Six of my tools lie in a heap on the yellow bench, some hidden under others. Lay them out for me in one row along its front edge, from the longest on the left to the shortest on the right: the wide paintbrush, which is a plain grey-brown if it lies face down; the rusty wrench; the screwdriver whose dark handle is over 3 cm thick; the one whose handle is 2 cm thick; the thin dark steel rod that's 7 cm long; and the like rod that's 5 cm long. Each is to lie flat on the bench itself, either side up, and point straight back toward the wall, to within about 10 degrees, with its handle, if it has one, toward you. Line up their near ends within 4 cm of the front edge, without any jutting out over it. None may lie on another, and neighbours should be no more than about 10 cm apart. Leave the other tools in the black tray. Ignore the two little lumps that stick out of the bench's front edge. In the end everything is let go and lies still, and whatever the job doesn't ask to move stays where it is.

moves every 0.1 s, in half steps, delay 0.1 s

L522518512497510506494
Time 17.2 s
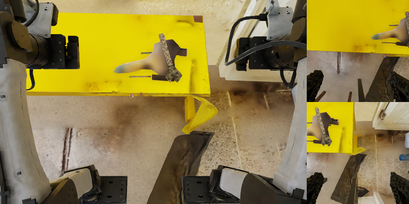C566 R565618331504590543600497497094 L453614329499586550600499503094

L545534523494520511494
L551542530493524515500
L550542538497524518494
L547542541498524520494
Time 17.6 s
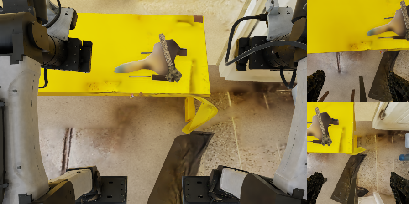C566 R565618331504590543600497497094 L460619330502589546600502492087

L543536541501522518500
L547538543501524518494
L548540546500526520494
L547538541499526518500
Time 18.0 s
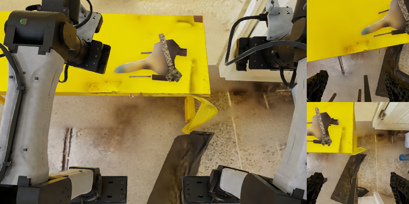C566 R565618331504590543600497497094 L469627335501591542597509478079

L549540544499528518493
L551542544498530520493
L549540540499530518500
L554544539499532518494
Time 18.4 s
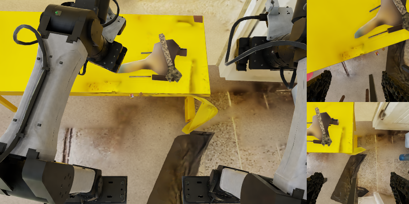C566 R565618331504590543600497497094 L477634340501592538592515463071

L553544541499532518494
L550540538499530516500
L554544539497532516494
L555540541499534516494
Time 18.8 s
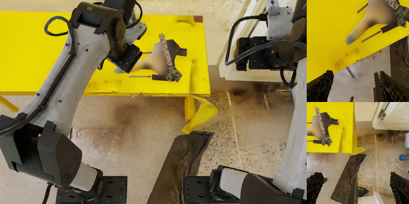C566 R565618331504590543600497497094 L486642344500594534584518449064

L555530541501532514500
L561526546502534513494
L562524550504536513494
L558522548504534511500
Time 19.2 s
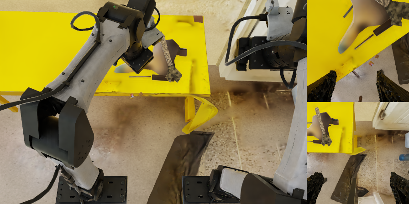C566 R565618331504590543600497497094 L494651348499596529573520435056

L561528544500536512495
L561530544500536512495
L557528541500534510500
L560534538498536512500
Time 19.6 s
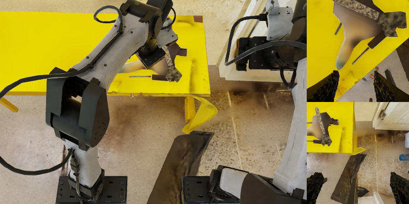C566 R565618331504590543600497497094 L504658355499596526559522422050

L562534538498538512500
L556530535498534510500
L548530525496532509500
L539524520494528509500
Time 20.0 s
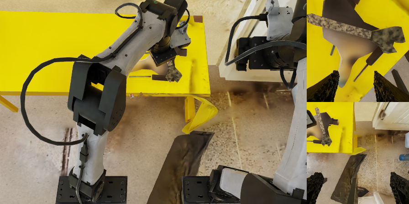C566 R565618331504590543600497497094 L512664360500597525547522414050

L535520517494526509500
L529518508494522509500
L521518496492520509500
L516516493490518508500
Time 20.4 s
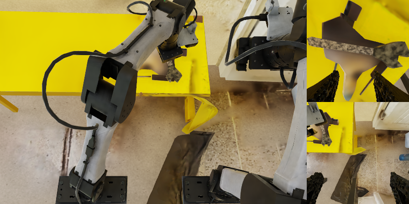C566 R565618331504590543600497497094 L517667365501596526537524410050

L514514492490516508500
L514514492490514508500
L514516488490514508500
L514516488491514506500
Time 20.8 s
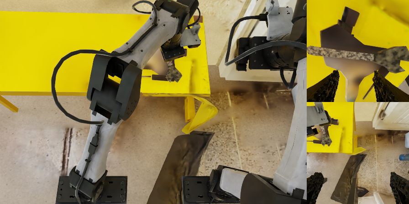C566 R565618331504590543600497497094 L520669367501597526531524408050

L510514488491512506500
L507512487491554517500
L503508486493598527500
L501506484493634535500
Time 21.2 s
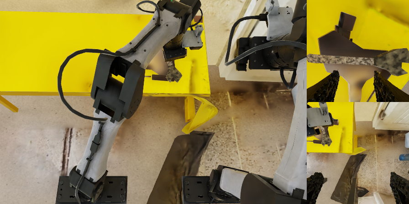C566 R565618331504590543600497497094 L520670367501597525519525405050

L501506482495652540500
L501506484494662542500
L501508484494666542500
L501506484494622533500
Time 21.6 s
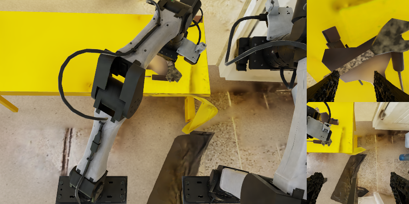C566 R565618331504590543600497497094 L518670369503597525452523416050

L499508482492578523500
L499508482491542515500
L497510481492524511500
L497510481490516508500
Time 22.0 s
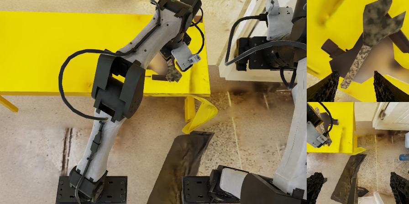C566 R565618331504590543600497497094 L517669370503597525422518440050

L497510481491510506500
L497510481491506506500
L499506486493502505500
L500502490
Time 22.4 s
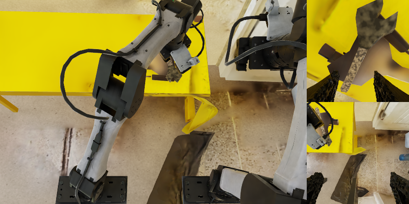C566 R565618331504590543600497497094 L517670369502598522418514444050

L499500496
hold
hold
hold
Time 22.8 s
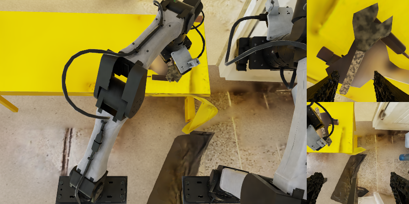C566 R565618331504590543600497497094 L517670368501598521418512445050

hold
L499522504496498501500
L501546504491498504500
L501558506491498504500
L497560504493498503500
L497540504
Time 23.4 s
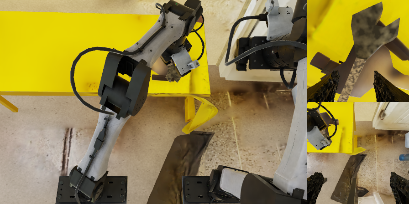C566 R565618331504590543600497497094 L517676368499599517417508444050

L499526508
L500520510
L502518511
L500516508
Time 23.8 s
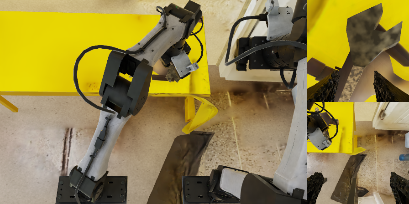C566 R565618331504590543600497497094 L517679368498599516417507444050

L500514508
L500514508502500498495
L501514506502500498495
L501512504502500498491
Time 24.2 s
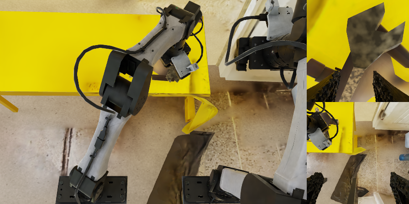C566 R565618331504590543600497497094 L517680368498599516417507444047

L501508504500500498493
L501502504500500498489
L503500505500500498492
L502500502500500498489
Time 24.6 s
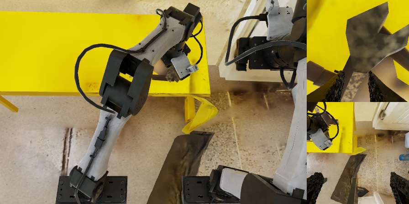C566 R565618331504590543600497497094 L517681368498599516417508444033

L502500502500500498492
L502500502500500500472
L500500500500500500475
L500500500500500500483
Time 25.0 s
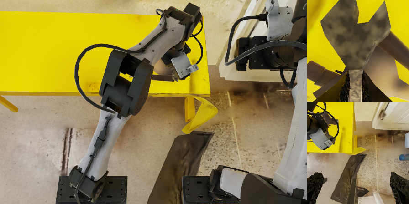C566 R565618331504590543600497497094 L518681369499599517417508445017

L500500500500500500483
L500500500500500500483
L500482500502500498490
L498464498505500497490
L499442496507500495490
L499420494511500494490
L500398492514500492490
L501376492516500491490
L500382490516500491490
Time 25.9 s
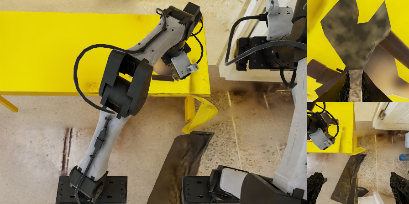C566 R565618331504590543600497497094 L518680369500598518417510445017

L500400492514498492490
L497418493511498494490
L497432493509498496490
L497434493509498496490
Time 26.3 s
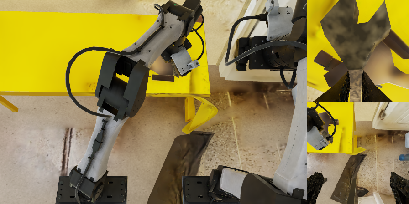C566 R565618331504590543600497497094 L518674369501598520417512445017

L499434494509498496490
L498436498509498496490
L500446500509498496490
L502466502507498497490
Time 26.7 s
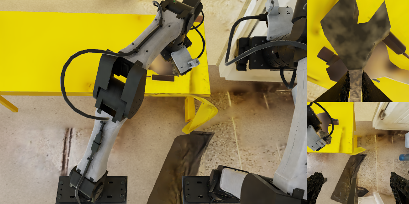C566 R565618331504590543600497497094 L517669368502598522418514445017

L500490500
L500508500
L502512500
L502512500
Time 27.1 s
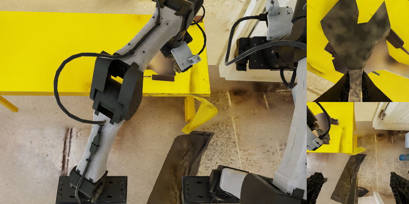C566 R565618331504590543600497497094 L517665368503597524418517445017

L502510500
L502510500
L502510500
L502510500
L502510502
L500510502
L500510502
L500510502498456489490
L500510502496410479490
L500510502496374469490
L500510502494354464490
L479512504493380470490
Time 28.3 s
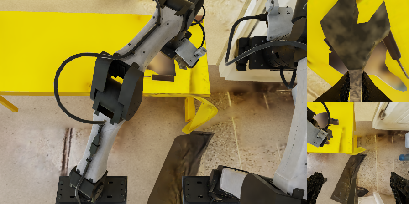C566 R565618331504590543600497497094 L518665366503597525448523418017

L458514506494410478490
L432518505491432484490
L411512510492440486490
L428490515499454486490
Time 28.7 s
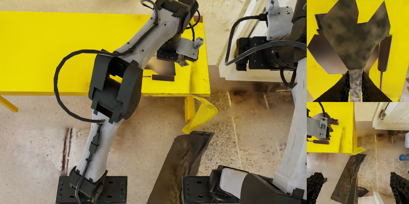C566 R565618331504590543600497497094 L514670364498598519490518402017

L435474518505458483490
L440468515506458479490
L451472509506466481490
L445478510504464480490
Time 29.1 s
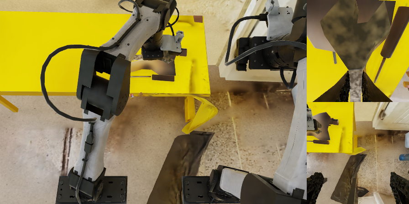C566 R565618331504590543600497497094 L502672365496599515513516402017

L432482514501460482490
L445482510501466484490
L437482509501464484490
L434484504501460484490
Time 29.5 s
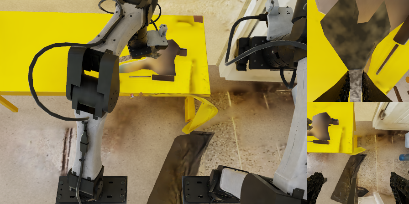C566 R565618331504590543600497497094 L492673367496599513532514406017

L449484501501468484490
L440482505501464486490
L433482508501460486490
L446482506503466486490
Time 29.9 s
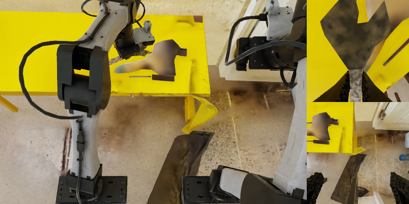C566 R565618331504590543600497497094 L482674368496599510548510413017

L438484507501462486490
L434488504498460487490
L447488502498468487490
L438492503498464489490
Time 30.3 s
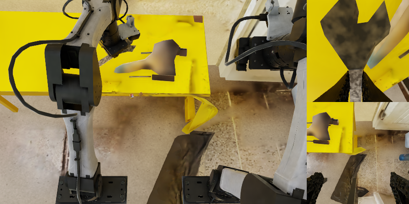C566 R565618331504590543600497497094 L472674370497600509564509424017

L433496502494460489490
L447498500494466489490
L437506500492462488490
L432516495488460490490
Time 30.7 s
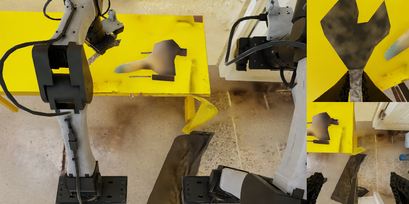C566 R565618331504590543600497497094 L461672372497599510577509437017

L446518494488466490490
L438518492488464490490
L434516492490460490490
L446512494492466490490
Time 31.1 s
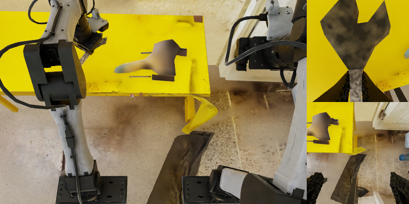C566 R565618331504590543600497497094 L451674374497600506587506452017

L436514494494462491490
L432516493494458491490
L444516494496464491490
L438524494494462491490
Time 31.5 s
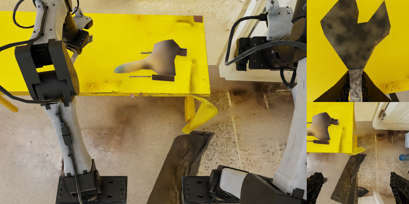C566 R565618331504590543600497497094 L441675375496600505595505469017

L440530495491462492490
L447530498493466493490
L461540491489472492490
L476544487487478492490
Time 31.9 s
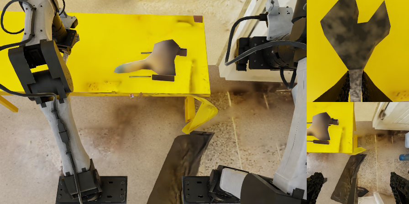C566 R565618331504590543600497497094 L431678377496600504599505486017

L485544491489484492490
L492536488489488492490
L494532487491490492490
L494526489493492493490
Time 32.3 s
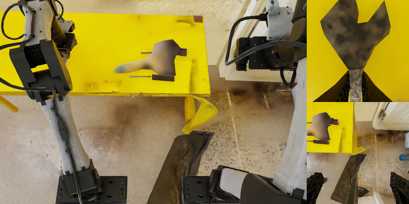C566 R565618331504590543600497497094 L429684377497600500600503493017

L494526491493494493490
L494526491493496493490
L496528491493496493490
L496526489493496493490
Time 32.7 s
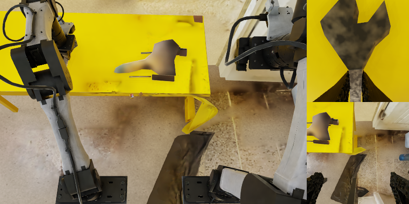C566 R565618331504590543600497497094 L429686377497600498600503494017

L496518491493496493490
L496514491495496493490
L500512492495496493490
L506510489495496493490
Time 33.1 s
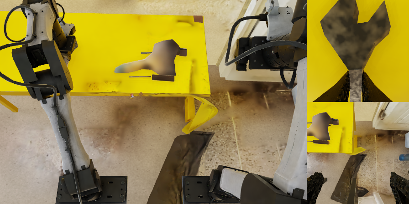C566 R565618331504590543600497497094 L429688377498600498600502494017

L506510489495496493516
L506510489495498493516
L504510489495498493514
L502510488495498493500
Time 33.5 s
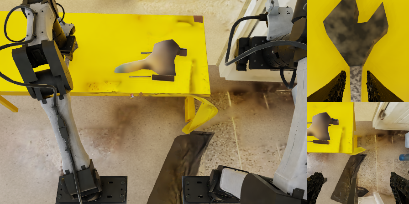C566 R565618331504590543600497497094 L429688378498600498600502495032

L502510488495498493500
L504510489495498493500
L504510489495498493500
L504510489495498495500
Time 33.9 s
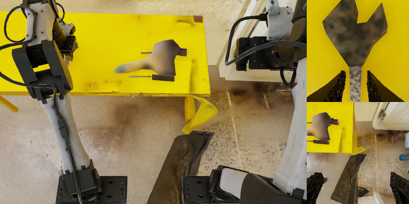C566 R565618331504590543600497497094 L429688378498600498600502495032

L502510488495498495500
L500510490494498497500
L500510492
L501510494
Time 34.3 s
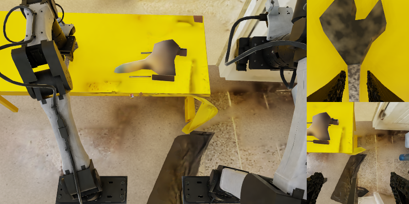C566 R565618331504590543600497497094 L429688377500600497600500496032

L502506498
L502506498
L500506498
L500506498
L502506498
L500504498
L500504498
L500504498
L500504498
L500504498
L500482500504502501500
L500462500507500503500
L500440500511500504500
L500420500517500505500
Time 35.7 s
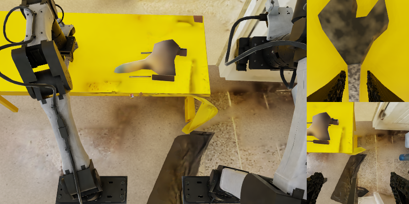C566 R565618331504590543600497497094 L429688376500600496600499496032

L508404500519492506500
L517386505525484507500
L537390507523470506500
L559404501520460504500
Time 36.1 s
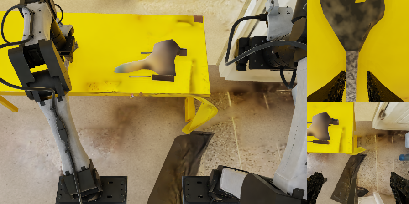C566 R565618331504590543600497497094 L430684374500600496600500502032

L580424499514454503500
L588438498508450501500
L582442497508446501500
L579440492506442503500
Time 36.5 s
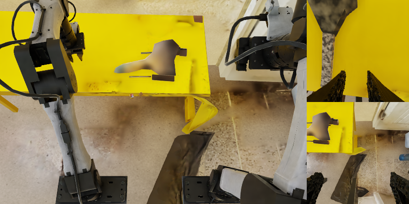C566 R565618331504590543600497497094 L442680373500600494598501522032

L578440484506442503500
L580438485509440504500
L583438481511440504500
L584436485515440505500
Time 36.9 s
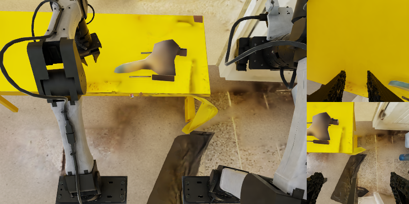C566 R565618331504590543600497497094 L455680370500599488588505546032

L583438493520440504496
L584442497522440504500
L583446503524440504500
L584448506526440503500
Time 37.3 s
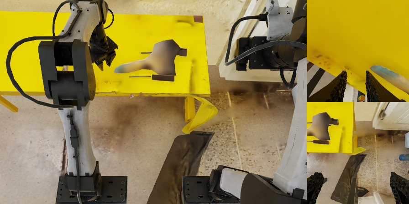C566 R565618331504590543600497497094 L468679366500599485573511568029

L584452506526438503500
L584452506526438503500
L584456508526438501500
L584458508526438501500
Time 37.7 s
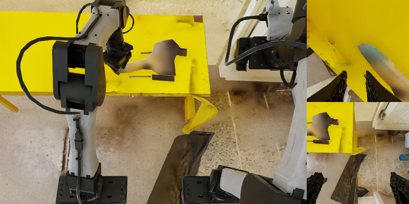C566 R565618331504590543600497497094 L481680363499599485551513585029

L578462507527442499500
L570462509527448499500
L559460511525454497500
L539454518525468497500
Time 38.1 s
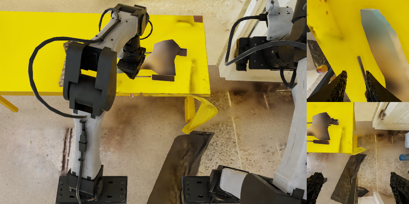C566 R565618331504590543600497497094 L492682361498599486525514596029

L533454518525472497500
L531458518523478496500
L534458515523480496500
L532460514522484494500
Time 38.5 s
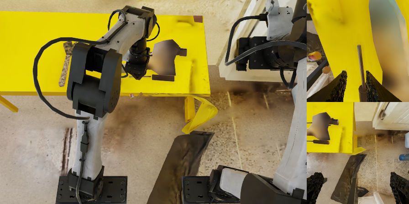C566 R565618331504590543600497497094 L495682361498599488514512598029

L530460514522486494500
L526460515521486496500
L528460515521488496500
L528462513521490496500
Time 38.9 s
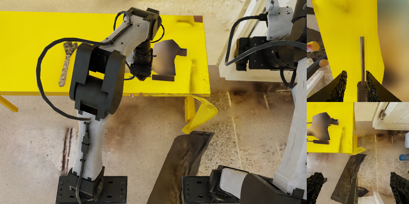C566 R565618331504590543600497497094 L498683360498599489507512599029

L521462516520492494500
L515460517520496494500
L511460518520498494500
L509460518519500495500
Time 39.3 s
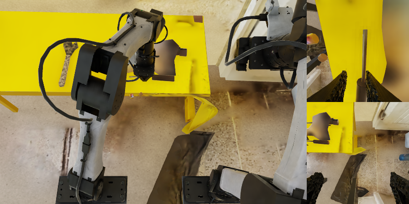C566 R565618331504590543600497497094 L500683360499599489503511599029

L509460518519500495500
L509458518519500495500
L510460514517500495500
L508462514515502497500
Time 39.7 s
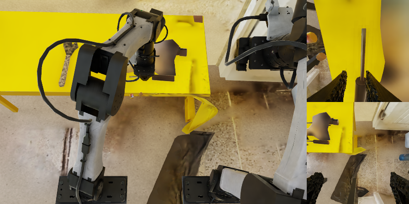C566 R565618331504590543600497497094 L500681361500600493502507600029

L504476509511502498500
L501492504
L498502502
L496504501
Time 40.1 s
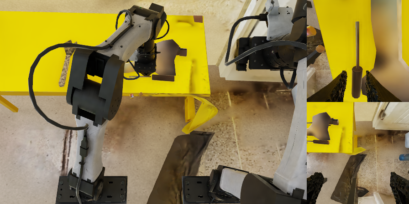C566 R565618331504590543600497497094 L501677362502600498503502600029

L496504499
L496504499
L496504499
hold
hold
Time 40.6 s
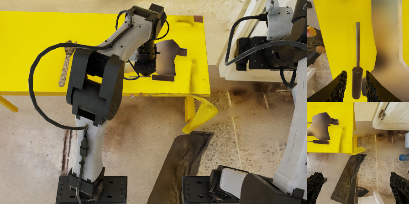C566 R565618331504590543600497497094 L501677362502600497503502600029

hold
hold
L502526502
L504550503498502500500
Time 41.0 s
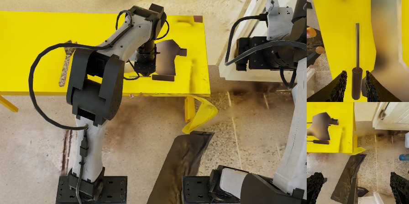C566 R565618331504590543600497497094 L501677362501600498503502600029

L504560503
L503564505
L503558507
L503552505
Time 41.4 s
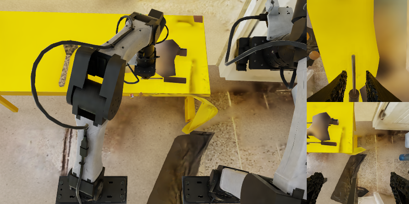C566 R565618331504590543600497497094 L501682362502600499503501600029

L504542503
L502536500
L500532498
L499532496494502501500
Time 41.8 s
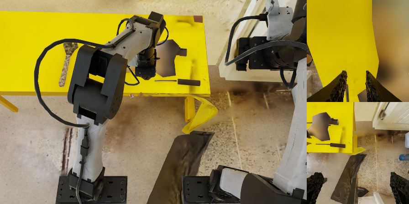C566 R565618331504590543600497497094 L501685363502600500503500600029

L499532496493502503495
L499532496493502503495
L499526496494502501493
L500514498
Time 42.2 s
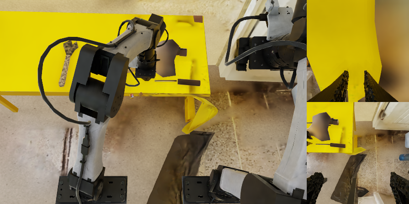C566 R565618331504590543600497497094 L501688362502600498503502600023

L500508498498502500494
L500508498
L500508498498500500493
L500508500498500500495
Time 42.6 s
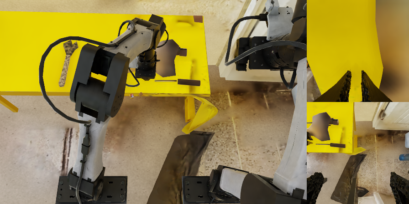C566 R565618331504590543600497497094 L501688362501600498504502600016

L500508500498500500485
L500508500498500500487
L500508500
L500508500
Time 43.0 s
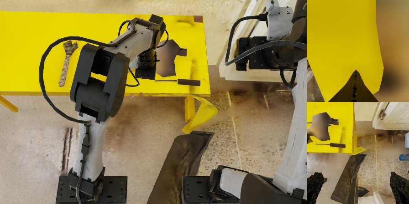C566 R565618331504590543600497497094 L501688362501600498504502600000

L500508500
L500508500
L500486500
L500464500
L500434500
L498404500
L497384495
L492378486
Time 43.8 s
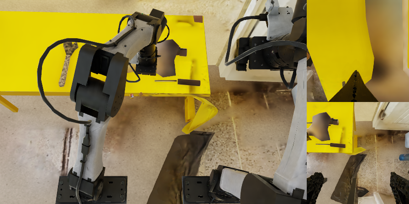C566 R565618331504590543600497497094 L502681365502600499504501600000

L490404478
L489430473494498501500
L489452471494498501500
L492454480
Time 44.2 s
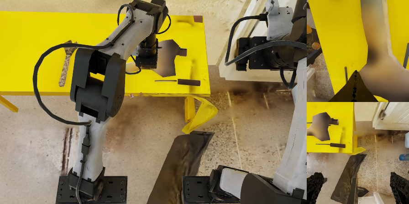C566 R565618331504590543600497497094 L502674364501600498504502600000

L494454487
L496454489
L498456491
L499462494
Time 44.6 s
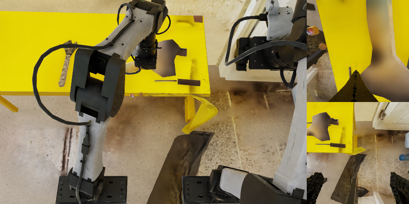C566 R565618331504590543600497497094 L501673363500600495504505600000

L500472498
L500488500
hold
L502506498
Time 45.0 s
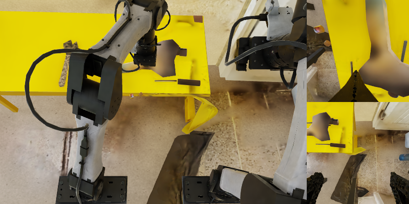C566 R565618331504590543600497497094 L501668362501600498504502600000

L502506498
L502506500
L500506500
L500506500
L502506500
L502506500
L500506500
L500506500
L529514495500504500516
L558522493500508500516
L567526492502508500511
L583532493502510498516
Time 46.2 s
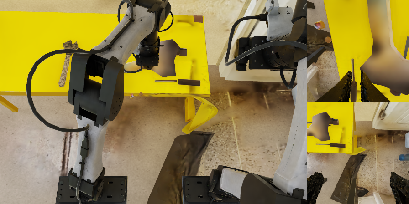C566 R565618331504590543600497497094 L505668361501600497506503600015

L585538502504510499516
L578536509504508499508
L582536509505508497513
L579534511507506497513
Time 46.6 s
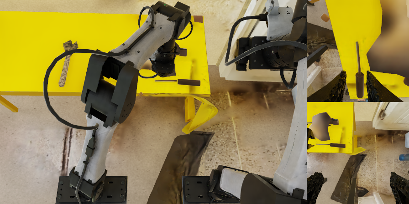C566 R565618331504590543600497497094 L517671358501600497512503599033

L575532510507506497507
L557528511505504497500
L549526511505504497500
L543524512
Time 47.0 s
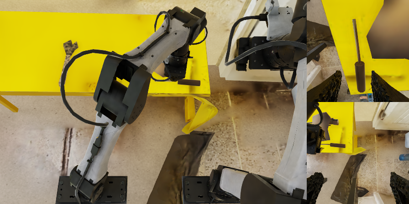C566 R565618331504590543600497497094 L526674357501600498516502599043

L544524512505504497500
L545526509504504499500
L539526509
L535524511504504499500
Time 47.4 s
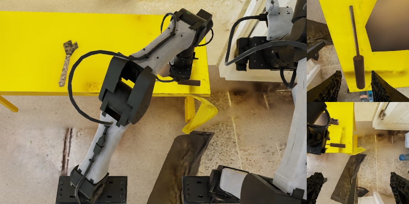C566 R565618331504590543600497497094 L531675356502600498517501599043

L531524510
L531522510
L533522510
L527522509
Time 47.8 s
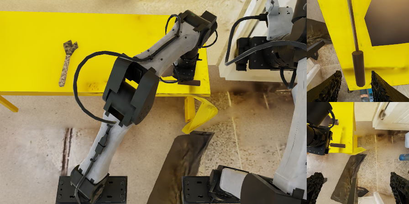C566 R565618331504590543600497497094 L533675356502600499518500598043

L519522508
L515520509
L515520509
L515520509
L513520508
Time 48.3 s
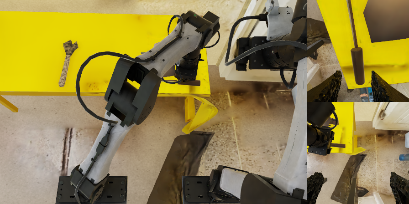C566 R565618331504590543600497497094 L535676356503600499518500598043

L511518506
L509510506
L507502507
L503498507
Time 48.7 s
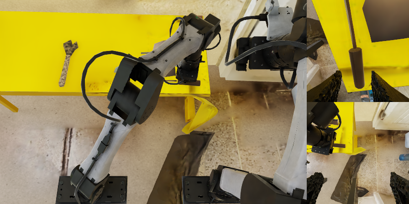C566 R565618331504590543600497497094 L536678357502600499519501598043

L501500504
hold
hold
hold
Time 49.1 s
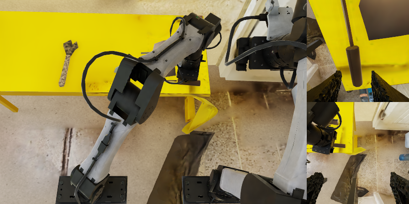C566 R565618331504590543600497497094 L537678357503600500519499598043

hold
L499524496495502503500
L500548492493502505500
L501560492493502505500
L501560492493500503500
L498546491
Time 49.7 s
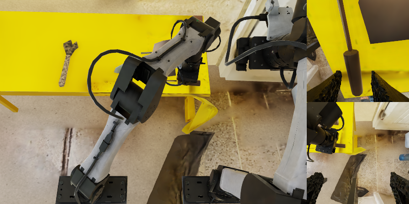C566 R565618331504590543600497497094 L537684357502600498519501598043

L498534491
L498524491
L496520491
L496518489
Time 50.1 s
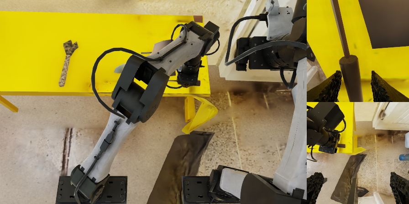C566 R565618331504590543600497497094 L538687358502600498519501598043

L494516489
L492516486
L492516486495500503500
L492516486495500503493
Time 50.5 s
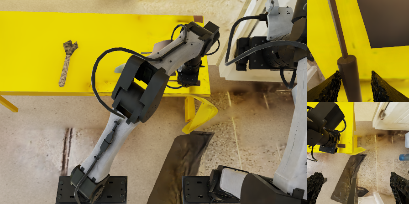C566 R565618331504590543600497497094 L538688358503600499519501598043

L492514486495500503493
L494514489495500503491
L493514493497500504495
L495514495498500502492
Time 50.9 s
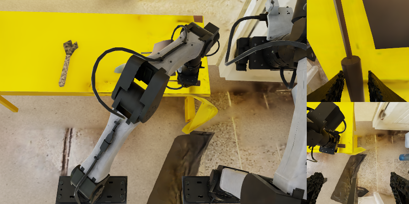C566 R565618331504590543600497497094 L538688357502600498519502598034

L495516495498500502494
L495516495498500502470
L494516497498500502472
L494514497497500504479
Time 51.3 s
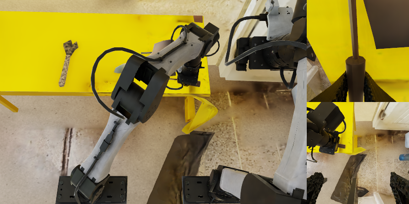C566 R565618331504590543600497497094 L538688357502600498519502598022

L494514497497500504479
L494514497497500504479
L494490497500500500490
L494466497502500498490
L494436497507500495490
L494404497509500494490
L494374499512500490490
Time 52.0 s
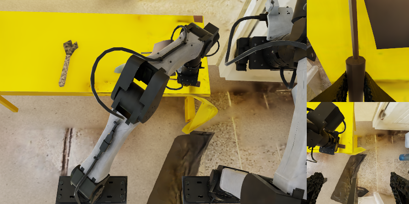C566 R565618331504590543600497497094 L537688356502600498519502598021

L496344501517500487490
L497356504517500487490
L499380504514500488490
L496412499509500494490
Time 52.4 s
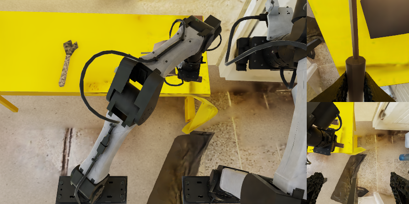C566 R565618331504590543600497497094 L538676357506600502519497598021

L494430497505500495490
L494434499505500495490
L496434501507500495490
L498440502507500493490
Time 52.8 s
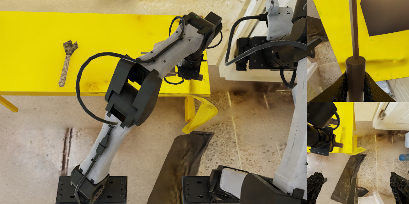C566 R565618331504590543600497497094 L537675356506600502519497598021

L496452499505500495490
L498472500
L500492502
L500508500
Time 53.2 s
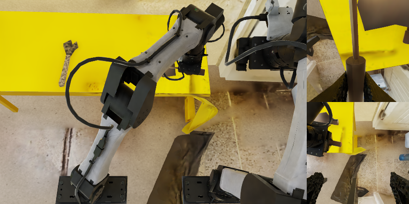C566 R565618331504590543600497497094 L537666356508599505519493598021

L500510500
L502510500
L502510500
L502510500
L502510502
L502510502
L502510502
L502510500
L481512503500512502490
L460514505501522504490
L434518506501536506490
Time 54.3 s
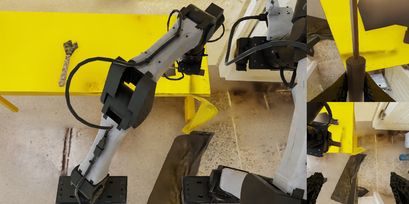C566 R565618331504590543600497497094 L536668356507600504521495598021

L416504515506544503490
L439480521511538496490
L443470522514542492490
L441476519513548494490
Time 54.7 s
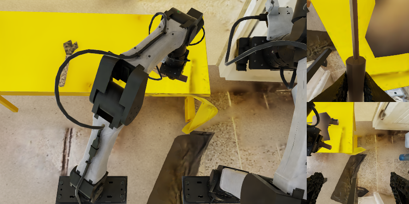C566 R565618331504590543600497497094 L524673356502600499535500594021

L449486511509542496490
L440490515509544498490
L434490518509548498490
L447488512509542498490
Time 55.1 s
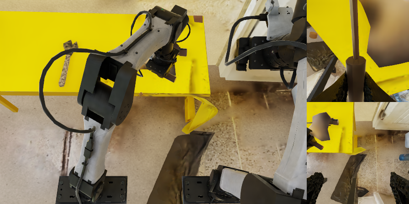C566 R565618331504590543600497497094 L515673356502600498552501585021

L441486513511544498490
L434488514511548496490
L445488512509542498490
L436488516509544498490
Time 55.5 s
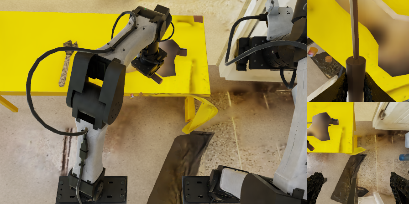C566 R565618331504590543600497497094 L505675357501600497567502574021

L432492516509550498490
L446492508509544498490
L437490512509544498490
L432490514511548498490
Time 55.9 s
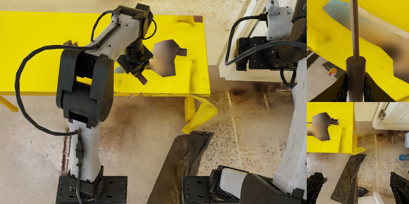C566 R565618331504590543600497497094 L494676357500600495579503561021

L445490512511542498490
L435492512510544500490
L430492515510550500490
L443492512508544500490
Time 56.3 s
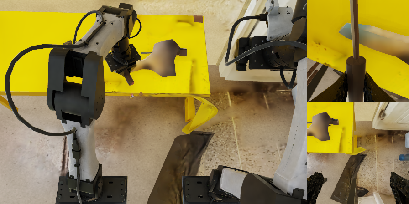C566 R565618331504590543600497497094 L484677358500600495589502545021

L432492514508544501490
L429496511508550501490
L441496509508544501490
L431508509506546503490
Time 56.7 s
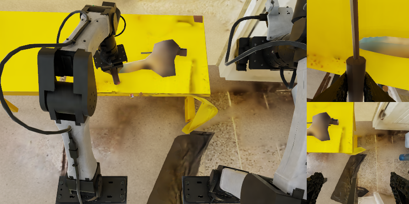C566 R565618331504590543600497497094 L474677358500600495596501527021

L433516510505548505490
L441518509505542505490
L452534507503534505490
L467544504503526505490
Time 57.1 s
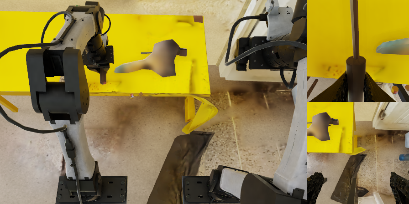C566 R565618331504590543600497497094 L465678359501600497600500510021

L475552503501522506490
L481548505501516506490
L482544507501510506490
L485540505501506504490
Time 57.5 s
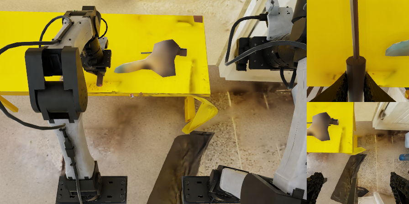C566 R565618331504590543600497497094 L463682358500600497600500501021

L485540503501504504490
L486536501501504504490
L488536500501504504490
L487534502
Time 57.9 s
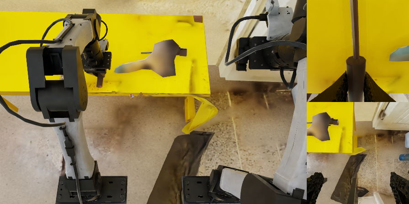C566 R565618331504590543600497497094 L463685358500600497600500499021

L487530502
L487526502
L492524499
L496522497
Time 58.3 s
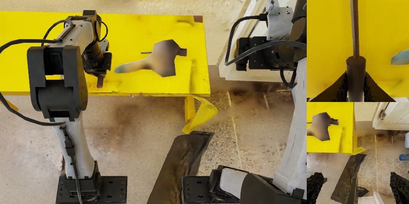C566 R565618331504590543600497497094 L463687359500600498600500499021

L496518497497500506516
L498514500499500504516
L496512501499500504514
L496512501
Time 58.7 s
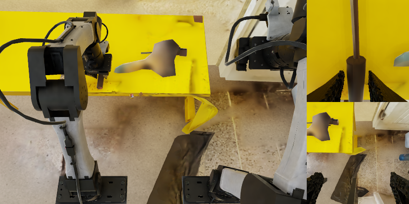C566 R565618331504590543600497497094 L462688358500600498600500499036

L496512501
L496512499
L496512499
L496512499
L494510499
L494510497
L496510497
L496510497
L497510495
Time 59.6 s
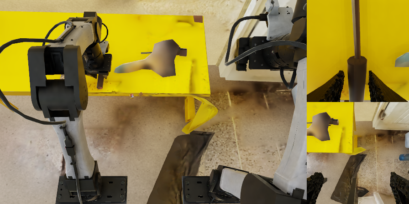C566 R565618331504590543600497497094 L462688359499600498600501498036

L497510495
L499510496
L499510496
L499510496
L499510496
L499510496
L499488496
L500466498
L500444500
L500422502
L502404500
L503396494
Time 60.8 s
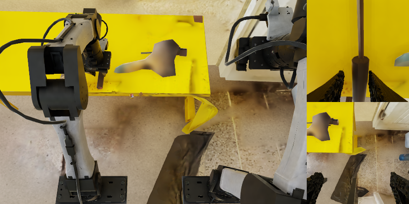C566 R565618331504590543600497497094 L461685360497600498600503498036

L522398492503510494500
L540402493510520492500
L568418496516532491500
L593424505527542489500
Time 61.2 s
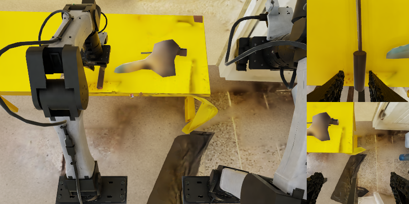C566 R565618331504590543600497497094 L462679361496600498600504495036

L582428507527536489500
L581446513529536487500
L579460523533536486500
L567462521529530487500
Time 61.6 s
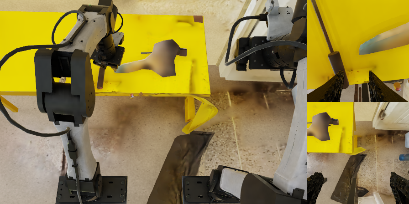C566 R565618331504590543600497497094 L473677360497600504598504478036

L571460525531530486521
L568454529533528486521
L564456528533526486510
L554450524529522485500
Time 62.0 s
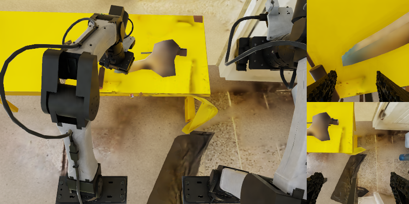C566 R565618331504590543600497497094 L480682360498599510594505467057

L550446526527520487509
L544444525527518487509
L545444523525518486505
L543446518523518488500
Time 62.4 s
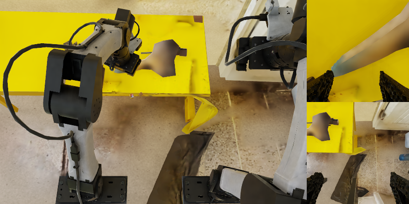C566 R565618331504590543600497497094 L484684361500599515592506460065

L541444520523516488500
L541446518523516488500
L539448518523516488500
L536446515521514488500
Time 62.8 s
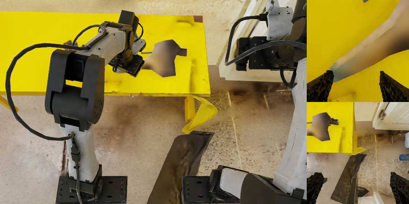C566 R565618331504590543600497497094 L486685362501598519590508456065

L534446515521558498500
L530446514522602510500
L530446512523636521500
L529446509524654525500
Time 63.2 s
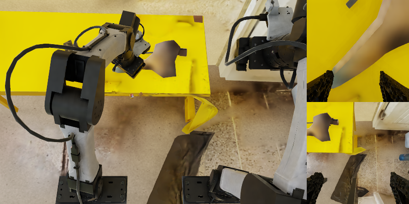C566 R565618331504590543600497497094 L486685362502598522575513435065

L527446509521618516500
L527446509517578505500
L525446509515544497500
L525446507514526492500
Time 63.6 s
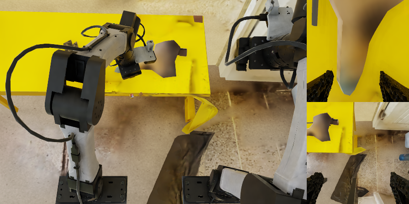C566 R565618331504590543600497497094 L485685361503597522532520408065

L525446507512516490500
L525446507512512488500
L525448507512508488500
L521458506510504490500
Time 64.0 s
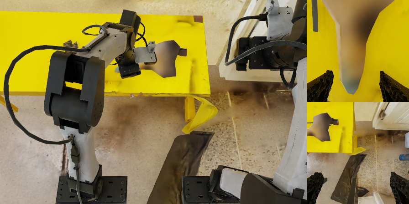C566 R565618331504590543600497497094 L485683361504597524525523406065

L513476505505502493500
L507494503
L502502502
hold
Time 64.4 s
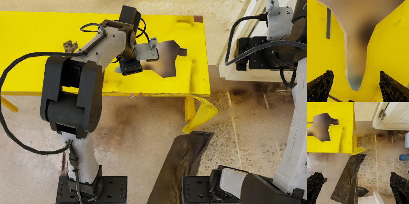C566 R565618331504590543600497497094 L487678362509596528524525406065

L499502504
L499502504
L499502504
L499502504
L499502504
L499502504
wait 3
L498504502
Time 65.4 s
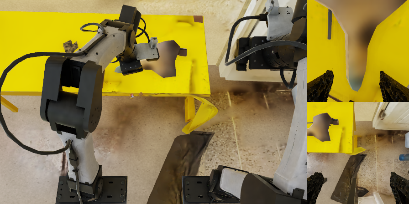C566 R565618331504590543600497497094 L487678362509596528524525406065

L498504500
L498504500
L507520507494502499500
L515534517491504496500
L515548515489504496500
L513550505487506493500
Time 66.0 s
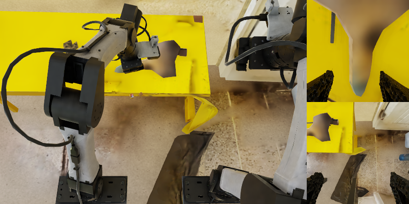C566 R565618331504590543600497497094 L488681365509596527524524406065

L509540498491506494500
L507528503497504495500
L507518503
L506516503
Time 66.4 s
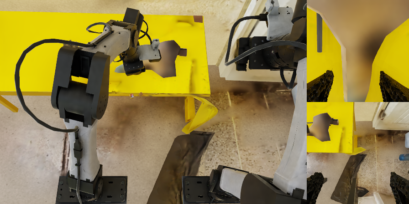C566 R565618331504590543600497497094 L490687365511597523524520405065

L502514498
L501514496
L501512494
L501512494
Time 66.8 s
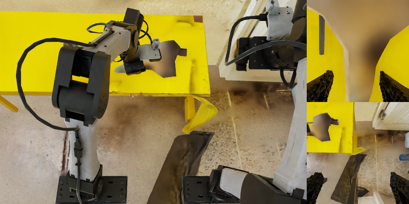C566 R565618331504590543600497497094 L490687366511596524524521405065

L501514494
L501512494
L501514494496504499492
L501514492496504499492
L499514494496502499489
L497512493496502501493
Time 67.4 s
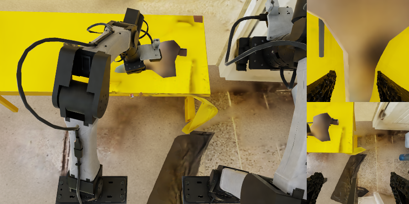C566 R565618331504590543600497497094 L491687366513596524523520405057

L497512493496500501491
L497512493497500504494
L495510493497500504460
L495510495497500504460
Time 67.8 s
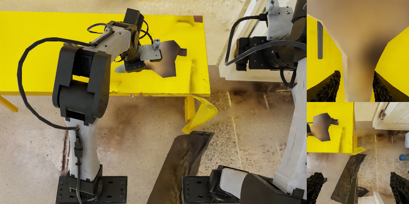C566 R565618331504590543600497497094 L491688366514596523522520405043

L493506495497498504462
L495506495497500504462
L493506495497498504462
L493486493
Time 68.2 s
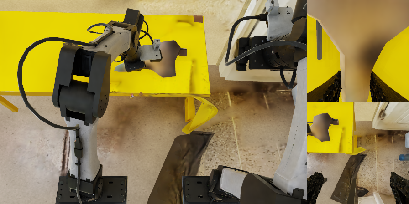C566 R565618331504590543600497497094 L491688366514596523522520404039

L492464490
L490438488
L488410488
L488384490
L489362494506500501490
L493376497510500500490
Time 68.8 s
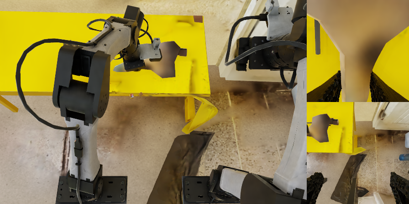C566 R565618331504590543600497497094 L490684364512598518522515404039

L493394495513500498490
L493412495513498498490
L494420497511498498490
L496424499513498498490
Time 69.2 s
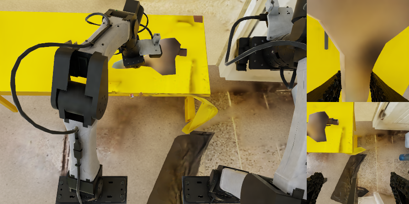C566 R565618331504590543600497497094 L490679364512598517521514403039

L496422501513498498490
L497426507515498497490
L498438510514498499490
L499462508508498500490
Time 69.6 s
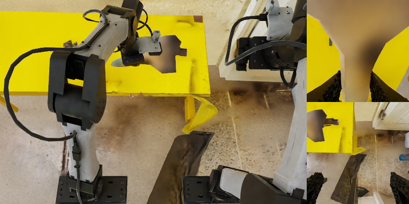C566 R565618331504590543600497497094 L490673363513597520521517404039

L497488504
L498504500
L498510500
L498510500
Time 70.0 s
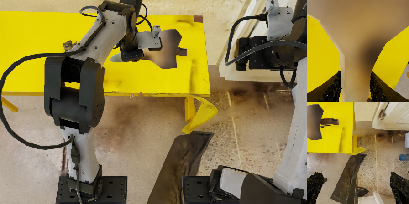C566 R565618331504590543600497497094 L490669364513597523522520404039

L500508502
L500508500
L500508500
L500508500
L500508500
L500508500
L500508500
L480510500498492500490
L460512499496484497490
L431516497493476497490
L415516496491470494490
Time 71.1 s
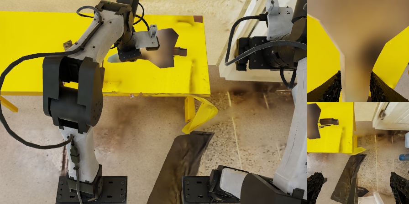C566 R565618331504590543600497497094 L486669364511597522526518405039

L436510496495476495490
L440508493493474493490
L441508489493474493490
L445506490493476493490
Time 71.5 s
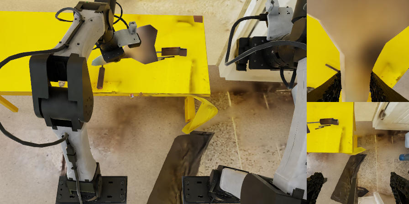C566 R565618331504590543600497497094 L473671365508597521541516410039

L437508490494472491490
L431510489492470490490
L441510489492474490490
L441514489492474490490
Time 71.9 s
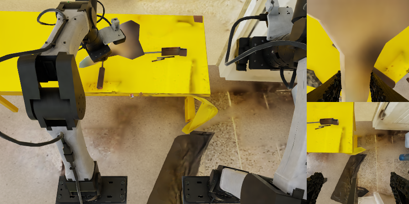C566 R565618331504590543600497497094 L461671366506597522556515418038

L441516491490472488490
L449516492490474488490
L442516495490472488490
L439510501492472488490
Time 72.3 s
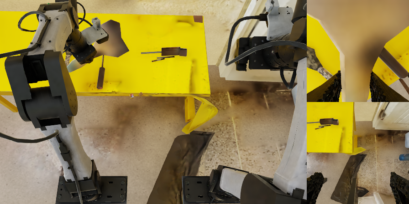C566 R565618331504590543600497497094 L447673365504598518570511429038

L447506502496474489490
L441508501496472489490
L439510499494472489490
L446510504494474489490
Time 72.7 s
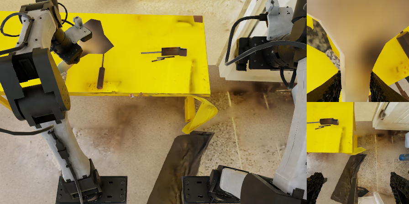C566 R565618331504590543600497497094 L437673365502598518579509440038

L440512503494472489490
L439512499494470489490
L447510498494474489490
L442510497494472489490
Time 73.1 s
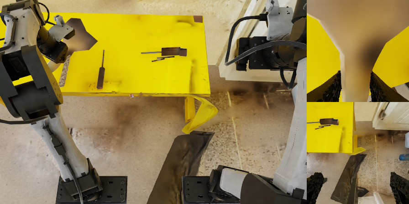C566 R565618331504590543600497497094 L425675367501599516588507453038

L439512499494470489490
L449512501496474491490
L445514498498472491490
L442514497498472491490
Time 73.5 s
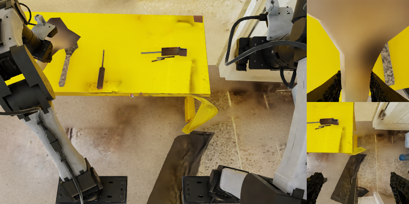C566 R565618331504590543600497497094 L413676367499599515595506468038

L443512499499474494490
L437520500501470494490
L442528497499470494490
L447530500499472494490
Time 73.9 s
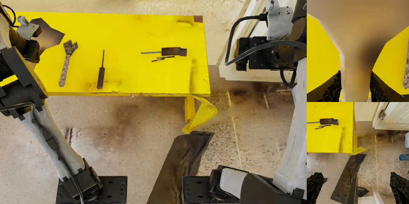C566 R565618331504590543600497497094 L400677368497599516599505485038

L463540501497480493490
L482544501495486493490
L494544501493492493490
L499532504495496495490
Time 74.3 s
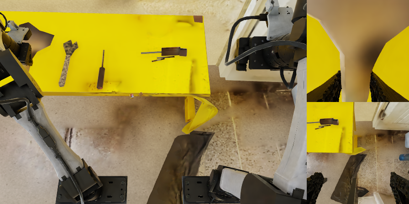C566 R565618331504590543600497497094 L395682368497599515600503495038

L501526504497498495490
L502522500
L502524500497500495490
L502524500
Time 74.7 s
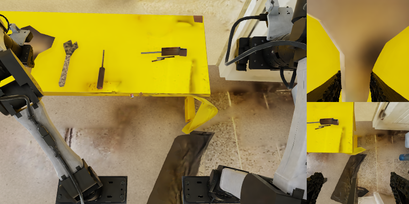C566 R565618331504590543600497497094 L395686368498599513600502496038

L502526500497500495490
L502524502
L502518502
L499514504
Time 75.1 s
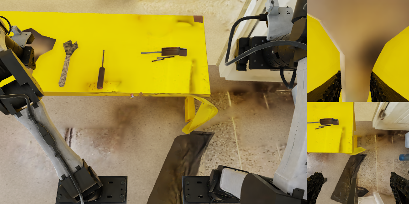C566 R565618331504590543600497497094 L395688368499599512600501496038

L505514505
L509514508
L507514507498500498516
L507514507498500498516
L507514507498500498515
L508518501
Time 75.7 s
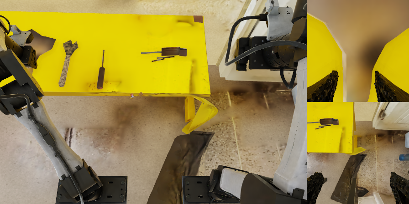C566 R565618331504590543600497497094 L394687369499599512600502497053

L510520500497502495500
L508520500495502495500
L508518500
L509514498
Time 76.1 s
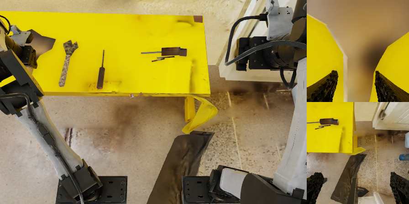C566 R565618331504590543600497497094 L394688369499599512600501498053

L509512494
L509510494
L509510494
L509510494
L509510494
L507510493
L507510493
L507510493
L507510493
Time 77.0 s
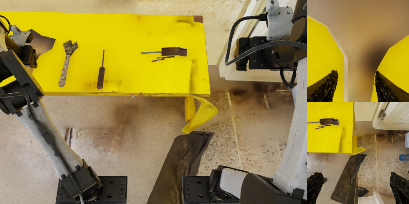C566 R565618331504590543600497497094 L394688370499599512600501498053

L507510493
L507510493
L507510493
L505486495502500500500
L505464495506500503500
L503442496509500506500
L500422498515500509500
L495398503520498512500
L490376510526496515500
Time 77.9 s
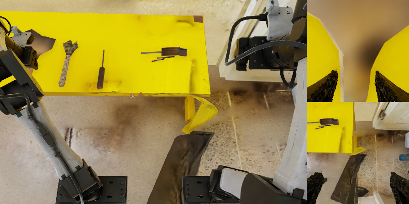C566 R565618331504590543600497497094 L396688367501599511600500497053

L510366522528482513500
L536364527527470509500
L542378528523470506500
L558398529520466504500
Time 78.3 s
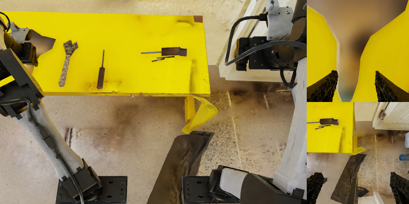C566 R565618331504590543600497497094 L400680368500599513600500504053

L565416524516460501500
L557424519514460501500
L561422524512458500500
L563420524512456500500
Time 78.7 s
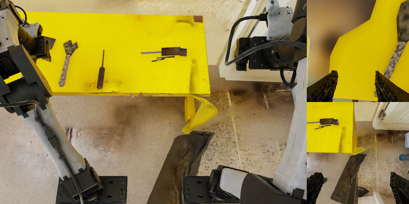C566 R565618331504590543600497497094 L412678370502599511598496519053

L555420521512458502500
L559420519513458505492
L563420520513454505492
L557422519513456505500
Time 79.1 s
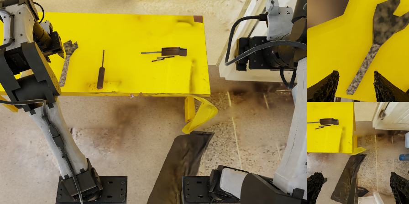C566 R565618331504590543600497497094 L424678373505600506593493535048

L561424522517454507500
L563426520519452508500
L557426521521454508500
L557424533525454509492
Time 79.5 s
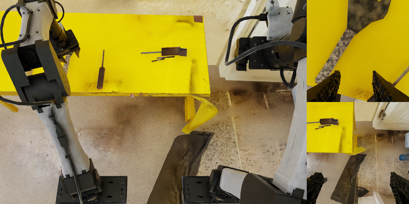C566 R565618331504590543600497497094 L438677373507600502585493552046

L558426539529452509492
L553428541529454509495
L557428543531452510495
L558426548533450510500
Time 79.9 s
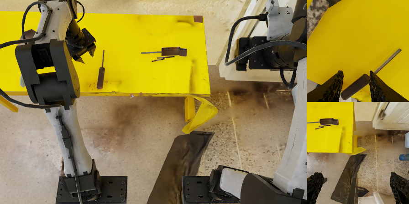C566 R565618331504590543600497497094 L452677374507600500574495567037

L550426546533452510500
L554426547533452510500
L556428547533450508500
L552428548535452509500
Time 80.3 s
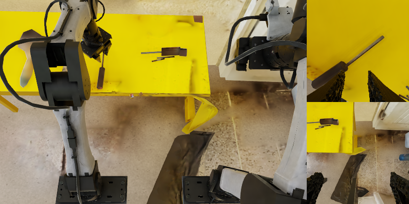C566 R565618331504590543600497497094 L464677376506600500561496579034

L556428551535452507492
L559428554535450507492
L555428555535452507495
L560432558536452505500
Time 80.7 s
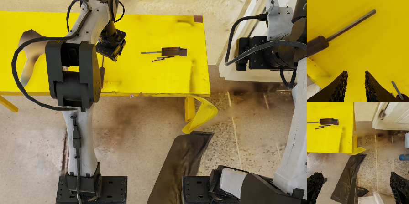C566 R565618331504590543600497497094 L477677376505600501545497589027

L562442560534450502500
L556454557532452502500
L560470558528450501500
L559480556528450501500
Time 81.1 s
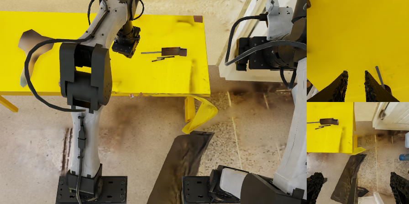C566 R565618331504590543600497497094 L489675378505600505527494596026

L556478557528454501500
L537470554530464502500
L528464558530468502500
L519464559530470502500
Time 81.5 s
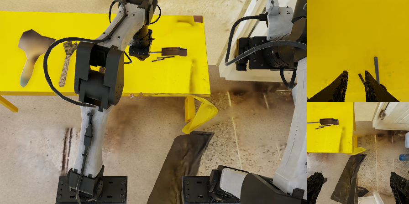C566 R565618331504590543600497497094 L498679379503600505511495599026

L521468559530472502500
L523470551528476501500
L521466551530480502500
L516460554530482502500
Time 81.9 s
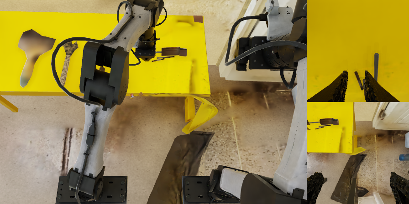C566 R565618331504590543600497497094 L502682380503600505500495600026

L514458558533484500500
L512460557530484502500
L512462553530486502500
L513462551528488501500
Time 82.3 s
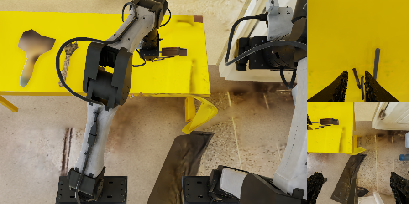C566 R565618331504590543600497497094 L504682381503600506495494600026

L507458550528490501500
L503454551528492501500
L501452551530494502500
L499452551530494502500
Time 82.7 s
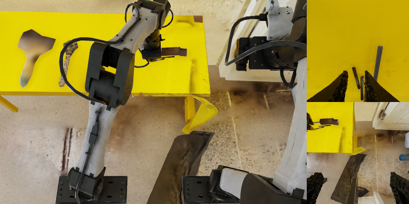C566 R565618331504590543600497497094 L505683381503600506493494600026

L499452551528494501500
L500454543526496501500
L500456535520498500500
L500464522516498499500
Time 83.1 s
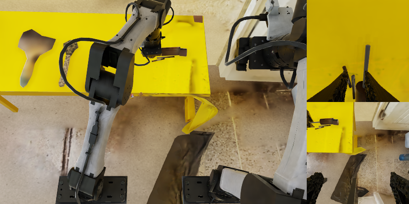C566 R565618331504590543600497497094 L505682385501599513491487599026

L502466513511500498500
L503470507507500497500
L502480500
L502492498
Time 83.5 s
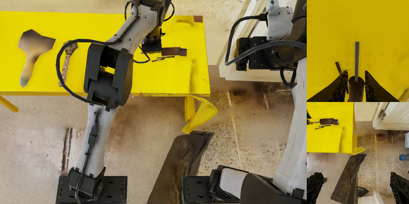C566 R565618331504590543600497497094 L505677387501598519490481598026

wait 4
L501504496
L501504496
L501504496
L501504496
L499504496
L499506494
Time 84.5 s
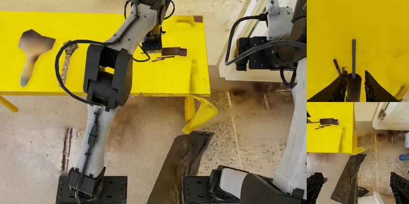C566 R565618331504590543600497497094 L505677387501598520490481598026

L499506494
L505522495497500504500
L511538494497498506500
L511550498497498506500
L504562503497498507500
L495568507494496509500
L489576506492496509500
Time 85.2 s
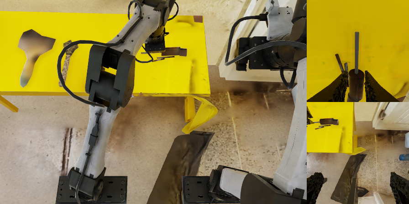C566 R565618331504590543600497497094 L508677386502598519491481598026

L488572508494496509500
L490560512497496507500
L490548512499496506500
L490548512499496506500
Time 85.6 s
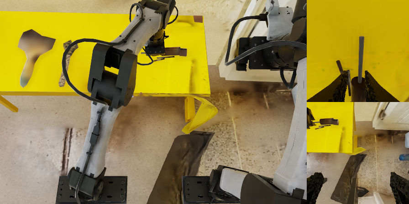C566 R565618331504590543600497497094 L508682386500599516491484598026

L490546512499496506500
L490544512499496506500
L490546512499496506500
L490544512499498506500
L492542513501498506494
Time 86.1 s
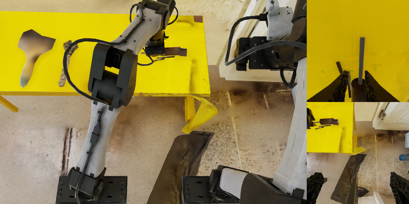C566 R565618331504590543600497497094 L507683386500599516491484598026

L492536511501498504494
L492520509502498502493
L493508503
L496508497498498502493
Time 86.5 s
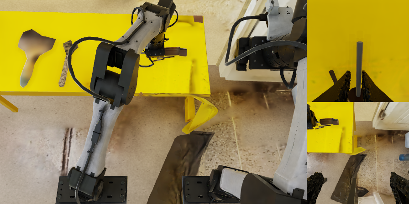C566 R565618331504590543600497497094 L507687388498598517491483598018

L497510493498500502495
L497510493496500501486
L497506493498500502488
L499506494498500502495
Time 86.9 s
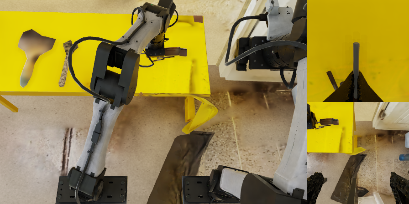C566 R565618331504590543600497497094 L507687388498598518490482598006

L499506496498500502495
L497506495498500502495
L497490493500500500494
L499474494
L500454492502500498494
L498434489505500497494
L498414487507500497494
L499394486509500496494
L500396490511500496494
L501402496511500494494
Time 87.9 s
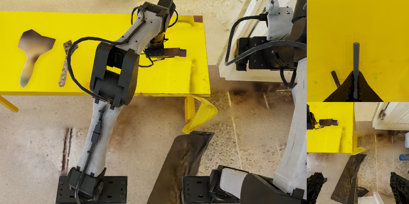C566 R565618331504590543600497497094 L507685387497599517490483598006

L502414498511500494494
L503426496509500494494
L504428499509500494494
L504428499509500494494
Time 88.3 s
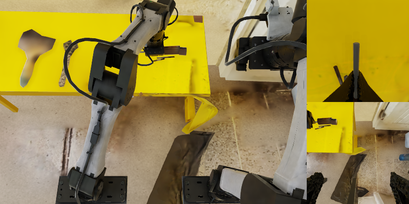C566 R565618331504590543600497497094 L506683387497598518490482598006

L504432501509500494494
L506444503509500494494
L507464505507500495494
L505488505
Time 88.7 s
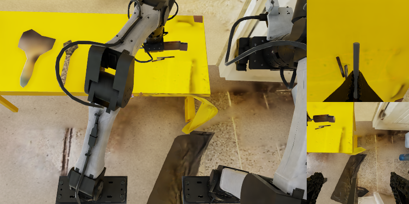C566 R565618331504590543600497497094 L506674386498598521490479597006

L506502503
L506504503
L506504503
L506504503
L506504503
L506504503
L506504503
L506504503
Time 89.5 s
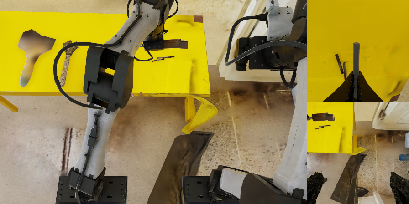C566 R565618331504590543600497497094 L506673386499597522489478597006

L504506501
L502510498
L502510498
L500510498
L482502499497514504494
L464496497495526507494
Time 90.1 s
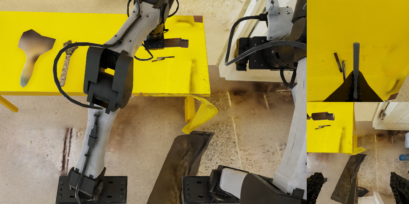C566 R565618331504590543600497497094 L506672387499597523490477597006

L442490495492540511494
L424482492492548513494
L408480489489552514494
L405476484489556514494
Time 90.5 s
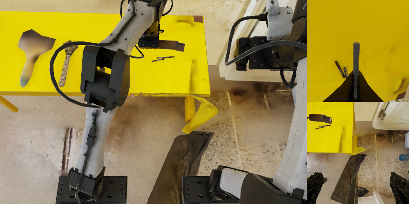C566 R565618331504590543600497497094 L502672388500598521506479598006

L411474477487560514494
L415472474488562512494
L418474472488564512494
L417476474490564510494
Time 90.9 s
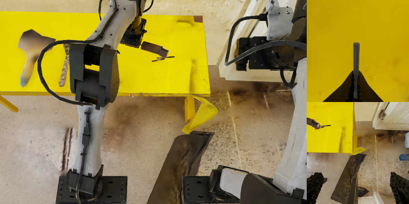C566 R565618331504590543600497497094 L490672388498599516530485594006

L416476472490564510494
L416478472488564508494
L418478470488564508494
L418478470490564508494
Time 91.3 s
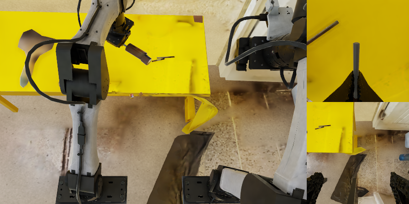C566 R565618331504590543600497497094 L478672387498599513555490583006

L420478473493564507494
L420476473493566507494
L420476471493566507494
L420476471495564507494
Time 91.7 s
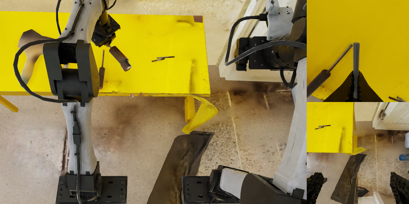C566 R565618331504590543600497497094 L467672385498599510575495566006

L422478473495564507494
L422482473493564507494
L428496472491564506494
L433508475489564506494
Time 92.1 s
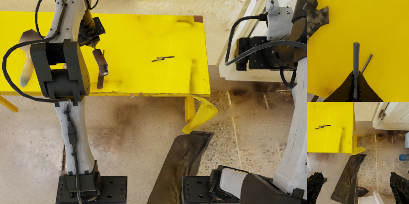C566 R565618331504590543600497497094 L455673383497600509590499544006

L449530478487564504494
L463550479483564503494
L477552481484548501494
L487562481484536499494
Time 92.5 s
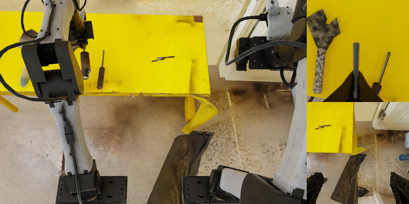C566 R565618331504590543600497497094 L447676381496600507599503515006

L491558484486526499494
L490556486488520500494
L490554486488514498494
L491556484486510497494
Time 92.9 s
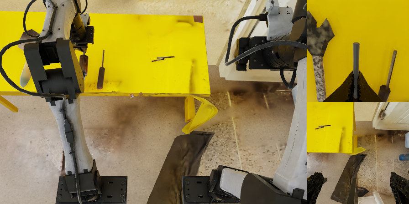C566 R565618331504590543600497497094 L447679380496600505600503507006

L491554482486508497494
L489552484488506498494
L491542484490504498494
L491542484490504498494
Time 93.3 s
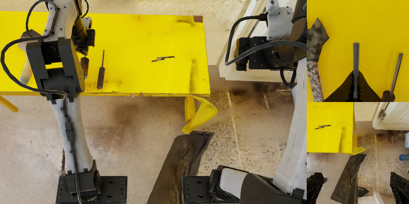C566 R565618331504590543600497497094 L447683380497600503600503504006

L489544482488504498494
L489542482488504498494
L490540480488504498494
L495534483490504498494
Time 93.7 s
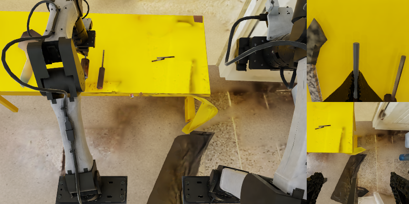C566 R565618331504590543600497497094 L447684380497600502600503504006

L499530484490504498494
L499530484490504498516
L497530483490502498516
L495530483490502498513
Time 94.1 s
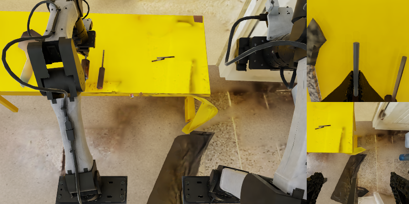C566 R565618331504590543600497497094 L447685380497600502600503504014

L495530483490502498500
L495530483490502498500
L495530483490502498500
L497528483490502498500
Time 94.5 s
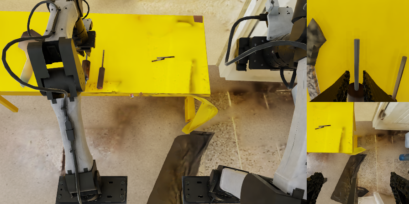C566 R565618331504590543600497497094 L447685380497600502600503504021

L499524484492504499500
L498514489494502499500
L497504495
hold
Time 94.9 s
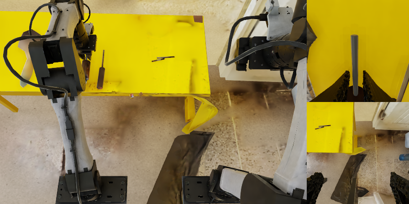C566 R565618331504590543600497497094 L448688379498600498600503503021

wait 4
L498480500504500501500
L498458500508500501500
L498436500510500502500
L500416500514500503500
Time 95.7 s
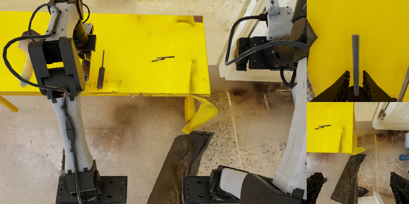C566 R565618331504590543600497497094 L447688379498600498600502503021

L500396500518500503500
L502376500522500504500
L516372499520510504500
L529382495516522503500
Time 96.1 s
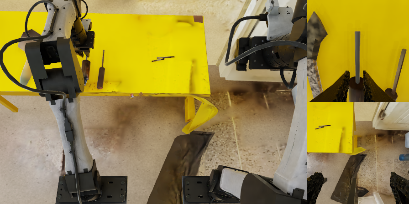C566 R565618331504590543600497497094 L447682379498600502600502503021

L558406495512536500500
L578420494510546500500
L601428495511554498500
L609432494511556498500
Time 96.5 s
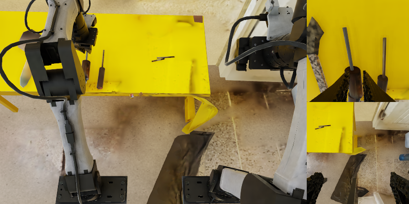C566 R565618331504590543600497497094 L452676377498600503599503488021

L605436493511556496500
L600440490511554496500
L598442490511554496500
L600442488511556496500
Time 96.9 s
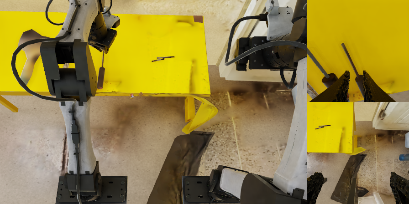C566 R565618331504590543600497497094 L467675376500600504592501461021

L602444489513556496506
L602446489513556496506
L599450492515556497505
L599456494515556495500
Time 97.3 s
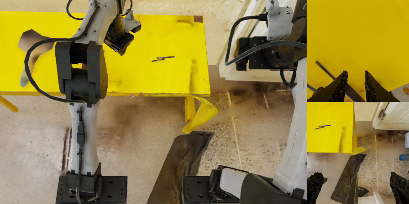C566 R565618331504590543600497497094 L480675374501600504578501438027

L596466496515554495500
L598474500516554493500
L593484505518552493500
L584494510518548493500
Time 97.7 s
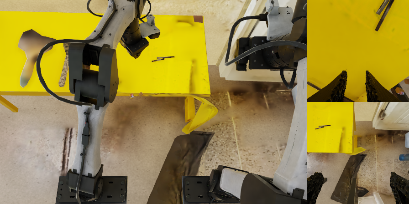C566 R565618331504590543600497497094 L492675371503600504559502419028

L571500509515540495500
L551500508511528494500
L544506506507524495500
L540510503505520497500
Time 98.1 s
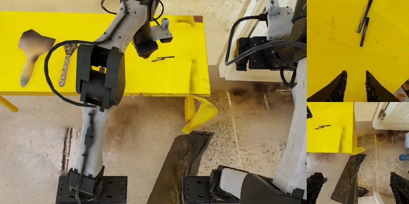C566 R565618331504590543600497497094 L499675371505600507543505410028

L542512504505520497500
L546504505507520495500
L545496509509518494500
L543492510511516494500
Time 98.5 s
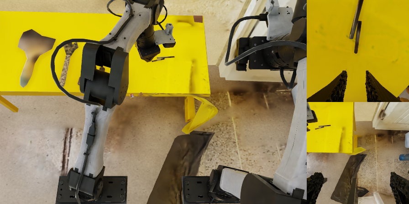C566 R565618331504590543600497497094 L502679370504600505536503407028

L541494510509516494500
L541496508509514494500
L535496507507512495500
L531492508507508493500
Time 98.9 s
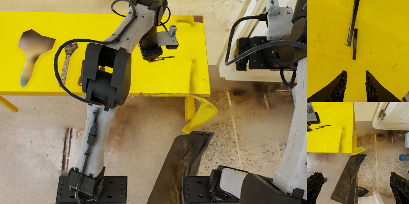C566 R565618331504590543600497497094 L504680370505600506531504405028

L527488509507506493500
L526486511509504494500
L527484509509504494500
L527486509507504493500
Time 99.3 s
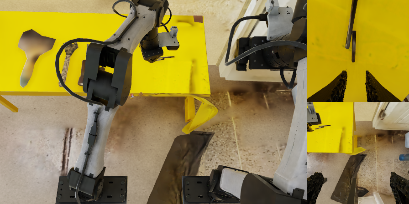C566 R565618331504590543600497497094 L504681370505600506529504405028

L523486506507504495500
L515486505505502495500
L509486508
L503488507
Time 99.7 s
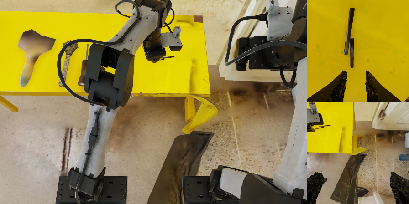C566 R565618331504590543600497497094 L507681370507600507528505404028

L501488504
L499488504
L499490504
L499490504
L498492502
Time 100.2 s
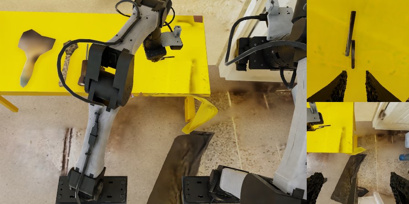C566 R565618331504590543600497497094 L507680371507599508528506404028

L498494500
L498494500
L498494500
L498494500
L498494500
L498494500
L498494500
L500494500
L500494500
L500496500
hold
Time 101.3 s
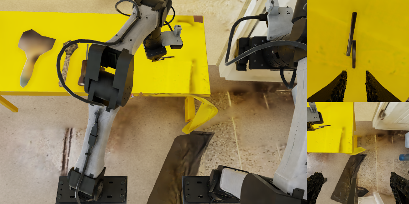C566 R565618331504590543600497497094 L507680371508599509528506404028

hold
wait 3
L493518503500502502500
L489534506497502504500
L489548506497502506500
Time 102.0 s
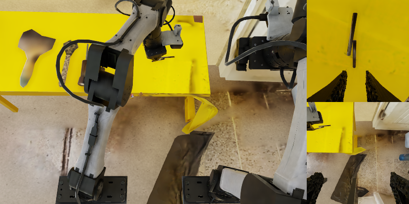C566 R565618331504590543600497497094 L508679371508599510527507404028

L491560502495502507500
L492566499493502507500
L491572496491502506500
L489576492488502508500
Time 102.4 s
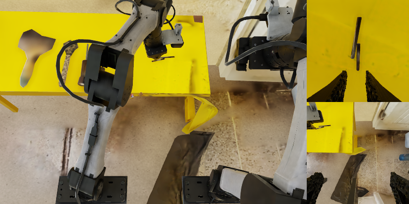C566 R565618331504590543600497497094 L508680373509599512527509404028

L489576492488502508500
L488574490488502508500
L488574488488500508500
L486570487486500510500
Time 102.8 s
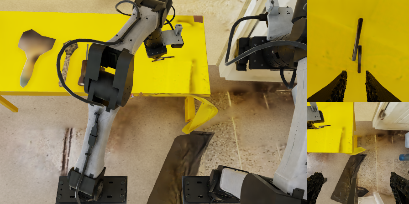C566 R565618331504590543600497497094 L508681373509599513527510404028

L488564490488500508500
L488562490488500508500
L488562490488500508500
L488558490488500508494
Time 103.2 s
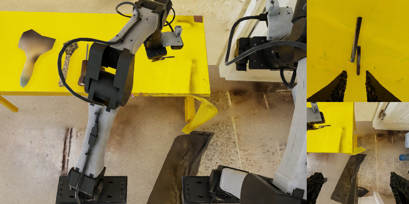C566 R565618331504590543600497497094 L508683373509599511526509404028

L487542492491500506494
L491518496497500506491
L492512499499500504493
L492512500499500504490
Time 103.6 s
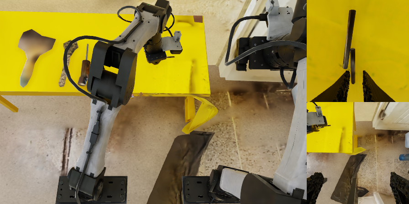C566 R565618331504590543600497497094 L508688372508599507526505404019

L492512500499500504493
L492512500499500504486
L492512500499500504489
L492512500
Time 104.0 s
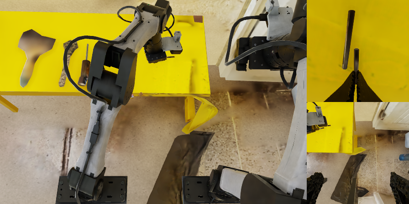C566 R565618331504590543600497497094 L508688372508599507526505404005

L492512500
L492512500
L492494500
L492478500504500503496
L490454500
L490434500508498501496
L491410502510498500496
L492390499511498496496
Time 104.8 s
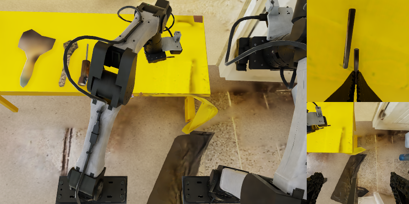C566 R565618331504590543600497497094 L508688372507599508525506403005

L496390497511500496496
L502394498511500494496
L506400499512500492496
L508406500512500492496
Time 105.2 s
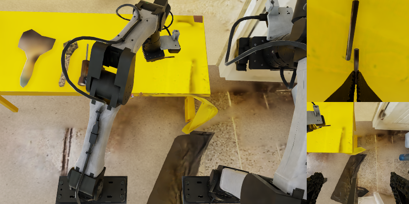C566 R565618331504590543600497497094 L506686372505600508526506404005

L508408500512500492496
L508408500512500492496
L510414500512500492496
L508434500509500494496
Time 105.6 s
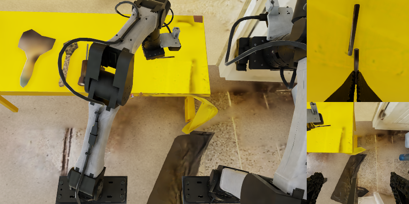C566 R565618331504590543600497497094 L506679372506599511526509404005

L507466497
L505496495
L503512494
L503514496
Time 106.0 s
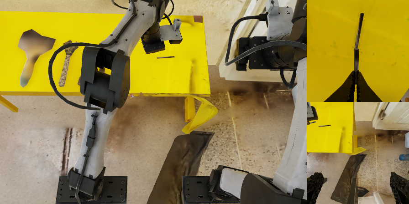C566 R565618331504590543600497497094 L506673372508599514526512404005

L502512498
L504512499
L504512499
L502512498
L502512498
L502512498
L502512498
L500512500
L500512500
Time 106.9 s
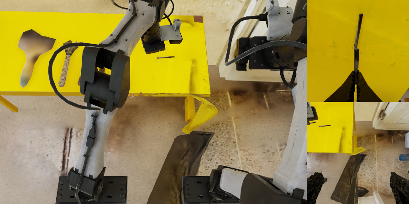C566 R565618331504590543600497497094 L506673372508599514526511404005

L500510500
L502508500
L502508502
L502506502
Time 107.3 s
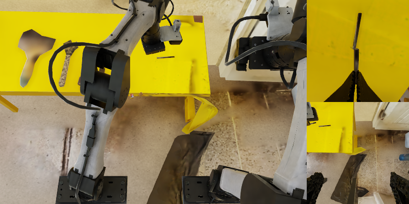C566 R565618331504590543600497497094 L506673372508599513526511404005

L500506502
hold
hold
hold
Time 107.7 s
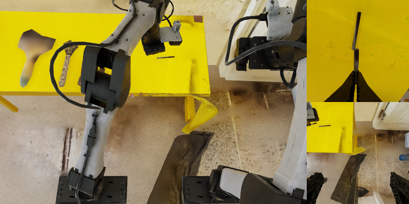C566 R565618331504590543600497497094 L506674372508599512526510404005

hold
L488500488496484499496
L476502477494468499496
L467500467492456499496
L464478473499448496496
L465452483507444495496
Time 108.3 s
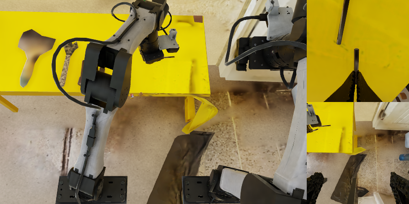C566 R565618331504590543600497497094 L504682365504600503539501408005

L464440487511442494496
L466444487511442496496
L465454483509442498496
L463462483509442498496
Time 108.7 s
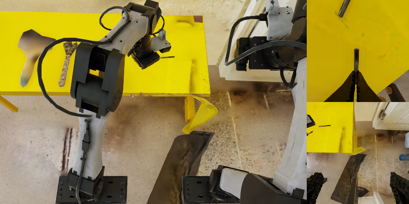C566 R565618331504590543600497497094 L499681361503600502562499422005

L461464480508442500496
L459460482508442500496
L460460484510442502496
L458462484510442502496
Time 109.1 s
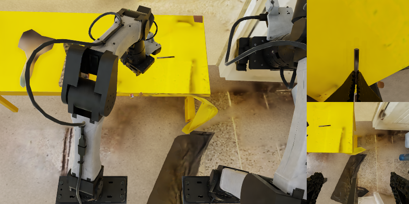C566 R565618331504590543600497497094 L495681355502600498582498442005

L459464482507442503496
L457468482509442506496
L457472482509442506496
L457482482509442508496
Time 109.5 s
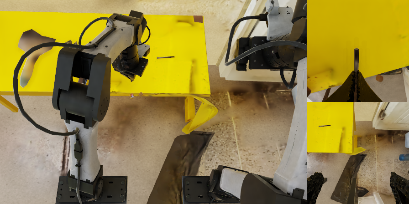C566 R565618331504590543600497497094 L490682351501600496594498467005

L460486486509442508496
L466498496511452506496
L471502503513464507496
L478502510515476507496
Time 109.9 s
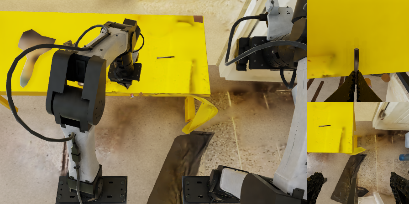C566 R565618331504590543600497497094 L487685347500600492600499492005

L483496517517486505496
L483500517513490507496
L481506515511494506496
L481506513509496508496
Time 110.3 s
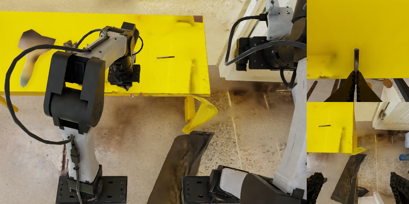C566 R565618331504590543600497497094 L487687347501600494600499499005

L480510510509496508496
L480516510507498507496
L480516510507498507496
L480514510506498509496
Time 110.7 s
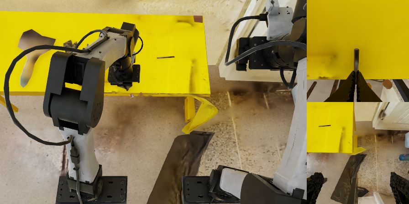C566 R565618331504590543600497497094 L487687347501600495600499500005

L484514507506498509496
L489514506506498509496
L489514506506498509516
L489514506504498509516
L484510507504498509512
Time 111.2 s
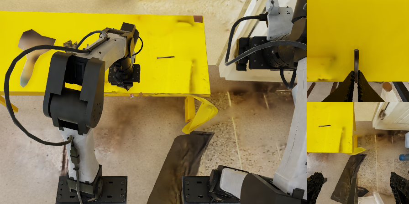C566 R565618331504590543600497497094 L487687347502600497600498501013

L482506507504500509500
L485506505504500509500
L485506503502500511500
L483506503502500511500
L483506503502500511500
L483506503502500509500
L485506503502500509500
L485506503502500509500
L486506501502500509500
L487506502501500506500
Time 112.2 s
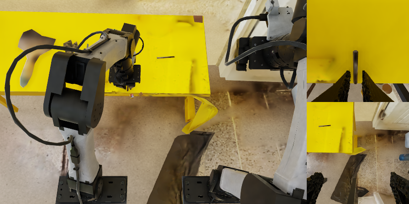C566 R565618331504590543600497497094 L487688347501600497600499501019

L487506502501500506500
L487506502501500506500
L487506502
L487506502
L487506502
L487506502
L490506500
L490506500
L490506500
L490506500
L490506500
L490506500
L492484500
L494464499
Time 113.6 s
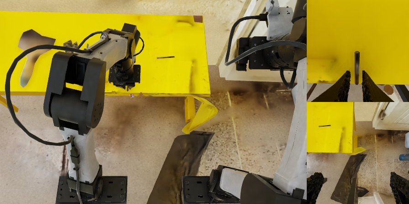C566 R565618331504590543600497497094 L487688348499600498600501501019

L496444501
L502424500
L511408506501504496500
L519400506503510494500
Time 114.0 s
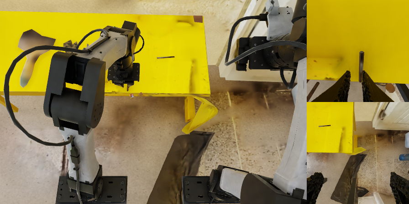C566 R565618331504590543600497497094 L486685349496600499600504501019

L539412522504522491500
L557428533506534489500
L554446524504532489500
L561470524500536488500
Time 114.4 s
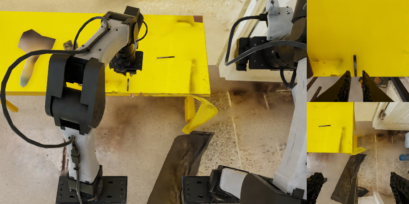C566 R565618331504590543600497497094 L489676355498600505600503494019

L565482524498540487500
L556478525498534487500
L568478529503538484500
L573478532503542484500
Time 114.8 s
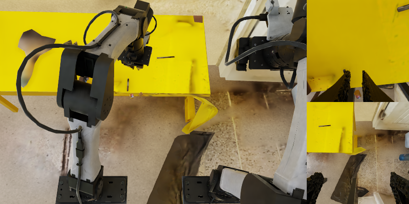C566 R565618331504590543600497497094 L495677361499600507598503481019

L565478524501536484500
L570482527503538484508
L570484527503540484508
L563480524503534484500
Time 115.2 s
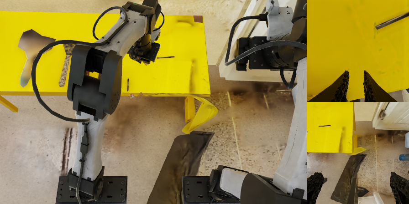C566 R565618331504590543600497497094 L502678367502599511594502467025

L561482520503534484500
L558484515501532484500
L559482519503532484500
L553480512501528486500
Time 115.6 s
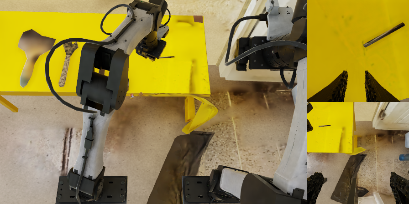C566 R565618331504590543600497497094 L507680372505599513590501456027

L550480507501526486500
L546478505501522486500
L542478502501522486500
L542478502501520486500
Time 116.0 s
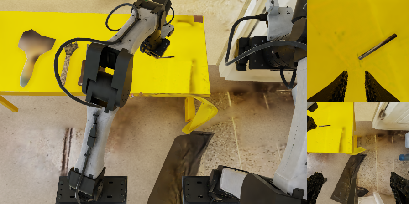C566 R565618331504590543600497497094 L510681375507599515586502449027

L544478504501520486500
L544478506501520486500
L544476504501520486500
L539476497505564493500
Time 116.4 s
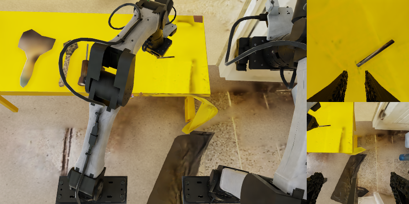C566 R565618331504590543600497497094 L512682377508598516584502445027

L534474492512606500500
L532472490515640507500
L532472490519658510500
L532472492513622505500
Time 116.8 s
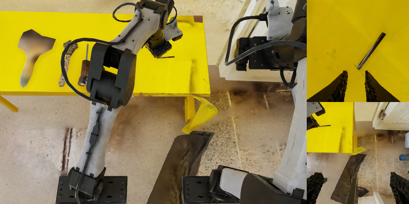C566 R565618331504590543600497497094 L511683377509598516553509416027

L530474489506582499500
L529474489501546492500
L529474489500528490500
L527474487498520489500
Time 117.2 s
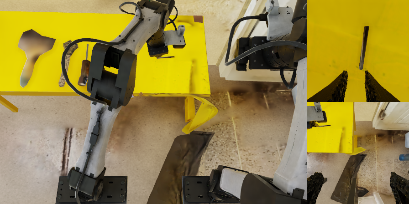C566 R565618331504590543600497497094 L510683377510598517519515403027

L527474487496516489500
L525474488496512489500
L520480490498506491500
L510494490497502493500
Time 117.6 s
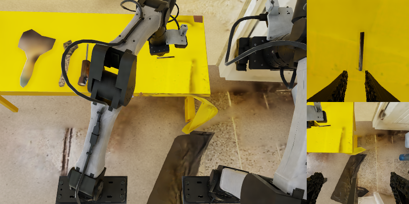C566 R565618331504590543600497497094 L512680376514598516512515402027

L503498493
L499498496
L496498497
L494498497
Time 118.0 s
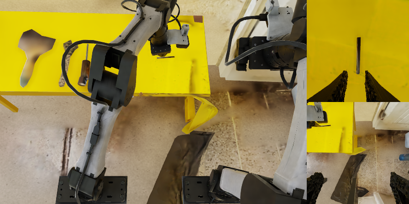C566 R565618331504590543600497497094 L514680376517597515511513402027

L494498497
L496494501
L499488506
L500484508
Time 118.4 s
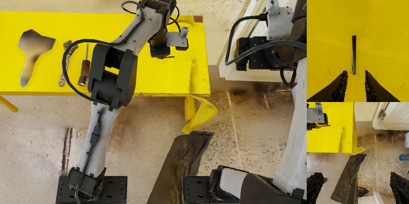C566 R565618331504590543600497497094 L513682374516598513511511401027

L500484508
L508504514502498502500
L513522519500496508500
L515534519499496508500
L510564510494496509500
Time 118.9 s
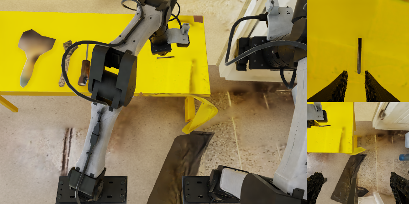C566 R565618331504590543600497497094 L515678377517597517511515402027

L497582493488496512500
L493576495490496512500
L493562497492496511500
L493560497492496511500
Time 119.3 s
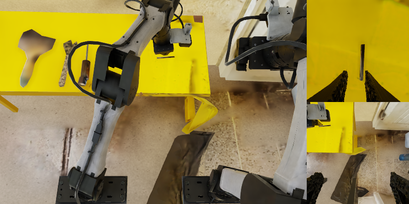C566 R565618331504590543600497497094 L516681378517597516512514402027

L493560497492498511500
L494560497492498511500
L494560497492498511500
L494558497494498511500
L496546499495498507495
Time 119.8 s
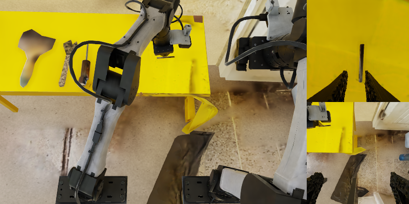C566 R565618331504590543600497497094 L516684377515598514512513402027

L498526502499498504495
L500510502502498502492
L500504502502500500494
L500504502500500500491
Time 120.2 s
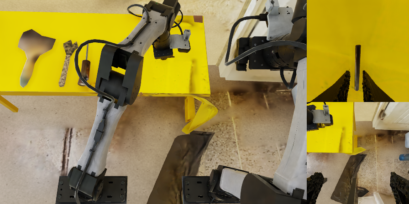C566 R565618331504590543600497497094 L515688377512598512512511401019

L500504502500500500493
L500504500500500500486
L500504500500500500489
L500504500500500500495
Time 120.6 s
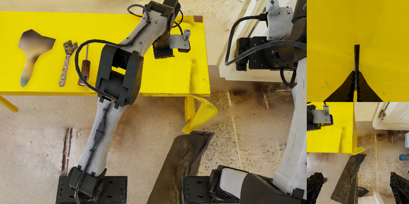C566 R565618331504590543600497497094 L515688377512598513512511401006

L500504500500500500495
L500504500500500500495
L498488498
L498472498502500498495
L497454495505500497495
L495434495507500497495
L493414495509500496495
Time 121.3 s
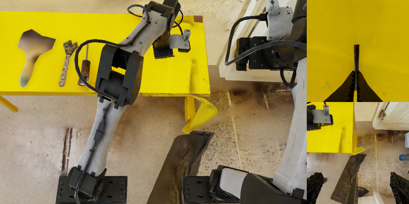C566 R565618331504590543600497497094 L515688377512598513512512401005

L494394497511500494495
L495396495511500494495
L495408495509500496495
L493426495507500495495
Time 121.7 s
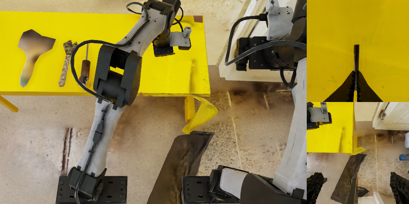C566 R565618331504590543600497497094 L516683377514598517512515402005

L493438493
L493440493
L493440493
L495444495
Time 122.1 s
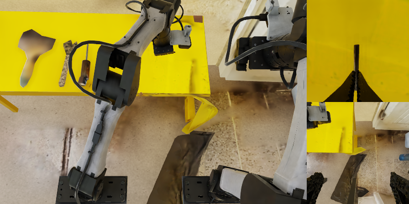C566 R565618331504590543600497497094 L515681377514598517512515402005

L496458497
L498480498
hold
L504506501
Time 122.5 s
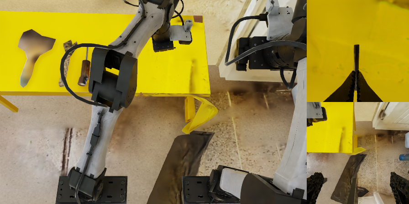C566 R565618331504590543600497497094 L515675376515597519513517402005

L504504503
L504504503
L504504503
L506504503
L506504503
L504504503
L504506503
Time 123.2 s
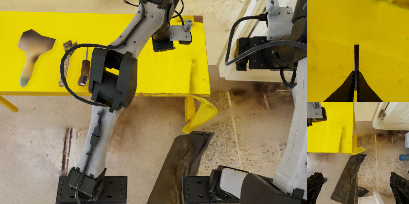C566 R565618331504590543600497497094 L515674376515597519513517402005

L502506502
L502506502
L502508500
L502510500
L500510500
L483508491496488501495
L468506484494474499495
L451504470490460498495
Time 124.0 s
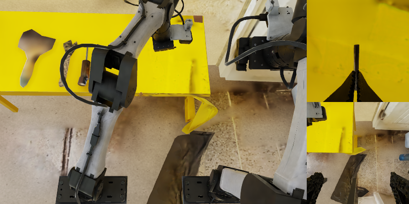C566 R565618331504590543600497497094 L515675375515597518514516402005

L438484470494448497495
L436456482505442495495
L439444489509438494495
L437452486509438494495
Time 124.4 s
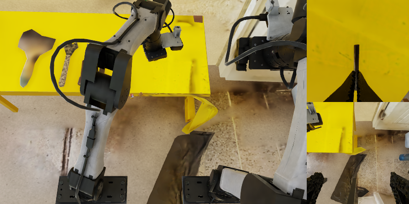C566 R565618331504590543600497497094 L507679368511599510534506406005

L436466484507436497495
L430476481504436499495
L430476483506436499495
L428476482508436500495
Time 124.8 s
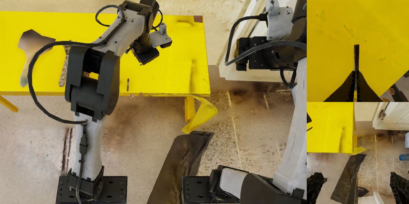C566 R565618331504590543600497497094 L500676364510599510559503419005

L428474482508436501495
L428472482510436502495
L428474482510436502495
L425478478509436504495
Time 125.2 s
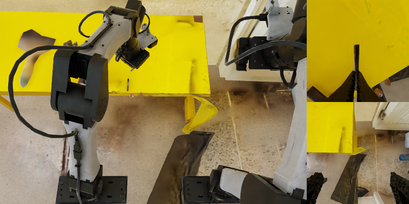C566 R565618331504590543600497497094 L492676359508599510579500439005

L424478480509436504495
L424484480509436504495
L425490478509434504495
L428504480509434506495
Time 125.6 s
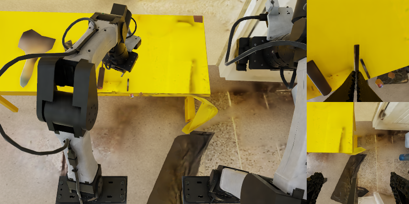C566 R565618331504590543600497497094 L483675355505599510593499464005

L436516484509436506495
L450526493509448506495
L464530499511460506495
L472524507513468507495
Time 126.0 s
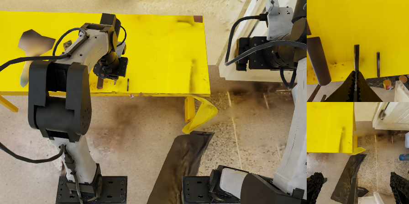C566 R565618331504590543600497497094 L476680352503600509599498490005

L478512510513478507495
L479510512513484508495
L478512510511488508495
L479518504508490510495
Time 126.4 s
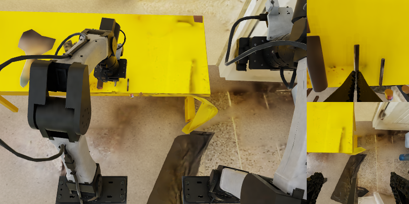C566 R565618331504590543600497497094 L476683353503599512600498497005

L477516502506492509495
L477518502504492509495
L478520500504492509495
L478518498502492509495
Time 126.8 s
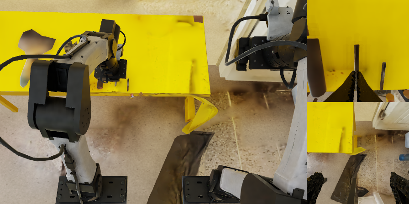C566 R565618331504590543600497497094 L476685353503599514600498498005

L478518496502492511495
L482514497502492511495
L487514495502492511495
L487514493500492510516
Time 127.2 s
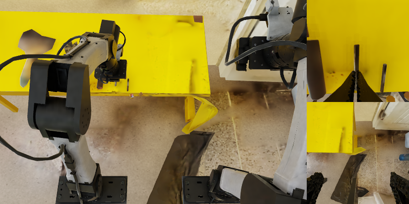C566 R565618331504590543600497497094 L476685354503599514600498499005

L485516493500492510516
L483514493500494510512
L483514493500494510500
L483514493500494510500
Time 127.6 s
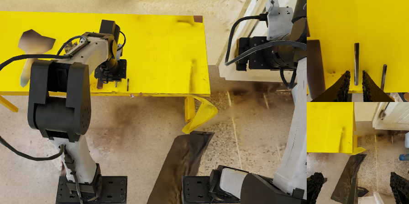C566 R565618331504590543600497497094 L476685354502599515600498500020

L483514493500494510500
L487512495500496508500
L490506498501498504500
L496502501
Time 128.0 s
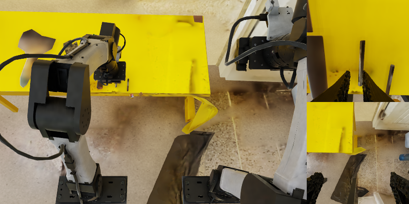C566 R565618331504590543600497497094 L475687353499599514600501502020

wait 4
L500480500
L500458500
L500436500
L499414504
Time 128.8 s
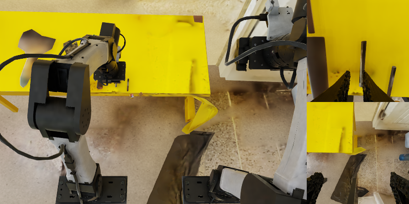C566 R565618331504590543600497497094 L474687353498599514600502502020

L501400506
L502392500
L499386494504500501500
L498384487504500501500
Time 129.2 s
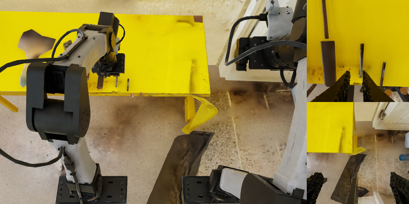C566 R565618331504590543600497497094 L474677356498599516600502502020

L489370473510500500500
L480356464514500499500
L467350449519500497500
L461348446521500498500
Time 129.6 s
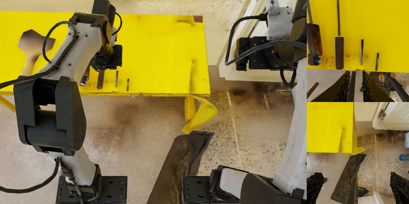C566 R565618331504590543600497497094 L473662353498598521600502503020

L453356438521502498527
L453364434520504500527
L456368431520508500539
L458368431521508498526
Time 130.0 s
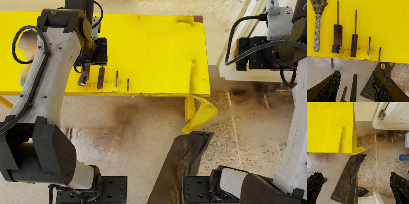C566 R565618331504590543600497497094 L465644346496594533600502507053

L460368429521510496534
L464368430523510496522
L471370425522514494511
L476372424522514494500
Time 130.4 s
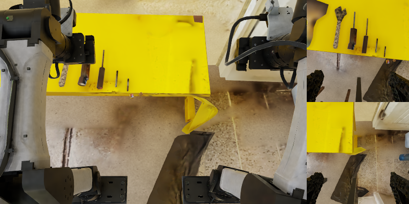C566 R565618331504590543600497497094 L455626338494590543599502510093

L493408442515516495500
L512446456509518496500
L526476470503518494500
L524480478503516494500
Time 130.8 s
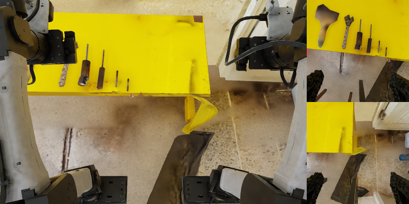C566 R565618331504590543600497497094 L450615332493587549599502510093

L522478482505512495500
L521478484505512495500
L519476487507510495500
L512478490507506497500
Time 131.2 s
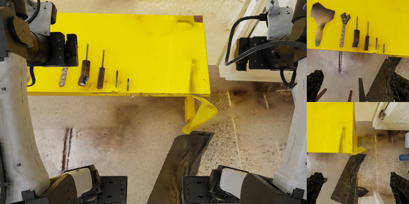C566 R565618331504590543600497497094 L451615330497587549600500506093

L507486495
L502496498
hold
L497502504
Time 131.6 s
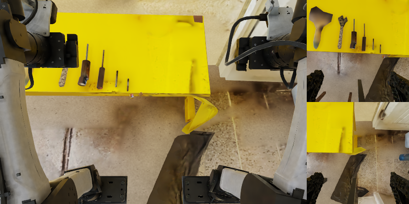C566 R565618331504590543600497497094 L453612329499586551600499503093

L497502504
L497502504
L497502504
L499502504
L499502504
L497502504
L497502504
L497502504
hold
L497502504
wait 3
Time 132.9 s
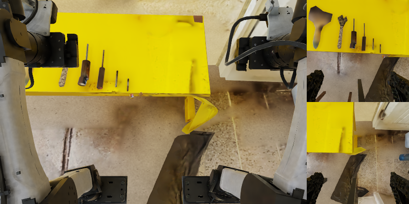C566 R565618331504590543600497497094 L453612329499586551600499503093

hold
hold
hold
hold
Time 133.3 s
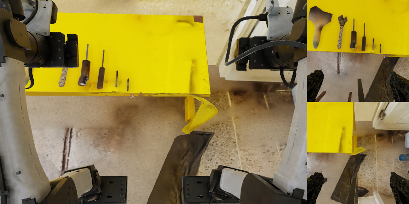C566 R565618331504590543600497497094 L453612329499586551600499503093

done
